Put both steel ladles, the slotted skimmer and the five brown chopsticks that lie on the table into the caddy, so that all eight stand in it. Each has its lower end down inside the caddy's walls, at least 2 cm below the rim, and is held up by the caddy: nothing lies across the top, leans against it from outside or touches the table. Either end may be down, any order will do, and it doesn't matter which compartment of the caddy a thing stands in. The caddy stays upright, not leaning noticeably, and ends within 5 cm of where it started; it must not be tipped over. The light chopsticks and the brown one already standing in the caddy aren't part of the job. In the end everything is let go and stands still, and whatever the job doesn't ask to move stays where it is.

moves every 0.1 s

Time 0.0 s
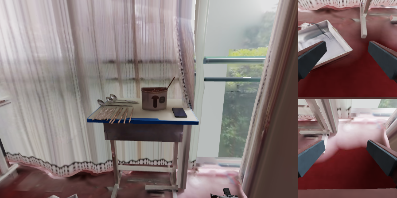C516 R603696409500564577600501499079e609659261 L401713389498569573600500503077e399662242 E503520

B500500498 E610625
R500502498 L498500502 E610625
R499502498 L498500502 E567581
E517522
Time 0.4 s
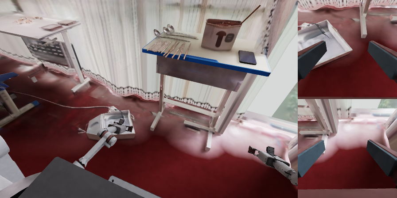C542 R659692357528564571593501463079e610655216 L462708411524569569594500466077e407657275 E522542

hold
hold
R500494500e500493500 L500492501e500493500
R500486500e500486500 L500486500e500486500
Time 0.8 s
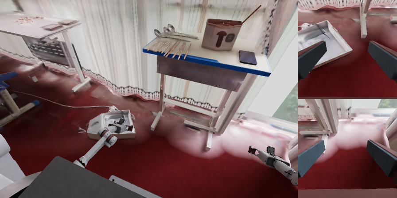C542 R659691356528564571593501462079e610654216 L463707411525569568594500466077e407657275 E522542

R500482500e500482500 L500482500e500482500
R500482500e500482500 L500482500e500482500
R500482500e500482500 L500482500e500482500
R500482500e500482500 L500482500e500482500
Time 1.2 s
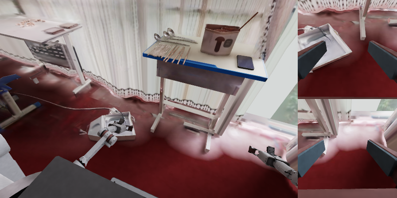C542 R661691358529564571592501462079e610654218 L465707414525569568594500465077e408656279 E522542

R500482500e500482500 L500482500e500482500
R500482500e500482500 L499482501e500482500
R500482500e500482500 L500482500e500482500
R500482500e500482500 L500482500e500482500
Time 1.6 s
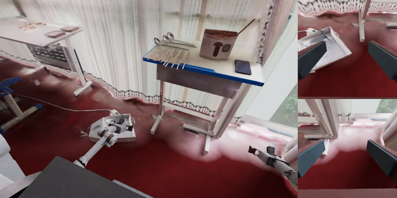C542 R656691353530564570592501460079e603654214 L461708412526569568593500464077e402657278 E522542

R500482500e500482500 L500482500e500482500
R500482500e500482500 L500482500e500482500
R500482500e500482500 L500482500e500482500
R500482500e500482500 L500482500e500482500
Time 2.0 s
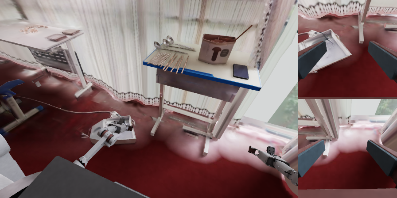C542 R658688356529564571592501461079e608651216 L463704412525569568594500465077e406654277 E522542

R500482500e500482500 L500482500e500482500
R500482500e500482500 L500482500e500482500
R500482500e500482500 L500482500e500482500
R500482500e500482500 L500482500e500482500
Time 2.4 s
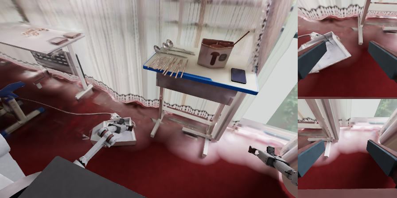C542 R659688353530564571592501461079e607651213 L463704411526569568593500465077e405654276 E522542

R500482500e500482500 L500482500e500482500
R500482500e500482500 L500482500e500482500
R500482500e500482500 L500482500e500482500
R500482500e500482500 L500482500e500482500
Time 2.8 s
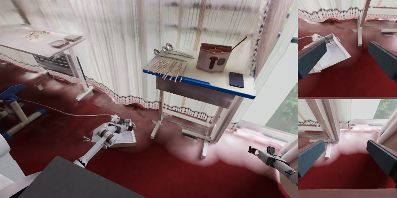C541 R658690353530564571592501460079e606653214 L462706412526569568593500464077e404655277 E522542

R500482500e500482500 L500482500e500482500
R500482500e500482500 L500482500e500482500
R500482500e500482500 L500482500e500482500
R500482500e500482500 L500482500e500482500
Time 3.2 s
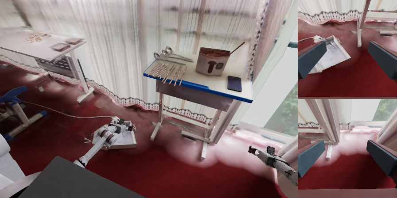C542 R658690357529564571592501461079e607653217 L463707414525569568594500465077e405656279 E522542

R500482500e500482500 L500482500e500482500
R500482500e500482500 L500482500e500482500
R500481500e500482500 L500482500e500481500
R500482500e500482500 L500482500e500481500
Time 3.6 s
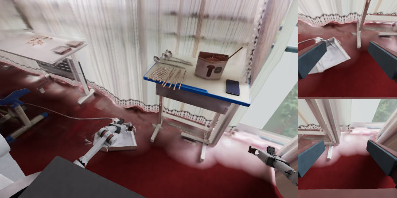C542 R659688357530564571592501461079e607652218 L464705415526569568594500465077e406654280 E522542

R500482500e500482500 L500482500e500482500
R500482500e500482500 L500482500e500482500
R500482500e500482500 L500482500e500482500
R500482500e500482500 L500482500e500482500
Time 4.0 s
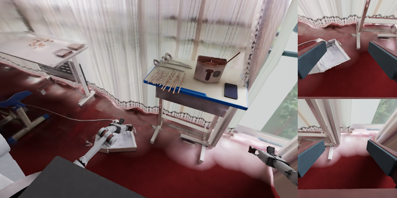C542 R656690355529564571592501461079e605653216 L460706413526569568594500465077e403655278 E522542

R500482500e500482500 L500482500e500482500
R500482500e500482500 L500482500e500482500
R500482500e500482500 L500482500e500482500
R500482500e500482500 L500482500e500482500
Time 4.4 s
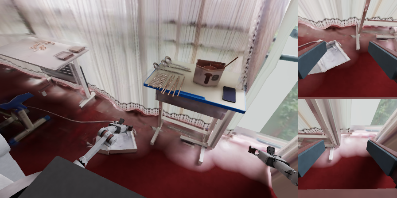C542 R656691353529564571592501461079e605654214 L461707410525569568594500465077e404657275 E522542

R500482500e500482500 L500482500e500482500
R500482500e500482500 L500482500e500482500
R500482500e500482500 L500482500e500482500
R500482500e500482500 L500482500e500482500
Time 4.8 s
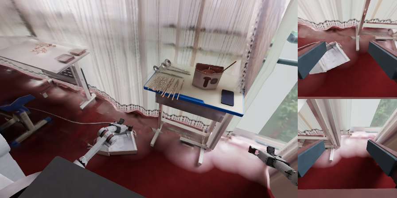C541 R656689359529564571592501462079e606652219 L460705414525569568594500466077e404654278 E522542

R500482500e500482500 L500482500e500482500
R500481500e500482500 L500482500e500482500
R500482500e500482500 L500482500e500482500
R500482500e500482500 L500482500e500482500
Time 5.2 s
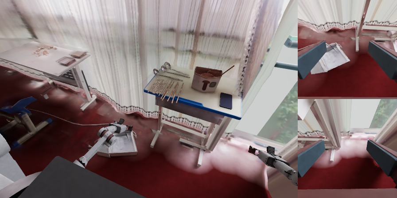C542 R658690355529564571592501461079e607654215 L462707412525569568594500465077e405656277 E522542

R500482500e500482500 L500482500e500482500
R500482500e500482500 L500481500e500481500
R500482500e500482500 L500482500e500481500
R500482500e500482500 L500482500e500482500
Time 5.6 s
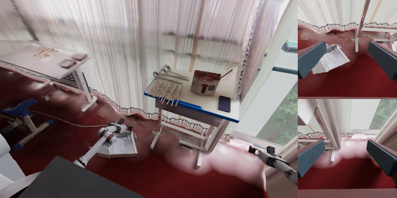C542 R660692354529564571592501461079e609656215 L464709411525569568594500465077e407658276 E522542

R500482500e500482500 L500482500e500482500
R500482500e500482500 L500482500e500482500
R500482500e500482500 L500482500e500482500
R500482500e500482500 L500482500e500482500
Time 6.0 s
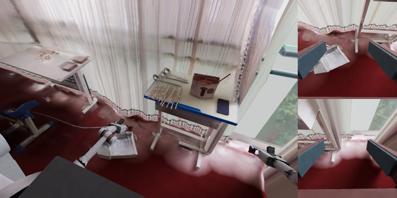C542 R656692351530564570592501460079e603656212 L461709410526569568593500464077e402658276 E522542

R500487500e500486500 L500486500e500486500
R500494500e500493500 L500493500e500493500
Re500497500 Le500497500
Re500497499 Le500497500
Re499497499 Le500497500
Re499497499 Le500497500
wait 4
L501493498499499500500
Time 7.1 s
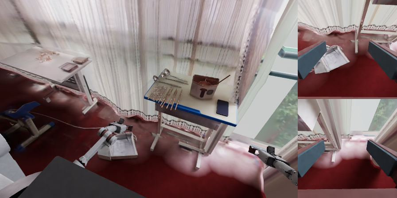C542 R660690353529564571592501462079e610653213 L464706409525569568594500466077e409656274 E522542

L503486497498497500500
L508470494497494500500
L513457490496492500500
L516447489496491499500
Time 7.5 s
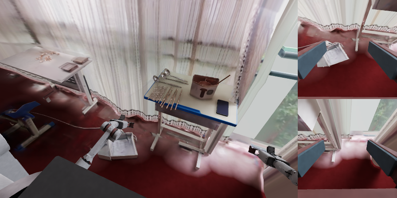C542 R660690353529564571592501462079e610653213 L467693405517573566597500475077e418656275 E522542

L517444488495490499500
L518442488495490499500
L519441489495490499500e536491532
L519441489495489499500e531488541
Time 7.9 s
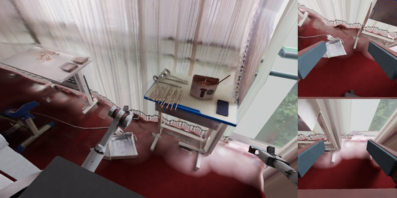C542 R660690353529564571592501462079e610653213 L473670399507579561600498492077e436653284 E522542

L517440490495490500500
L519440489495491500500
L518440489495490500500e535473547
L518441488495490499500e529469552
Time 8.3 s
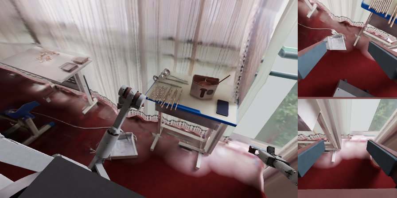C542 R660690353529564571592501462079e610653213 L479646393497585553600499508077e453644302 E522542

L516440490496490500500
L516444490496491500500
L516449491496492500500e527461538
L511464494497494500500e510471534
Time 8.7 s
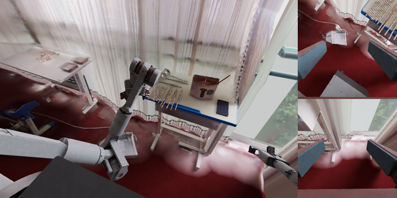C542 R660690353529564571592501461079e610653213 L485625389490588547598500521077e465630317 E522542

L505476498499496500500
L503489499
L502497500e498497506
Le495499505
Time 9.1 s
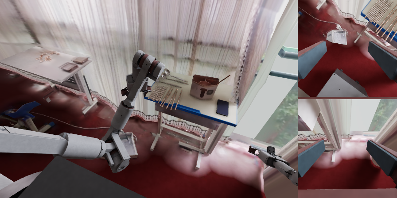C542 R660690353529564571592501462079e610653213 L487621388489588545597500524077e466626322 E522542

hold
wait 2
B502504495
B505509491
B507513486
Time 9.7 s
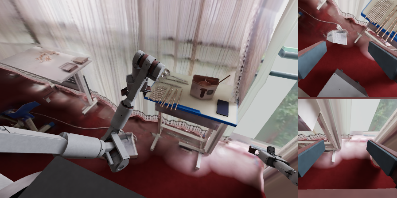C542 R661690353529564571592501461079e610653213 L487621389489588545597500523077e465626323 E522542

B508516485
B509517483
B509517482
B509517482
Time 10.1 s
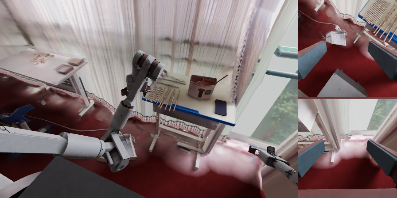C542 R657687353529564571592501461079e606651214 L483619389489588545597500523077e462623324 E522542

B509517482
B509517482
B509517482
B509517482
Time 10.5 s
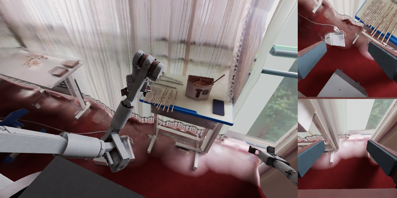C541 R659686354529564571592501461079e607649215 L485618391489588545597500523077e463622325 E522542

B509518482
B509518483
B509518483
B509517483
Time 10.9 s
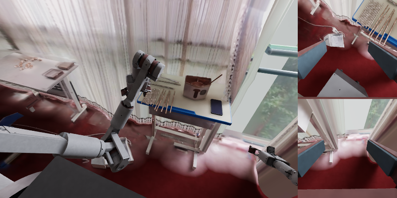C542 R657691354530564571592501461079e605654215 L483622391489588545597500523077e461627326 E522542

B509517482
B509517482
B509517482
B509517482
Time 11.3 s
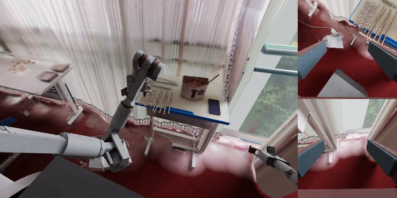C541 R653685355530564571592501460079e601649216 L479617393489588545597500523077e457621327 E522542

B508518482
B508518482
B508518482
B509517482
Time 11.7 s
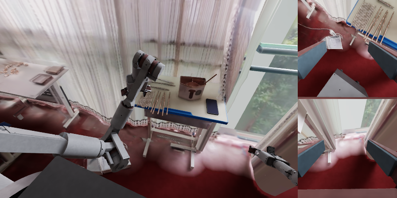C542 R656688352529564571592501461079e605652213 L482620389489588545597500523077e461624323 E522542

B509517482
B509517483
B509517482
B509518482
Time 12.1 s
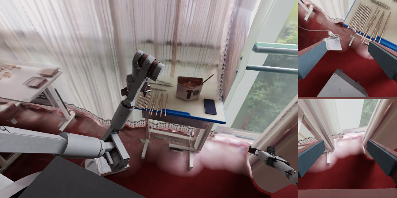C542 R655690352530564570592501460079e603654213 L482622390489588546597500522077e460626324 E522542

B509518482
B509518482
B509517482
B509517482
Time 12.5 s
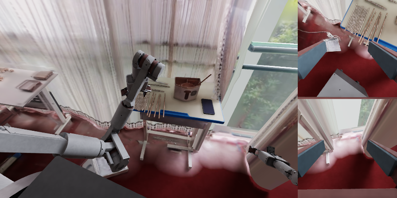C541 R658688356529564571592501461079e607652217 L485620392489588545597500523077e463624327 E522542

B509517483
B509517483
B509518482
B508518482
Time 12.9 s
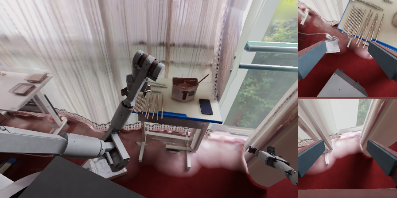C542 R660688352530564570592501460079e607651213 L486620389489588545597500523077e464624324 E522542

B508518482
B508518482
B509517482
B509517482
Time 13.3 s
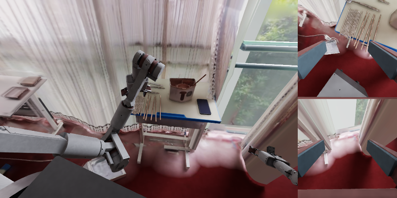C542 R657691354529564571592501461079e605654215 L483622391489588545597500523077e461627326 E522542

B509517482
B509517483
B509518482
B509518482
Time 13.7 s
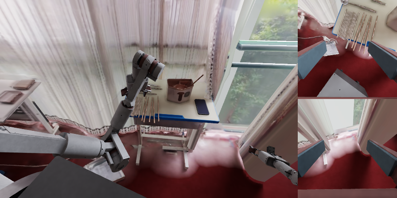C542 R658691354529564571592501461079e606655215 L484623391489588545597500523077e463627325 E522542

B509518482
B509518482
B508517482
B508517482
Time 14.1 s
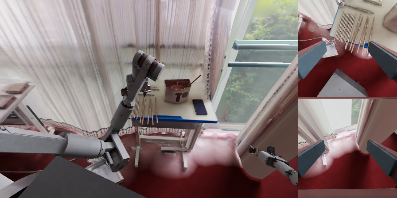C542 R657689355528564571593501462079e607653215 L482621389488588545597500524077e462625323 E522542

B508517483
B509517483
B509518482
B509518482
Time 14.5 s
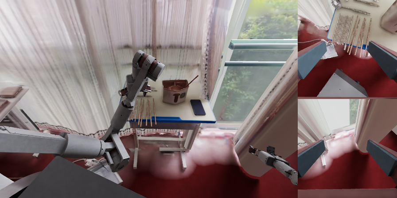C542 R657690356529564571592501462079e607653216 L482622390489588545597500524077e462626325 E522542

B509518482
B509518482
B508518482
B508517482
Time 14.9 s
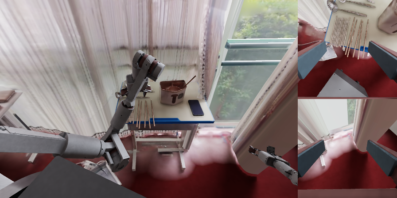C542 R657694358529564571592501461079e606657219 L483625394489588545597500524077e462630328 E522542

B508517482
B509517482
B509518482
B509518483
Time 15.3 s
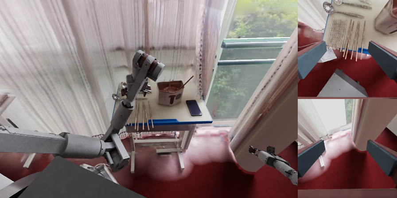C541 R658688358529564571592501461079e607652219 L484620394489588545597500524077e463624328 E522542

B509518483
B508518482
B508518482
B508517482
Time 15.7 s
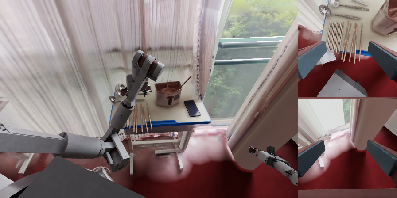C542 R659693349531564570591501459079e606656211 L486624388490588546598500522077e464629323 E522542

B509517482
B509517482
B509518482
B508518482
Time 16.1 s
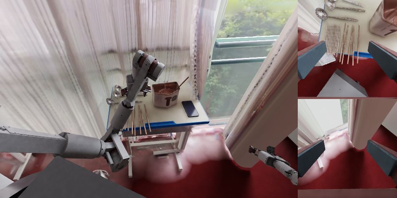C542 R659686354529564571592501461079e608649215 L485617391489588545597500523077e464622325 E522542

B508518482
B508518482
B509518482
B509518482
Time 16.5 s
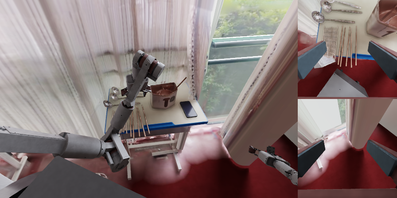C542 R656690355530564571592501461079e605653216 L483622392489588545597500523077e461626326 E522542

B509518482
B508517483
B508517483
B508517483
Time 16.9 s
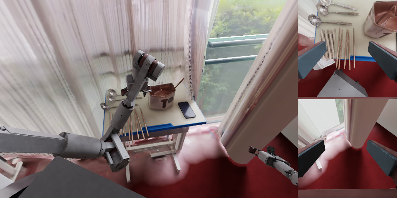C542 R656690356530564570592501460079e603653217 L482622393489588545597500523077e460626328 E522542

B508518482
B509518482
B509518482
B509518482
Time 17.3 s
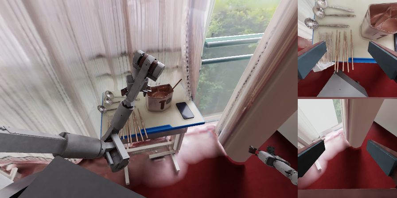C542 R659692356529564571592501462079e610656216 L485624390488588545597500524077e464628324 E522542

B508518482
B506513487
B504509492
hold
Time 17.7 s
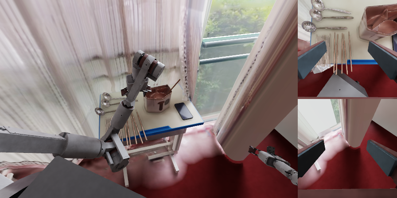C542 R653690357529564571592501461079e603654218 L479622393489588545597500524077e458626327 E522542

hold
hold
hold
hold
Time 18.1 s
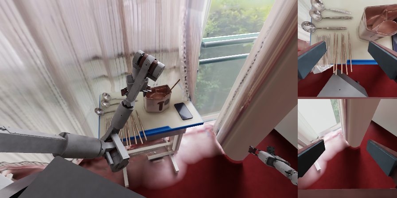C543 R656693351529564571592501461079e605656212 L482625387489588545597500524077e461629322 E522542

L500507502496500499460
L501515504492499498460
L502533508483497496460e493494511
L503548512477497494468e490492516
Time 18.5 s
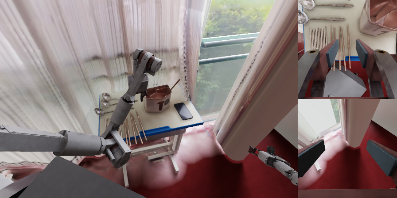C543 R656693351529564571592501461079e605656212 L483635389493596528597500525030e459628324 E522542

L499554514478496495484
L501559511479496495494
L500554507485498496500e483504507
L499547504491499498500e477509505
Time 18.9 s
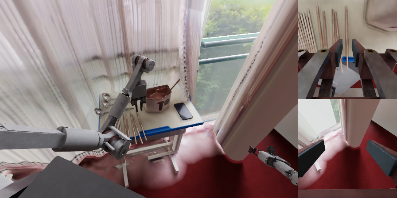C543 R656693352529564571592501461079e605656212 L484658394499600503596500529019e455627327 E522542

L497535502496499500500
L498525500
L499515499
L499509499e486503505
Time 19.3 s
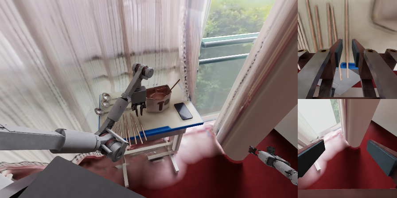C543 R656693351529564571592501461079e605656212 L484667394499600501595500530019e451630326 E522542

L500504500e487501506
L498501501
hold
hold
L500503500
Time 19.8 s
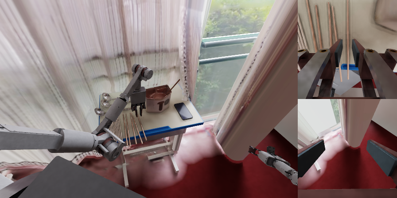C543 R656693351529564571592501461079e605656212 L483668395499600501595501530019e448631328 E522542

L500507500
L500515500499500499500
L501521499e487506500
L500521498e485506501
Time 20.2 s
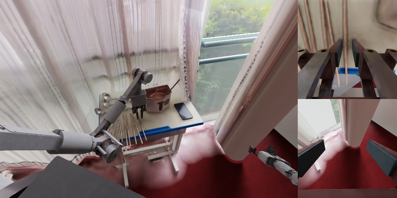C543 R656693351529564571592501461079e605656212 L484675394500600500595500530019e446633327 E522542

L498518500
L499511500
L500505499
L500501500500500500493
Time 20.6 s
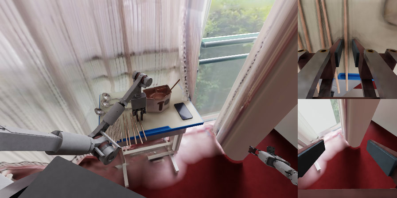C543 R656693351529564571592501461079e605656212 L484679394500600500595500530018e443634327 E522542

L499500500500500500493e492499505
L500499500500500500483e491498506
L499498500500500501487
L500498499500500500495
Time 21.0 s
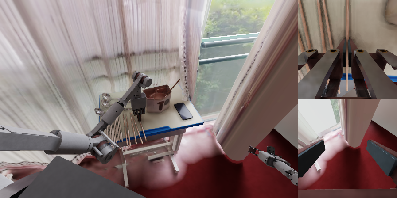C543 R656693351529564571592501461079e605656212 L484679394500600500595500530003e441634328 E522542

hold
hold
hold
hold
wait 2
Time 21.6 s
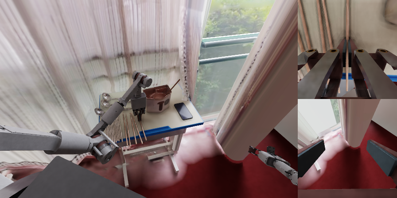C543 R656693351529564571592501461079e605656212 L484679394500600500595500530003e441634328 E522542

hold
hold
L500495501
L500491501
L503476503504502501498
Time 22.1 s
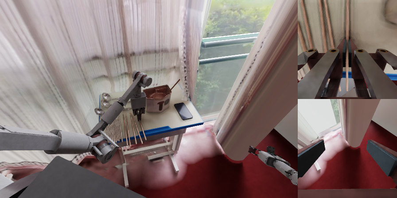C543 R656693351529564571592501461079e605656212 L483676394499600500596501529003e441633328 E522542

L506464506508503501498
L512451510514505501498
L515443512518507501498e499491511
L518439511521508501498e497490513
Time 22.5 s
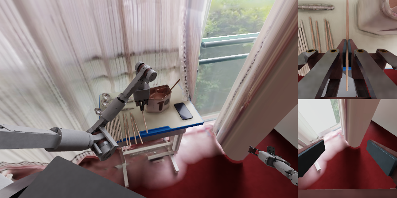C543 R656693351529564571592501461079e605656212 L489655398499597522598497521003e442630332 E522542

L517438510522509502498
L518437507523509502498
L518436505524509502498
L519438502524510502498
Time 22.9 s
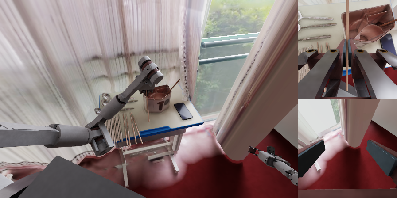C543 R656693351529564571592501461079e605656212 L496629401501584554600495507003e442626337 E522542

L520438501524510502498
L523447508525510502498
L526456516526510502498
L528471527526510503498
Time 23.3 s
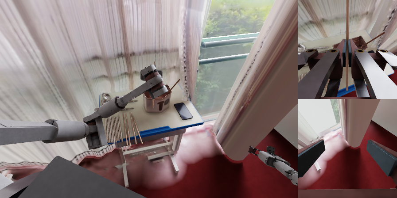C543 R656693351529564571592501461079e605656212 L507607407510557581599498490003e438622341 E522542

L531480535526510503498e479507501
L526489535523508503498e481512495
L524495531521507503498
L516498522515505503498
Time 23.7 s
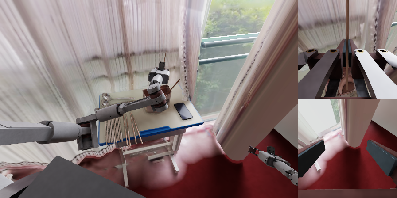C543 R656693351529564571592501461079e605656212 L519601421519528594597507478003e430625342 E522542

L509501513508503502498e495511491
L504499506504502500498e501511489
L501503500
hold
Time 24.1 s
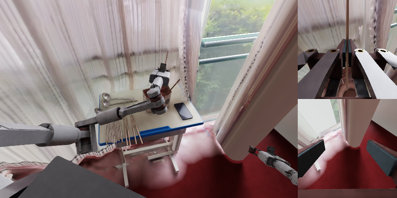C543 R656693351529564571592501461079e605656212 L520602423521523595597508476003e428628339 E522542

hold
hold
L499506500500500500507
L499513499
L498529498e497520480
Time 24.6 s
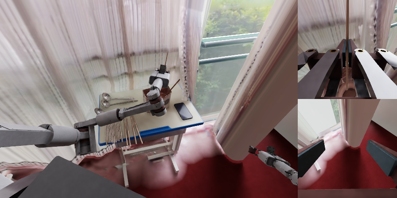C543 R656693351529564571592501461079e605656212 L520605423522522595597508476003e427630337 E522542

L498541497e495527472
L497553495
L497554495
L497550496e492521473
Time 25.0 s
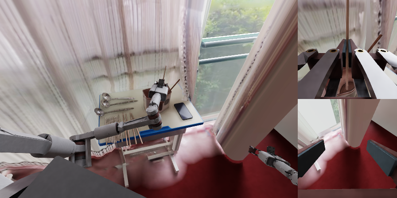C543 R656693351529564571592501461079e605656212 L519625422522522595597508476004e423640327 E522542

L498544497e497519473
L499534497
L498524498
L499513499
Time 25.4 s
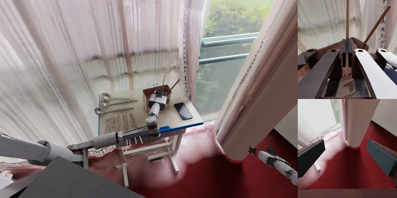C543 R656693351529564571592501461079e605656212 L519638420522523595597508476004e421645320 E522542

L500507500e504505491
L500503500500499501525e505504491
L500503499500499500525
L501501500500500500518
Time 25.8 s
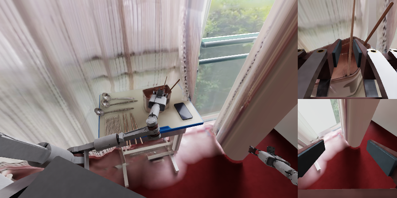C543 R656693351529564571592501461079e605656212 L519639421521522595597509477025e422646318 E522542

hold
hold
hold
hold
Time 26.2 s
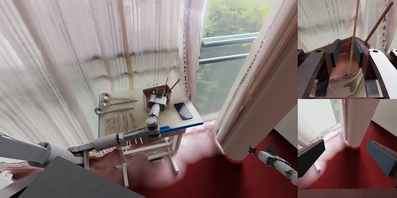C543 R656693351529564571592501461079e605656212 L519639421521522595597509477027e422646318 E522542

hold
L498497493
L497495487
L494494475498500500500
L490492465497499500500
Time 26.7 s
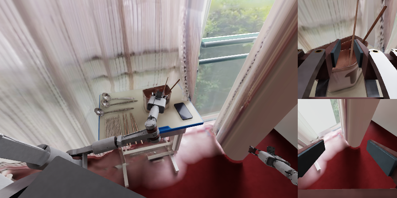C543 R656693351529564571592501461079e605656212 L516637413520524595597509478027e422648315 E522542

L484497466489496498510e513512472
L478503470481494498510e526509472
L473508477473490497507
L471512484468488496500
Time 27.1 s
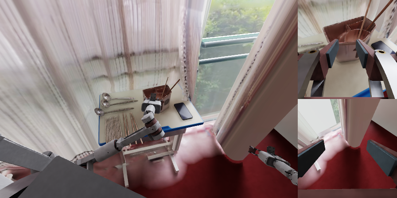C543 R656693351529564571592501461079e605656212 L505641401509554584599502488035e433650307 E522542

L471511487468488496500
L470511487468488496500e536476522
L469515487467487496500e525474528
L467518489468487497500
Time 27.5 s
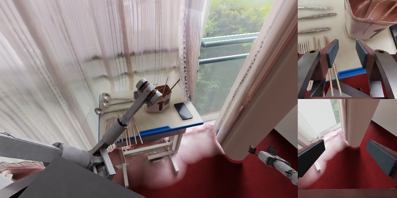C543 R656693351529564571592501461079e605656212 L491649394500588548600496508035e446641315 E522542

L467526488469488497500
L465533486469488497500e499485520
L470533488474490498500e488491519
L473530494480492499500
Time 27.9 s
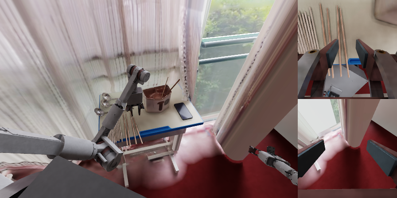C543 R656693351529564571592501461079e605656212 L478663389499600508597499524035e448636321 E522542

L485525496489495499500
L493519498495497499500
L497513499e487504502
L499507499e486503504
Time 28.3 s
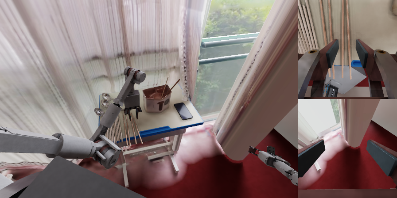C543 R656693351529564571592501461079e605656212 L476669388500600500596500528035e445636323 E522542

L498503500
hold
hold
hold
L499503500
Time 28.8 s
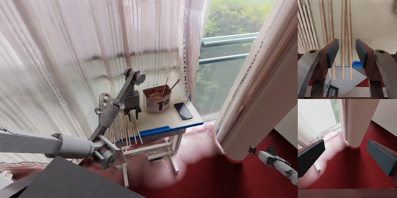C543 R656693351529564571592501461079e605656212 L475670388500600500596500528035e443637323 E522542

L499506500
L499513500
L499519500
L498519499e486506498
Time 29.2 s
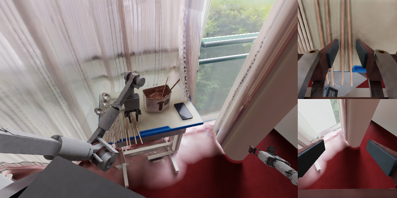C543 R656693351529564571592501461079e605656212 L475676388500600500596500528035e441639321 E522542

L498516499e485505500
L497509500
L499504500
L500501500500500501491
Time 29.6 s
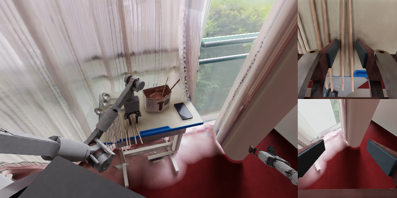C543 R656693351529564571592501461079e605656212 L475679388500600500596500528035e438640321 E522542

L500499500500500501491
L500497500500500500484
L500497500500500500489e493499504
L500498500501500500476e492499504
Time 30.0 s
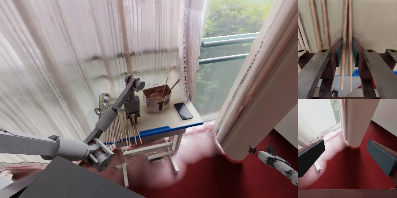C543 R656693351529564571592501461079e605656212 L475679388500600500596500528014e437640322 E522542

L499499501501500500482
L500500500500500500492
L500500500500500501493
L500499500500500500493
L500500500500500500493
hold
L500495500
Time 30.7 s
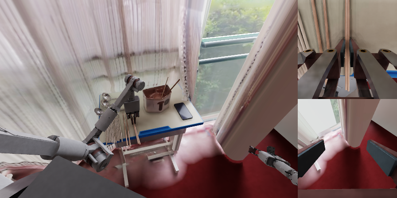C543 R656693351529564571592501461079e605656212 L475679388499600500596501528008e436639323 E522542

L500490500
L504477505503501500493
L508465510507503500493
L514453516513505501493
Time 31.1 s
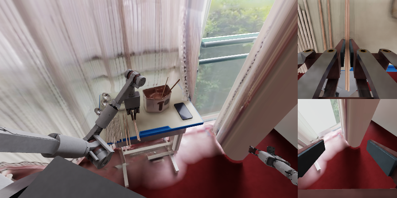C543 R656693351529564571592501461079e605656212 L476668391498600508597500525008e438637325 E522542

L519447519517506501493
L522443520520507501493
L523441520521508501493
L524440517522509502493
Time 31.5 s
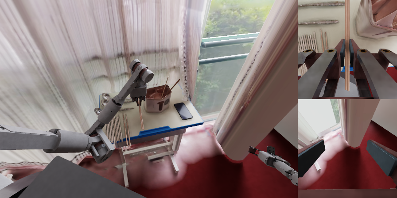C543 R656693351529564571592501461079e605656212 L486644399499593536599496514008e440632331 E522542

L524440516522509502493
L524440513522509501493
L524439511523509501493
L528446514525509502493
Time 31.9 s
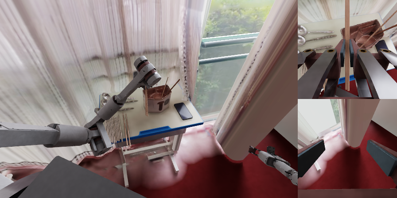C543 R656693351529564571592501461079e605656212 L496619405504575566600495499008e440626337 E522542

L531452518526509502493
L535464523527510503493
L538473529528510503493
L534484528525509503493
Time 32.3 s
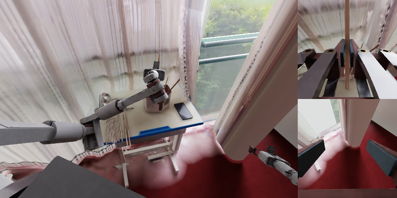C543 R656693351529564571592501461079e605656212 L512603416514542589599502483008e434625341 E522542

L530490526523509502493
L520496518516506502493e489513491
L511500511510503502493e498515487
L507501504504502500493
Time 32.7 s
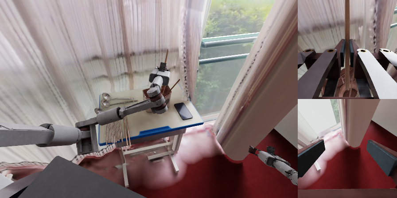C543 R656693351529564571592501461079e605656212 L520601423521523595597509476008e429628339 E522542

hold
hold
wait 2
L499506499500500500507
L499513499
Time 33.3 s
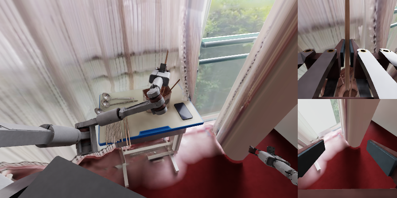C543 R656693351529564571592501461079e605656212 L520602423522522595597508476008e428630337 E522542

L498529498e497519481
L498540497e495526473
L498552496
L497555496
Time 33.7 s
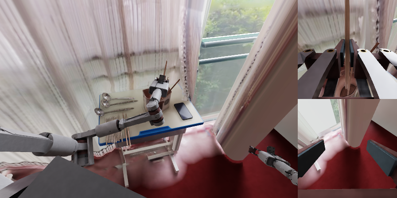C543 R656693351529564571592501461079e605656212 L520619422522522595597508476008e425638328 E522542

L497551496
L497544496e496519473
L499532498e501516476
L499526498
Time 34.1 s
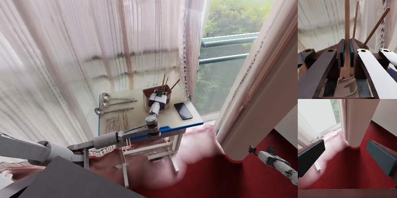C543 R656693351529564571592501461079e605656212 L519637420522523595597509476008e422645320 E522542

L500513499
L500507500
L500503500500499500521
L500502500500499500521e504503493
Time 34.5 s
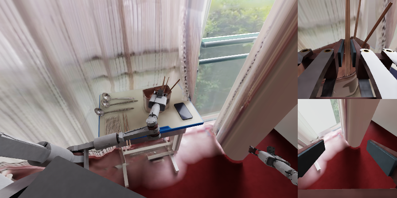C543 R656693351529564571592501461079e605656212 L519639421521522595597509477019e422646319 E522542

L500501500500500500515e503503494
hold
hold
hold
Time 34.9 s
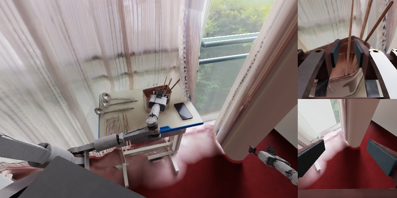C543 R656693351529564571592501461079e605656212 L519639421521522595597508477027e422646317 E522542

hold
hold
L499497493
L497496486
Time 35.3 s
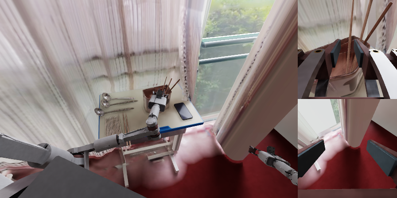C543 R656693351529564571592501461079e605656212 L518639419521522595597509477027e422647316 E522542

L493494474498500500500
L488492465496499500500
L479497465488496499509e511512472
L471504468480494499509e522509473
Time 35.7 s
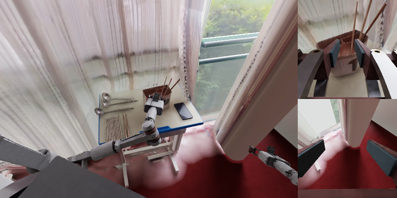C543 R656693351529564571592501461079e605656212 L511637405516535592598507480032e425650309 E522542

L464510475472491497506
L460513481467489497500
L459511484466488497500
L458511484466488497500
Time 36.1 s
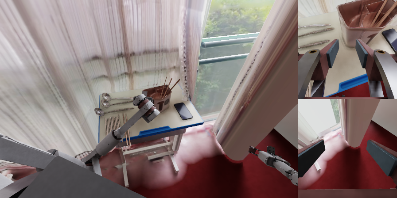C543 R656693351529564571592501461079e605656212 L492645396503576565600499496035e439647309 E522542

L458516485467489497500e521478526
L458521485468489497500e508480528
L455526487471489499500
L457530486472490499500
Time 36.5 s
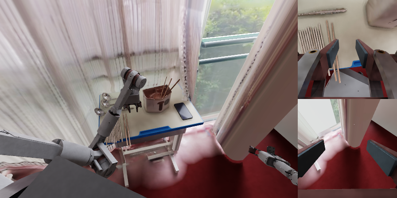C543 R656693351529564571592501461079e605656212 L474656389499597524599498513035e444640318 E522542

L464531488477492498500
L471529491482493499500e485498509
L482524494489496500500e483502506
L489519499495498500500
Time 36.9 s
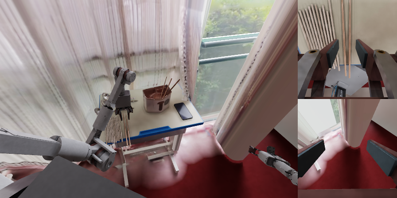C543 R656693351529564571592501461079e605656212 L463667385499600501598501521035e440640320 E522542

L496513499
L499508499
L500503500
Le495500501
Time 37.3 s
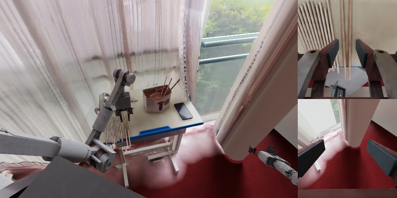C543 R656693351529564571592501461079e605656212 L463670385500600500598500522035e439640320 E522542

Le495500502
hold
hold
hold
L500503500
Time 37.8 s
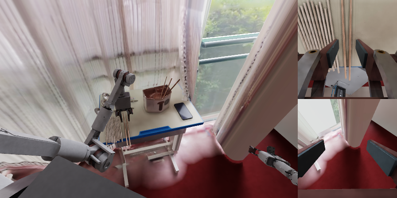C543 R656693351529564571592501461079e605656212 L463670385499600500598500522035e438641320 E522542

L500507500
L499514499
L499519499
L499518499
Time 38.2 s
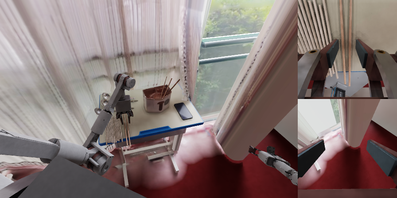C543 R656693351529564571592501461079e605656212 L464676385500600500598500522035e436643318 E522542

L499516499e489505496
L499510499e489503499
L498505499
L500501500500499500491
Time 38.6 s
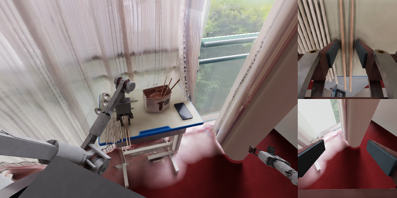C543 R656693351529564571592501461079e605656212 L463679385500600500598500522034e433644317 E522542

L500498500500499500491
L500498500500500500484
L500498500500500500489
L500498500500500500477
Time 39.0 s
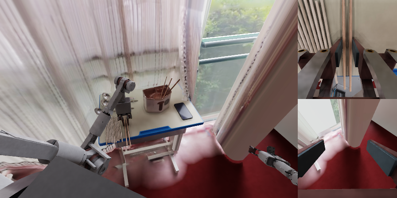C543 R656693351529564571592501461079e605656212 L463679385499600501598500522014e433644317 E522542

L500499500500500500482
L500499500500500500492e495499503
L500500500500500500493e495499503
L499500500500500500493
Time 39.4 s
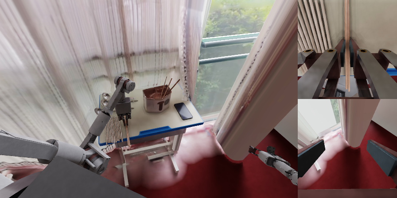C543 R656693351529564571592501461079e605656212 L463679385500600500597500522008e433644318 E522542

L500499500500500500493
hold
L500495500
L500491500
L505479504503501500493
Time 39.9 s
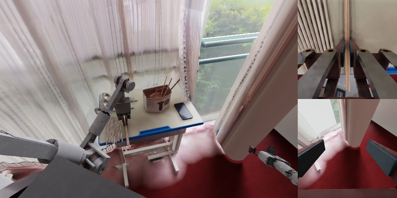C543 R656693351529564571592501461079e605656212 L463677385499600500598501522008e433643318 E522542

L508468509506502500493
L515457515512503500493
L520451518516505501493
L524448519517506501493
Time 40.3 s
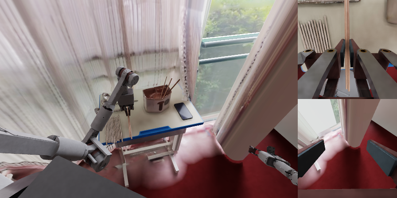C543 R656693351529564571592501461079e605656212 L469659391498598519599499516008e436639323 E522542

L525446520519507500493
L525445518520507500493
L525446516520507501493
L527445514521507501493
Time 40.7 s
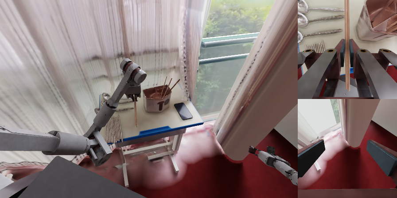C543 R656693351529564571592501461079e605656212 L480636399501588547600496505008e439634329 E522542

L527444512521507501493
L528446511521507501493
L529448512522508501493
L534458517523508501493
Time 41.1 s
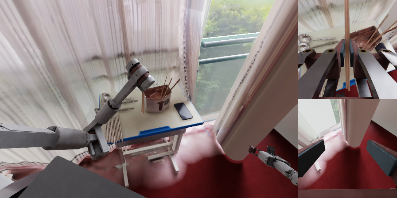C543 R656693351529564571592501461079e605656212 L493613405507568573600497493008e439630334 E522542

L538466522523508501493
L541477526523508502493
L543484529523507502493
L539491526521507502493
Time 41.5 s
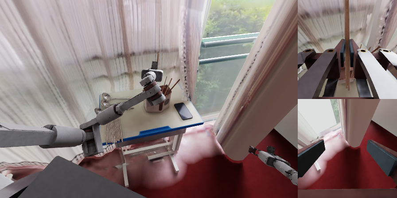C543 R656693351529564571592501461079e605656212 L511602417516539591598503481008e434629337 E522542

L535494524519507502493
L523498517513504502493e495507494
L513500510508502501493e501508491
L507501503503501500493
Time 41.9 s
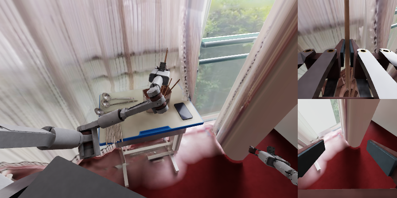C543 R656693351529564571592501461079e605656212 L520600423521523595597509477008e431631336 E522542

L501502501
hold
hold
L500507499500500500507
L500513498
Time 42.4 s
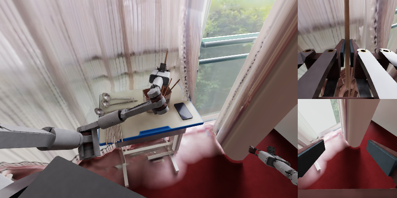C543 R656693351529564571592501461079e605656212 L520602423521522595597508477008e431632334 E522542

L500529497
L499542497
L498552496e487526471
L498555495500501500500e487527468
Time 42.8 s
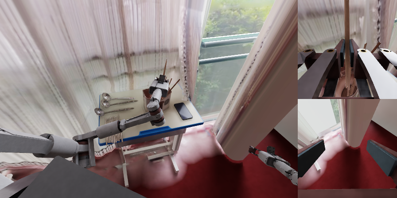C543 R656693351529564571592501461079e605656212 L520619422521521595597508477008e426639327 E522542

L498553495
L497546496
L498533498
L499524499e498508486
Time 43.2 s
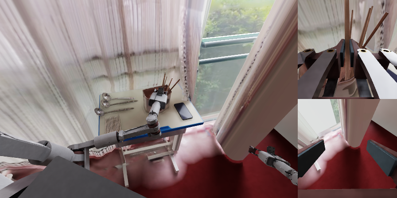C543 R656693351529564571592501461079e605656212 L519636421522522595597508476008e422645320 E522542

L500514499e501507488
L500509499
L500504500500500500521
L500502500500500500521
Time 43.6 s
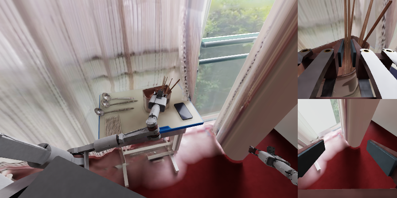C543 R656693351529564571592501461079e605656212 L519640420521522595597509476019e422647317 E522542

L500501499500500500515
hold
hold
hold
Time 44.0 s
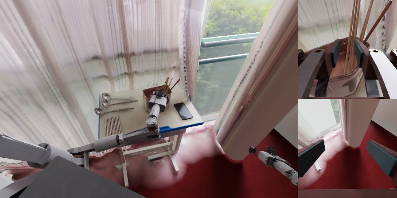C543 R656693351529564571592501461079e605656212 L519639420521522595597509476027e422647317 E522542

L499498494
L497496488
L492493475499499499500
L487491465498498498500
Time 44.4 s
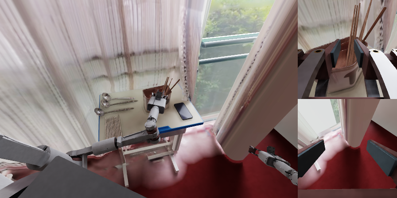C543 R656693351529564571592501461079e605656212 L516637413520522595597507478027e422649313 E522542

L475494466495493494500e503516465
L463497470491489490500e509517459
L451503478487483485500
L443505486485479481500
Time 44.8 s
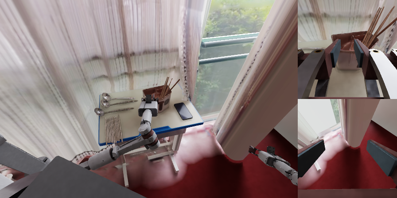C543 R656693351529564571592501461079e605656212 L498636402505534594599488499027e426654299 E522542

L445506497484477480495
L448508505483477480495
L454508518484477480500
L458509527484476480500e527482529
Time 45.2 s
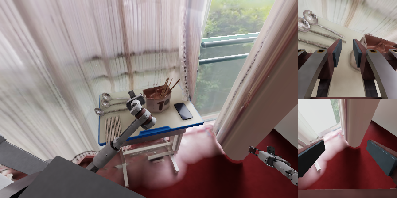C543 R656693351529564571592501461079e605656212 L477641406488558581585464538023e438652297 E522542

L460509532484476479500e522477542
L460506535484476480500
L460509534484476480500
L461510534485476480500e506469547
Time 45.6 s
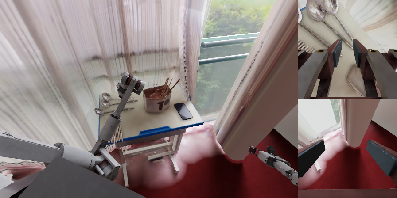C543 R656693351529564571592501461079e605656212 L460647420484580558552457574023e446641314 E522542

L461514533485478482500e493470549
L459516534486480484500
L461520533487480484500
L462522532488481484500
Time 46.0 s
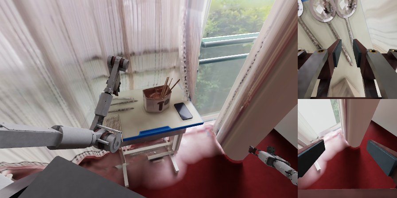C543 R656693351529564571592501461079e605656212 L444656433492593536516466593023e444629331 E522542

L468521527490485488500
L474520522492488491500e481478526
L485518515495493494500e485488515
L490515509498497498500
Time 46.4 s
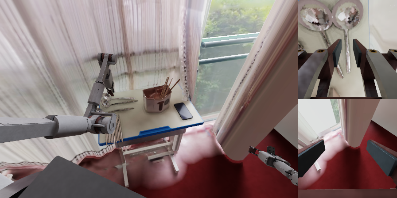C543 R656693351529564571592501461079e605656212 L434665441498597526499474597023e437622341 E522542

L496510504
L499506502
L500503501
hold
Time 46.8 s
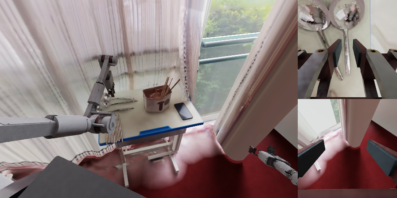C543 R656693351529564571592501461079e605656212 L435667442498597525498475597023e437622341 E522542

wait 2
L499504500
L499508501500499500500
L499516503500498500500
L498524503500498500500
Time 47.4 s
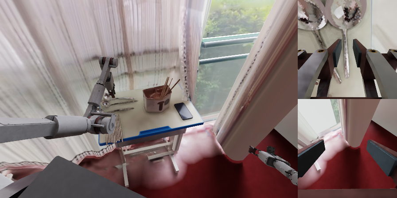C543 R656693351529564571592501461079e605656212 L435671444498597526497474596023e437622340 E522542

L498523503
L499519503
L500511502
L499506501
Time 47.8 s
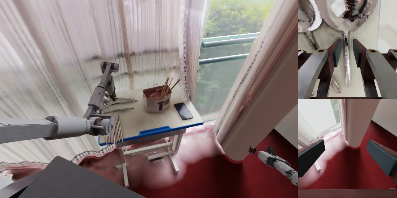C543 R656693351529564571592501461079e605656212 L434678445498597526496474596023e436623340 E522542

L500502501500499500488
L500500500500499500488
L500501499500500500481
L500500500500500500488
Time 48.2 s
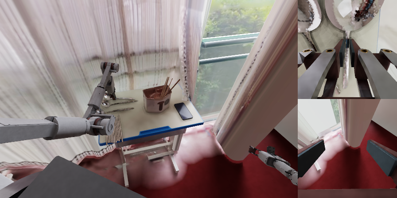C543 R656693351529564571592501461079e605656212 L434678445498597526495474596010e436623340 E522542

L500500500500500500491
L500500500500500500492
L500500500500500500492
hold
L500495499
L500491498
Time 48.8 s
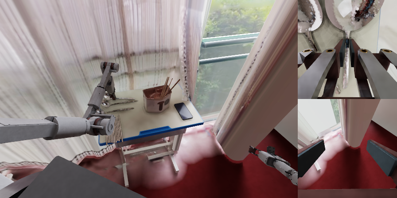C543 R656693351529564571592501461079e605656212 L434678444498597526495474596009e436623340 E522542

L503477500502504503492
L506465502504507507492
L512453507508511512492
L517445511511515515492
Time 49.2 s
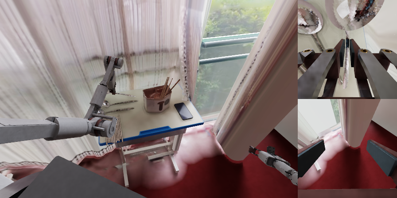C543 R656693351529564571592501461079e605656212 L437662446489593534511467594009e438623339 E522542

L523442512512517517492
L525441511512518518492
L529442509512518518492
L531443507512517518492
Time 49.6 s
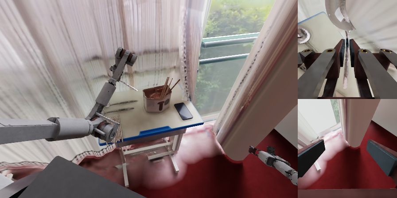C543 R656693351529564571592501461079e605656212 L448637451477581554545459580009e441622340 E522542

L534444504512518518492
L535445502512518518492
L539450497512517518492
L542454493512518519492
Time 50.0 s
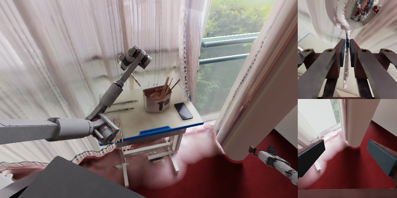C543 R656693351529564571592501461079e605656212 L464615450474562574574464556009e442621340 E522542

L548464487512519519492
L552472483512518519492
L555482478512518519492
L557487474513519519492
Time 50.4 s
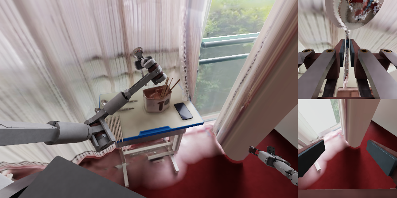C543 R656693351529564571592501461079e605656212 L487604443482541590594481527009e441624338 E522542

L553493473511518518492
L547495474510515516492
L532496481507510511492
L520498488504507507492
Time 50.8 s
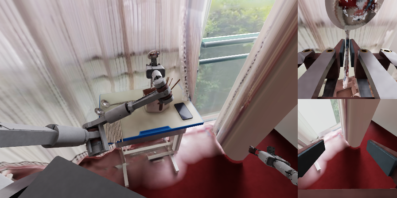C543 R656693351529564571592501461079e605656212 L504602433494527596600499507009e438628337 E522542

L509499495502503503492
L502500499e502503496
hold
hold
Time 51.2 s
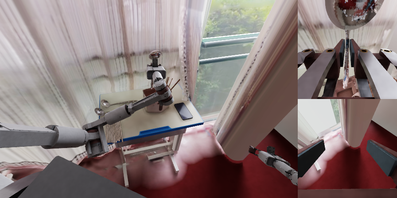C543 R656693351529564571592501461079e605656212 L505602433494525597600500506009e438629336 E522542

hold
hold
L501506499500500500507
L501512499
L501528499
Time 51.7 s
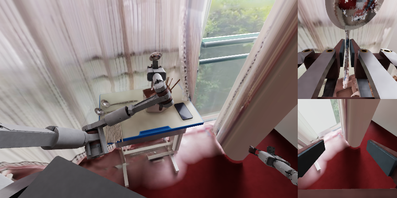C543 R656693351529564571592501461079e605656212 L505605433495525597600500505010e437630334 E522542

L502540499
L502551498
L502554498
L501550498
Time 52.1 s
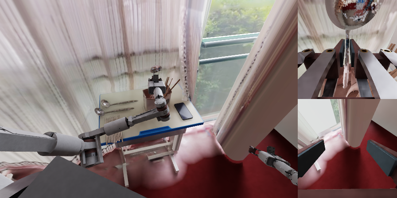C543 R656693351529564571592501461079e605656212 L506626432495525597600500505010e433637329 E522542

L501543498
L501531499e497510487
L500522499e498508489
L499514500
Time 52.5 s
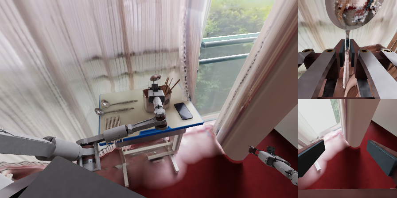C543 R656693351529564571592501461079e605656212 L506639432494526596600501505010e432640324 E522542

L500508500
L500503500501500500519
L500501500501500500519
L500501500500500500514
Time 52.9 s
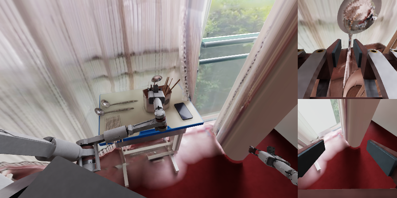C543 R656693351529564571592501461079e605656212 L507639432495525597600501505026e431641324 E522542

hold
hold
hold
hold
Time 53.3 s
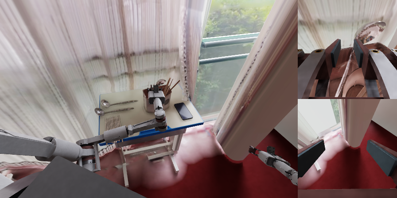C543 R656693351529564571592501461079e605656212 L507640432495525597600501505027e431641324 E522542

hold
L500497493
L500495487
L499492475499499499500
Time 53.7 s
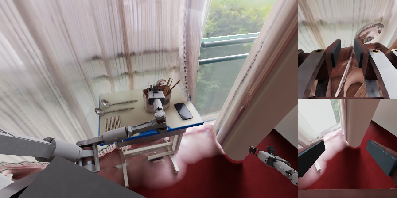C543 R656693351529564571592501461079e605656212 L506638428494525597600500506027e432642322 E522542

L496490465498498498500
L483493466494492493500
L469497470491486488500e517509476
L457501480487481483500e522505480
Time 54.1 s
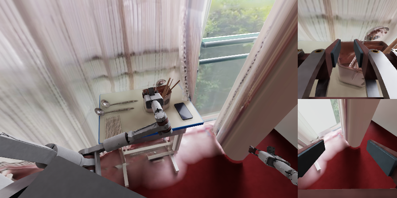C543 R656693351529564571592501461079e605656212 L496636414483536592597489523027e437645315 E522542

L448506488484476480500
L450506498484474479500
L455508503484475479500
L460509510484475479500e519477524
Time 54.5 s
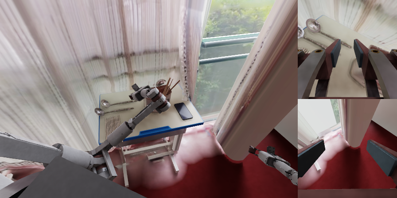C543 R656693351529564571592501461079e605656212 L475641413467565569574472561027e447641314 E522542

L464510515484474479500e513471534
L464507519485474480500
L465509518485474480500
L464512517484474479500
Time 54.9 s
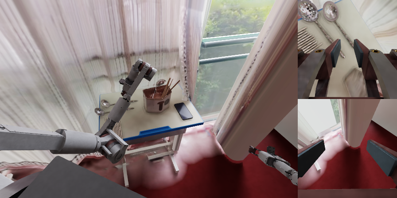C543 R656693351529564571592501461079e605656212 L459646420470587538535473590027e452628328 E522542

L463515518484474479500e489466540
L461520520485475480500e478467540
L456524521485476481500
L464526517487479483500
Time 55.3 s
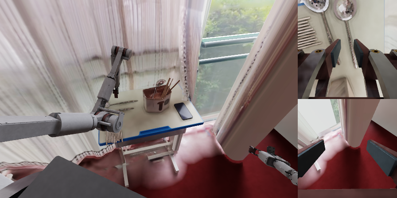C543 R656693351529564571592501461079e605656212 L443657427489599508494491599027e446615342 E522542

L470524514490483486500
L482521508494490492500
L491517504497495497500
L497512501
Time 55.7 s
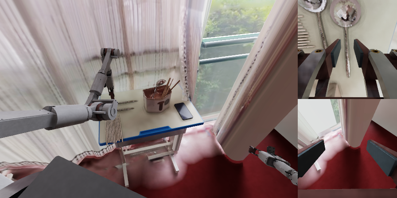C543 R656693351529564571592501461079e605656212 L437665430499600499480500598027e440611348 E522542

L499507500
L500503500
hold
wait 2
L500504499
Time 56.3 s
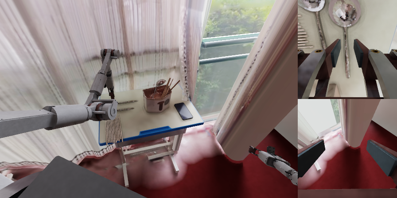C543 R656693351529564571592501461079e605656212 L437666431499600500480500598027e439611348 E522542

L499509498
L499518497
L499525497500499500500
L499525497
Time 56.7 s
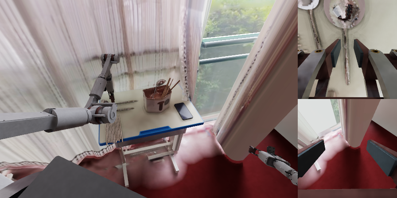C543 R656693351529564571592501461079e605656212 L436674430499600500479500598027e439614346 E522542

L499522498
L499514499
L499507499
L500501500500500500488
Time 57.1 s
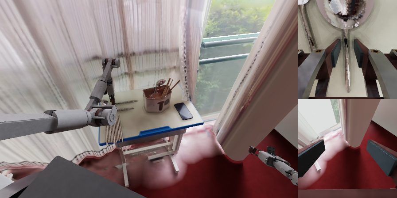C543 R656693351529564571592501461079e605656212 L436679430499600500479500598025e438616345 E522542

L501499500500500500488
L500499500500499500477
L500498500500500500484
L500498500500500500490
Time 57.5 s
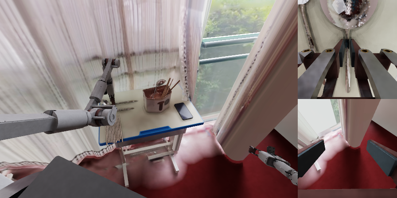C543 R656693351529564571592501461079e605656212 L436679430499600500478500598010e438616345 E522542

L500499500500500500491
L500500500500500500491
hold
L500494500
L500490500
L501477504503503503491
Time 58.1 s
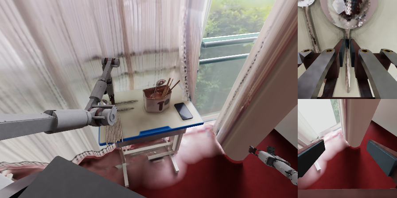C543 R656693351529564571592501461079e605656212 L435676429498600500479500598010e439616345 E522542

L501465508505506507491
L505453513508511512491
L507445516510515516491
L513441517512517518491
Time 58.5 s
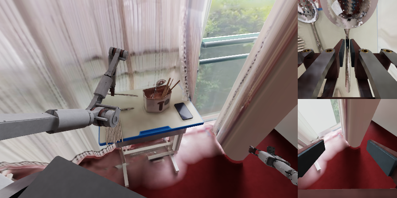C543 R656693351529564571592501461079e605656212 L437656435480597514498485599010e442613345 E522542

L515440517513518519491
L519440514512518519491
L521440512512518519491
L524441510513518519491
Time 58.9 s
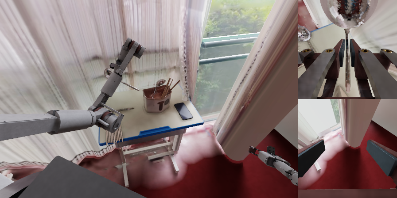C543 R656693351529564571592501461079e605656212 L445630441461583539531472591010e446612345 E522542

L526442508513517519491
L532448503512518520491
L536451499512518520491
L543462491513518520491
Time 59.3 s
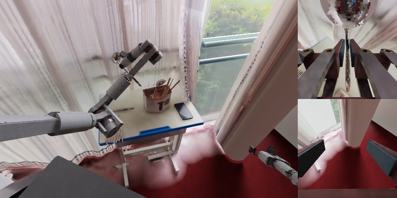C543 R656693351529564571592501461079e605656212 L459608442453560564562471573010e447613345 E522542

L549470486513519520491
L554481480512519520491e494514493
L556484476513518520491e493514493
L551489475512517519491
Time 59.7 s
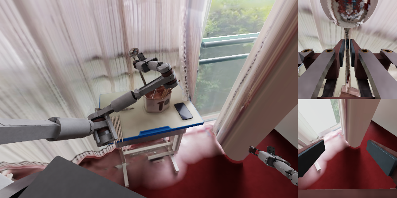C543 R656693351529564571592501461079e605656212 L482599433460533586586482547010e445619342 E522542

L546493475510515517491
L532496482507511511491
L521498489504507507491
L509499495502503503491
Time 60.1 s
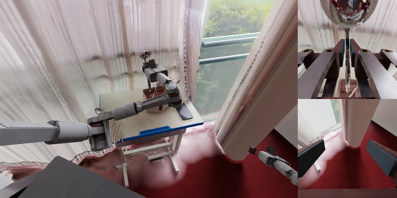C543 R656693351529564571592501461079e605656212 L495598427469520593594492533010e444622340 E522542

L502500498e502504496
Le503503496
hold
hold
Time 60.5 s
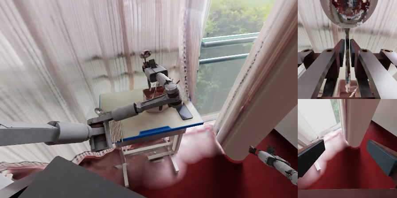C543 R656693351529564571592501461079e605656212 L494597427469519593594492533010e444623339 E522542

hold
L500506500500500500507
L500513500
L499528499
L498540498
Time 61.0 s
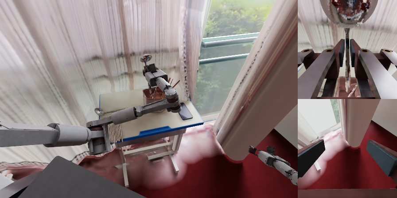C543 R656693351529564571592501461079e605656212 L495605426469519593594491533011e442627336 E522542

L498549497e494525477
L498553496e495526473
L498551496499499501500
L498543497
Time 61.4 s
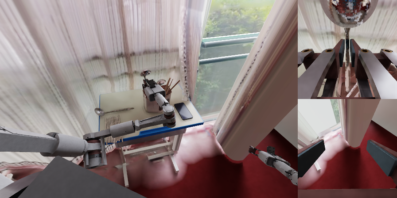C543 R656693351529564571592501461079e605656212 L494627425468519593594493533011e439636328 E522542

L499532498
L499522499
L499513500e501507490
L500507500e503506491
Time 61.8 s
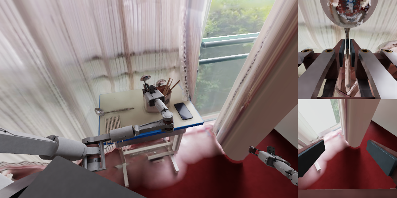C543 R656693351529564571592501461079e605656212 L493634425468518593594492533011e438638325 E522542

L500504499499500500518
L500501500500500500518
L500500500500500500514
hold
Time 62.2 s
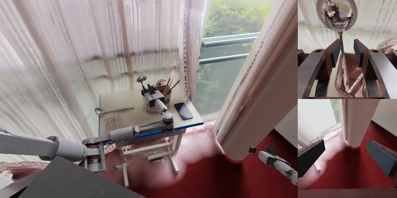C543 R656693351529564571592501461079e605656212 L493635425468518593594493533027e438639324 E522542

hold
hold
hold
hold
L502498494
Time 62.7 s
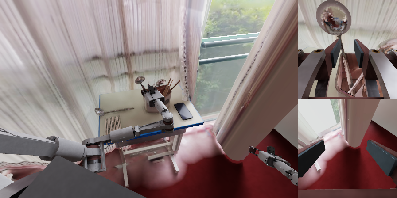C543 R656693351529564571592501461079e605656212 L494635425468519593594493533027e439639323 E522542

L504496488
L506494477500499499500
L507492467499498498500
L494494467496495493500
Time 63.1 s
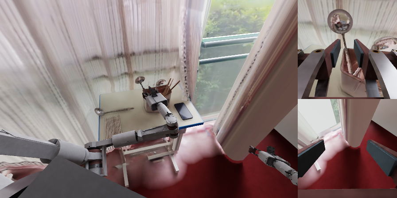C543 R656693351529564571592501461079e605656212 L495632414466521592593490537027e442641320 E522542

L479497471493490488500
L460502480489485483500
L449505487486482479500
L449509493486479477500
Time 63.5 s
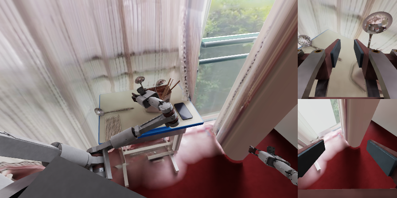C543 R656693351529564571592501461079e605656212 L477634406454546576576476560027e445641316 E522542

L454511497486479477500
L460513502486479477500e508486515
L464515505486479476500e505482522
L465514507486479477500
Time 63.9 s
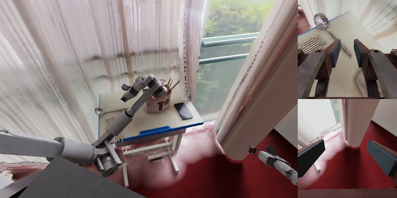C543 R656693351529564571592501461079e605656212 L460641406456576548543471585027e449636320 E522542

L465515507486478477500
L466518507486479477500
L464520507486479477500e487483526
L462524507486479477500e479485527
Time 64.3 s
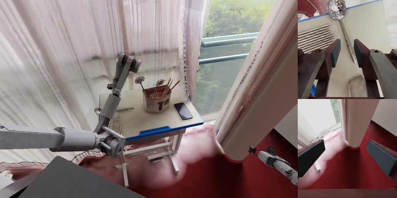C543 R656693351529564571592501461079e605656212 L445651408476596518505483598027e449629329 E522542

L458526509487479478500
L467527507490483483500
L474525506492487487500
L485521503495493492500
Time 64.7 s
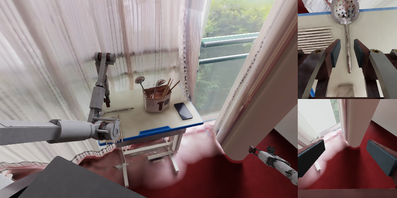C543 R656693351529564571592501461079e605656212 L433662411497600501481499598027e442625335 E522542

L492516502498497497500
L498511500
L499507500
L500503500
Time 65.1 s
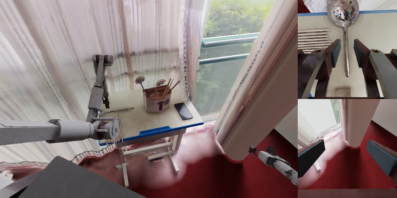C543 R656693351529564571592501461079e605656212 L432665412499600500479500598027e441626335 E522542

hold
hold
hold
L499504499
L498509498500499500500
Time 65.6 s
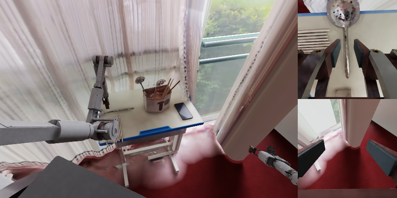C543 R656693351529564571592501461079e605656212 L431667411499600500479500598027e441627335 E522542

L497518497
L496525496500498499500
L497525496
L498522497
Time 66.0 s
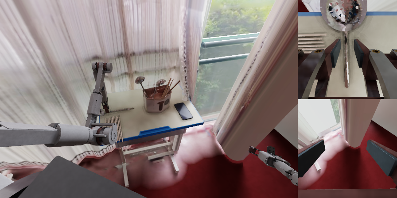C543 R656693351529564571592501461079e605656212 L430676411500600501477499597027e439630331 E522542

L499513499
L500507499
L500502500500500500488
L500499500500500500488
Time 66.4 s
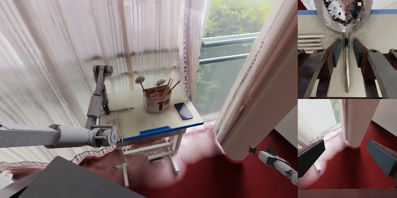C543 R656693351529564571592501461079e605656212 L430679410500600500477500597021e439632330 E522542

L500498500500500500476
L500498500500500500484e494501501
L500499500500500500491e494501501
L499500500500500501491
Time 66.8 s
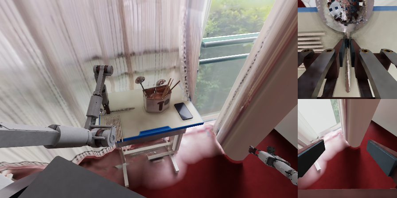C543 R656693351529564571592501461079e605656212 L431679410500600500477500597011e438632330 E522542

L500500500500500500491
hold
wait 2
L500495500
L500490500
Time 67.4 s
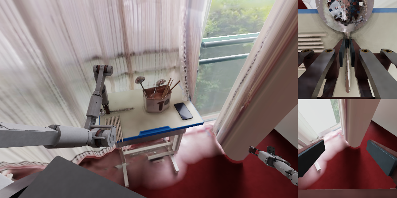C543 R656693351529564571592501461079e605656212 L430678409500600499477501597011e438632331 E522542

L501476504502504504491
L503463508504507508491
L507450513508512513491
L510443517511517518491
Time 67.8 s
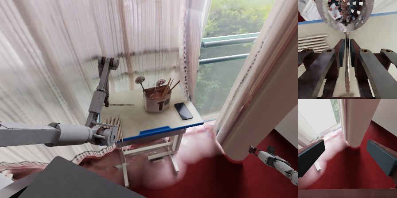C543 R656693351529564571592501461079e605656212 L431662413485598509491490599011e439629334 E522542

L515440517512519520491
L519439516512519520491
L523439514512519520491
L525440511511519520491
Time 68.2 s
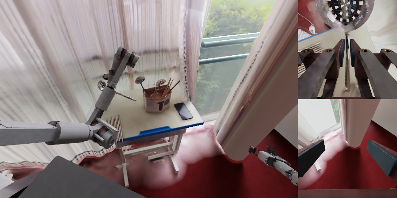C543 R656693351529564571592501461079e605656212 L440636419462587532525476594011e441625337 E522542

L529441509511518520491
L531441507512518520491
L536446505512519520491
L541451504512519520491
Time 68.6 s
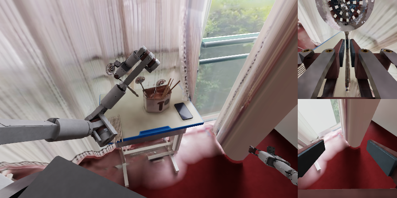C543 R656693351529564571592501461079e605656212 L454613422452566557557474578011e442620341 E522542

L549462504512519520491
L555471505512519521491
L560480503511520522491
L563485501512520521491
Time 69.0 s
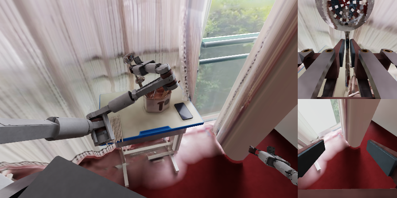C543 R656693351529564571592501461079e605656212 L478601424456539581584484553011e444618343 E522542

L559490499511518519491
L554493497510516518491
L538496497507511513491e507508490
L523498498504507508491e507512487
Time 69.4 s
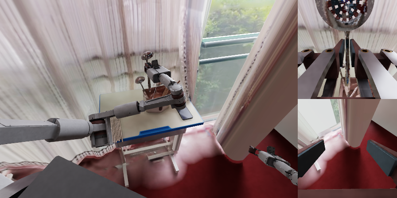C543 R656693351529564571592501461079e605656212 L497597424468518593594499533011e445619341 E522542

L510502498501503503491
L502501499
hold
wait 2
L500506500500500500507
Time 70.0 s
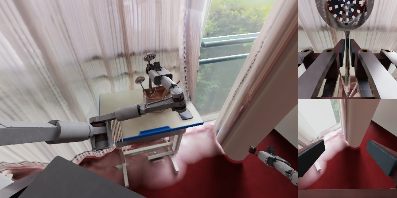C543 R656693351529564571592501461079e605656212 L499599424469517593595500532011e446622339 E522542

L500513499
L500527498
L500539498e497525477
L500548497e497529472
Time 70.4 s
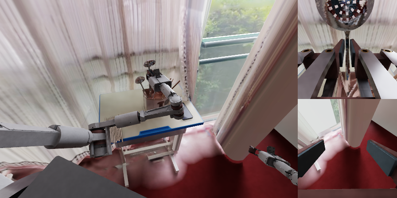C543 R656693351529564571592501461079e605656212 L499610423469516594595500532011e444628334 E522542

L500554496
L500548497
L499541497
L499530498e499514482
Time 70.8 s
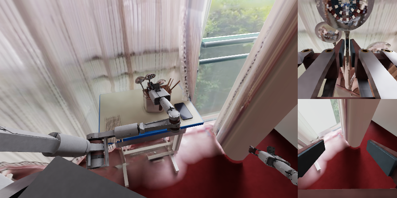C543 R656693351529564571592501461079e605656212 L500629422469517594595500532011e443635327 E522542

L500521499e501512483
L500514499
L499508500
L500503500500500500518
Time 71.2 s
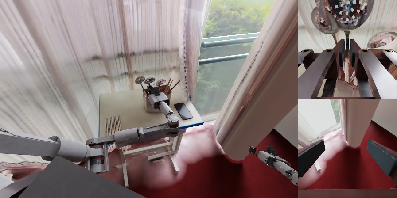C543 R656693351529564571592501461079e605656212 L499634422469517593595501532013e443638323 E522542

L500501500500500500518
L500501500500500500513
hold
hold
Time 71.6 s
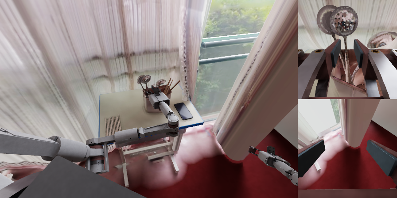C543 R656693351529564571592501461079e605656212 L499634422469517593595501532027e443638323 E522542

hold
hold
L501499495
L503498490
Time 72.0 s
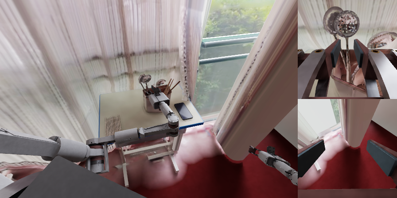C543 R656693351529564571592501461079e605656212 L500634421469517593595500532027e443638322 E522542

L506494478
L509491469
L508484462500500499533e510509479
L504478457500500500533e510511476
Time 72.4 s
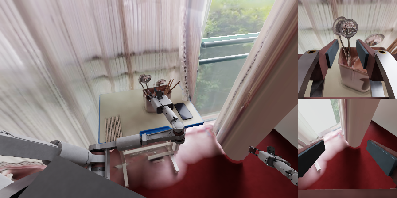C543 R656693351529564571592501461079e605656212 L502628407468516593595500532045e446641317 E522542

L500477458500501500523
L498476462500501499507
L499482474
L500489484e507504487
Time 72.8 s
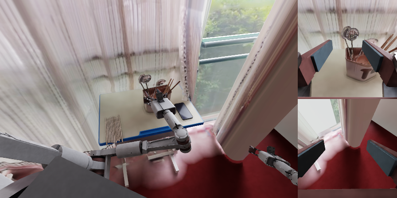C543 R656693351529564571592501461079e605656212 L502620393469516594595500532059e448643312 E522542

L500495493e504503489
L500500498
hold
hold
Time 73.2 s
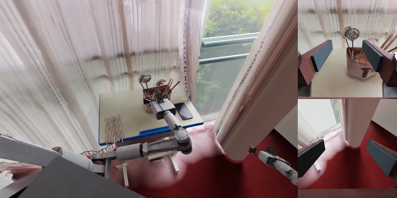C543 R656693351529564571592501461079e605656212 L501619392469517594595499532059e449644309 E522542

hold
hold
hold
hold
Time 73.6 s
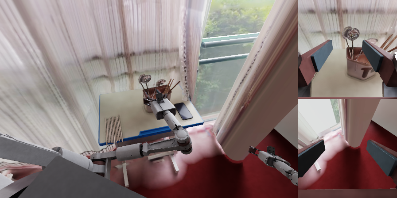C543 R656693351529564571592501461079e605656212 L501619392469517594595500532059e449644309 E522542

hold
hold
hold
hold
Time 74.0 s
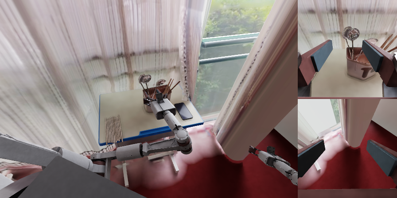C543 R656693351529564571592501461079e605656212 L501619392469517594595500532059e449644309 E522542

hold
hold
hold
hold
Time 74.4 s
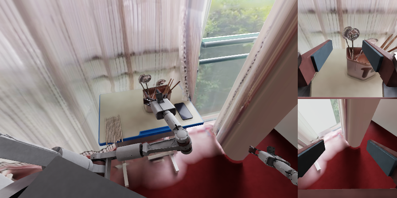C543 R656693351529564571592501461079e605656212 L501619392469517594595500532059e449644309 E522542

done
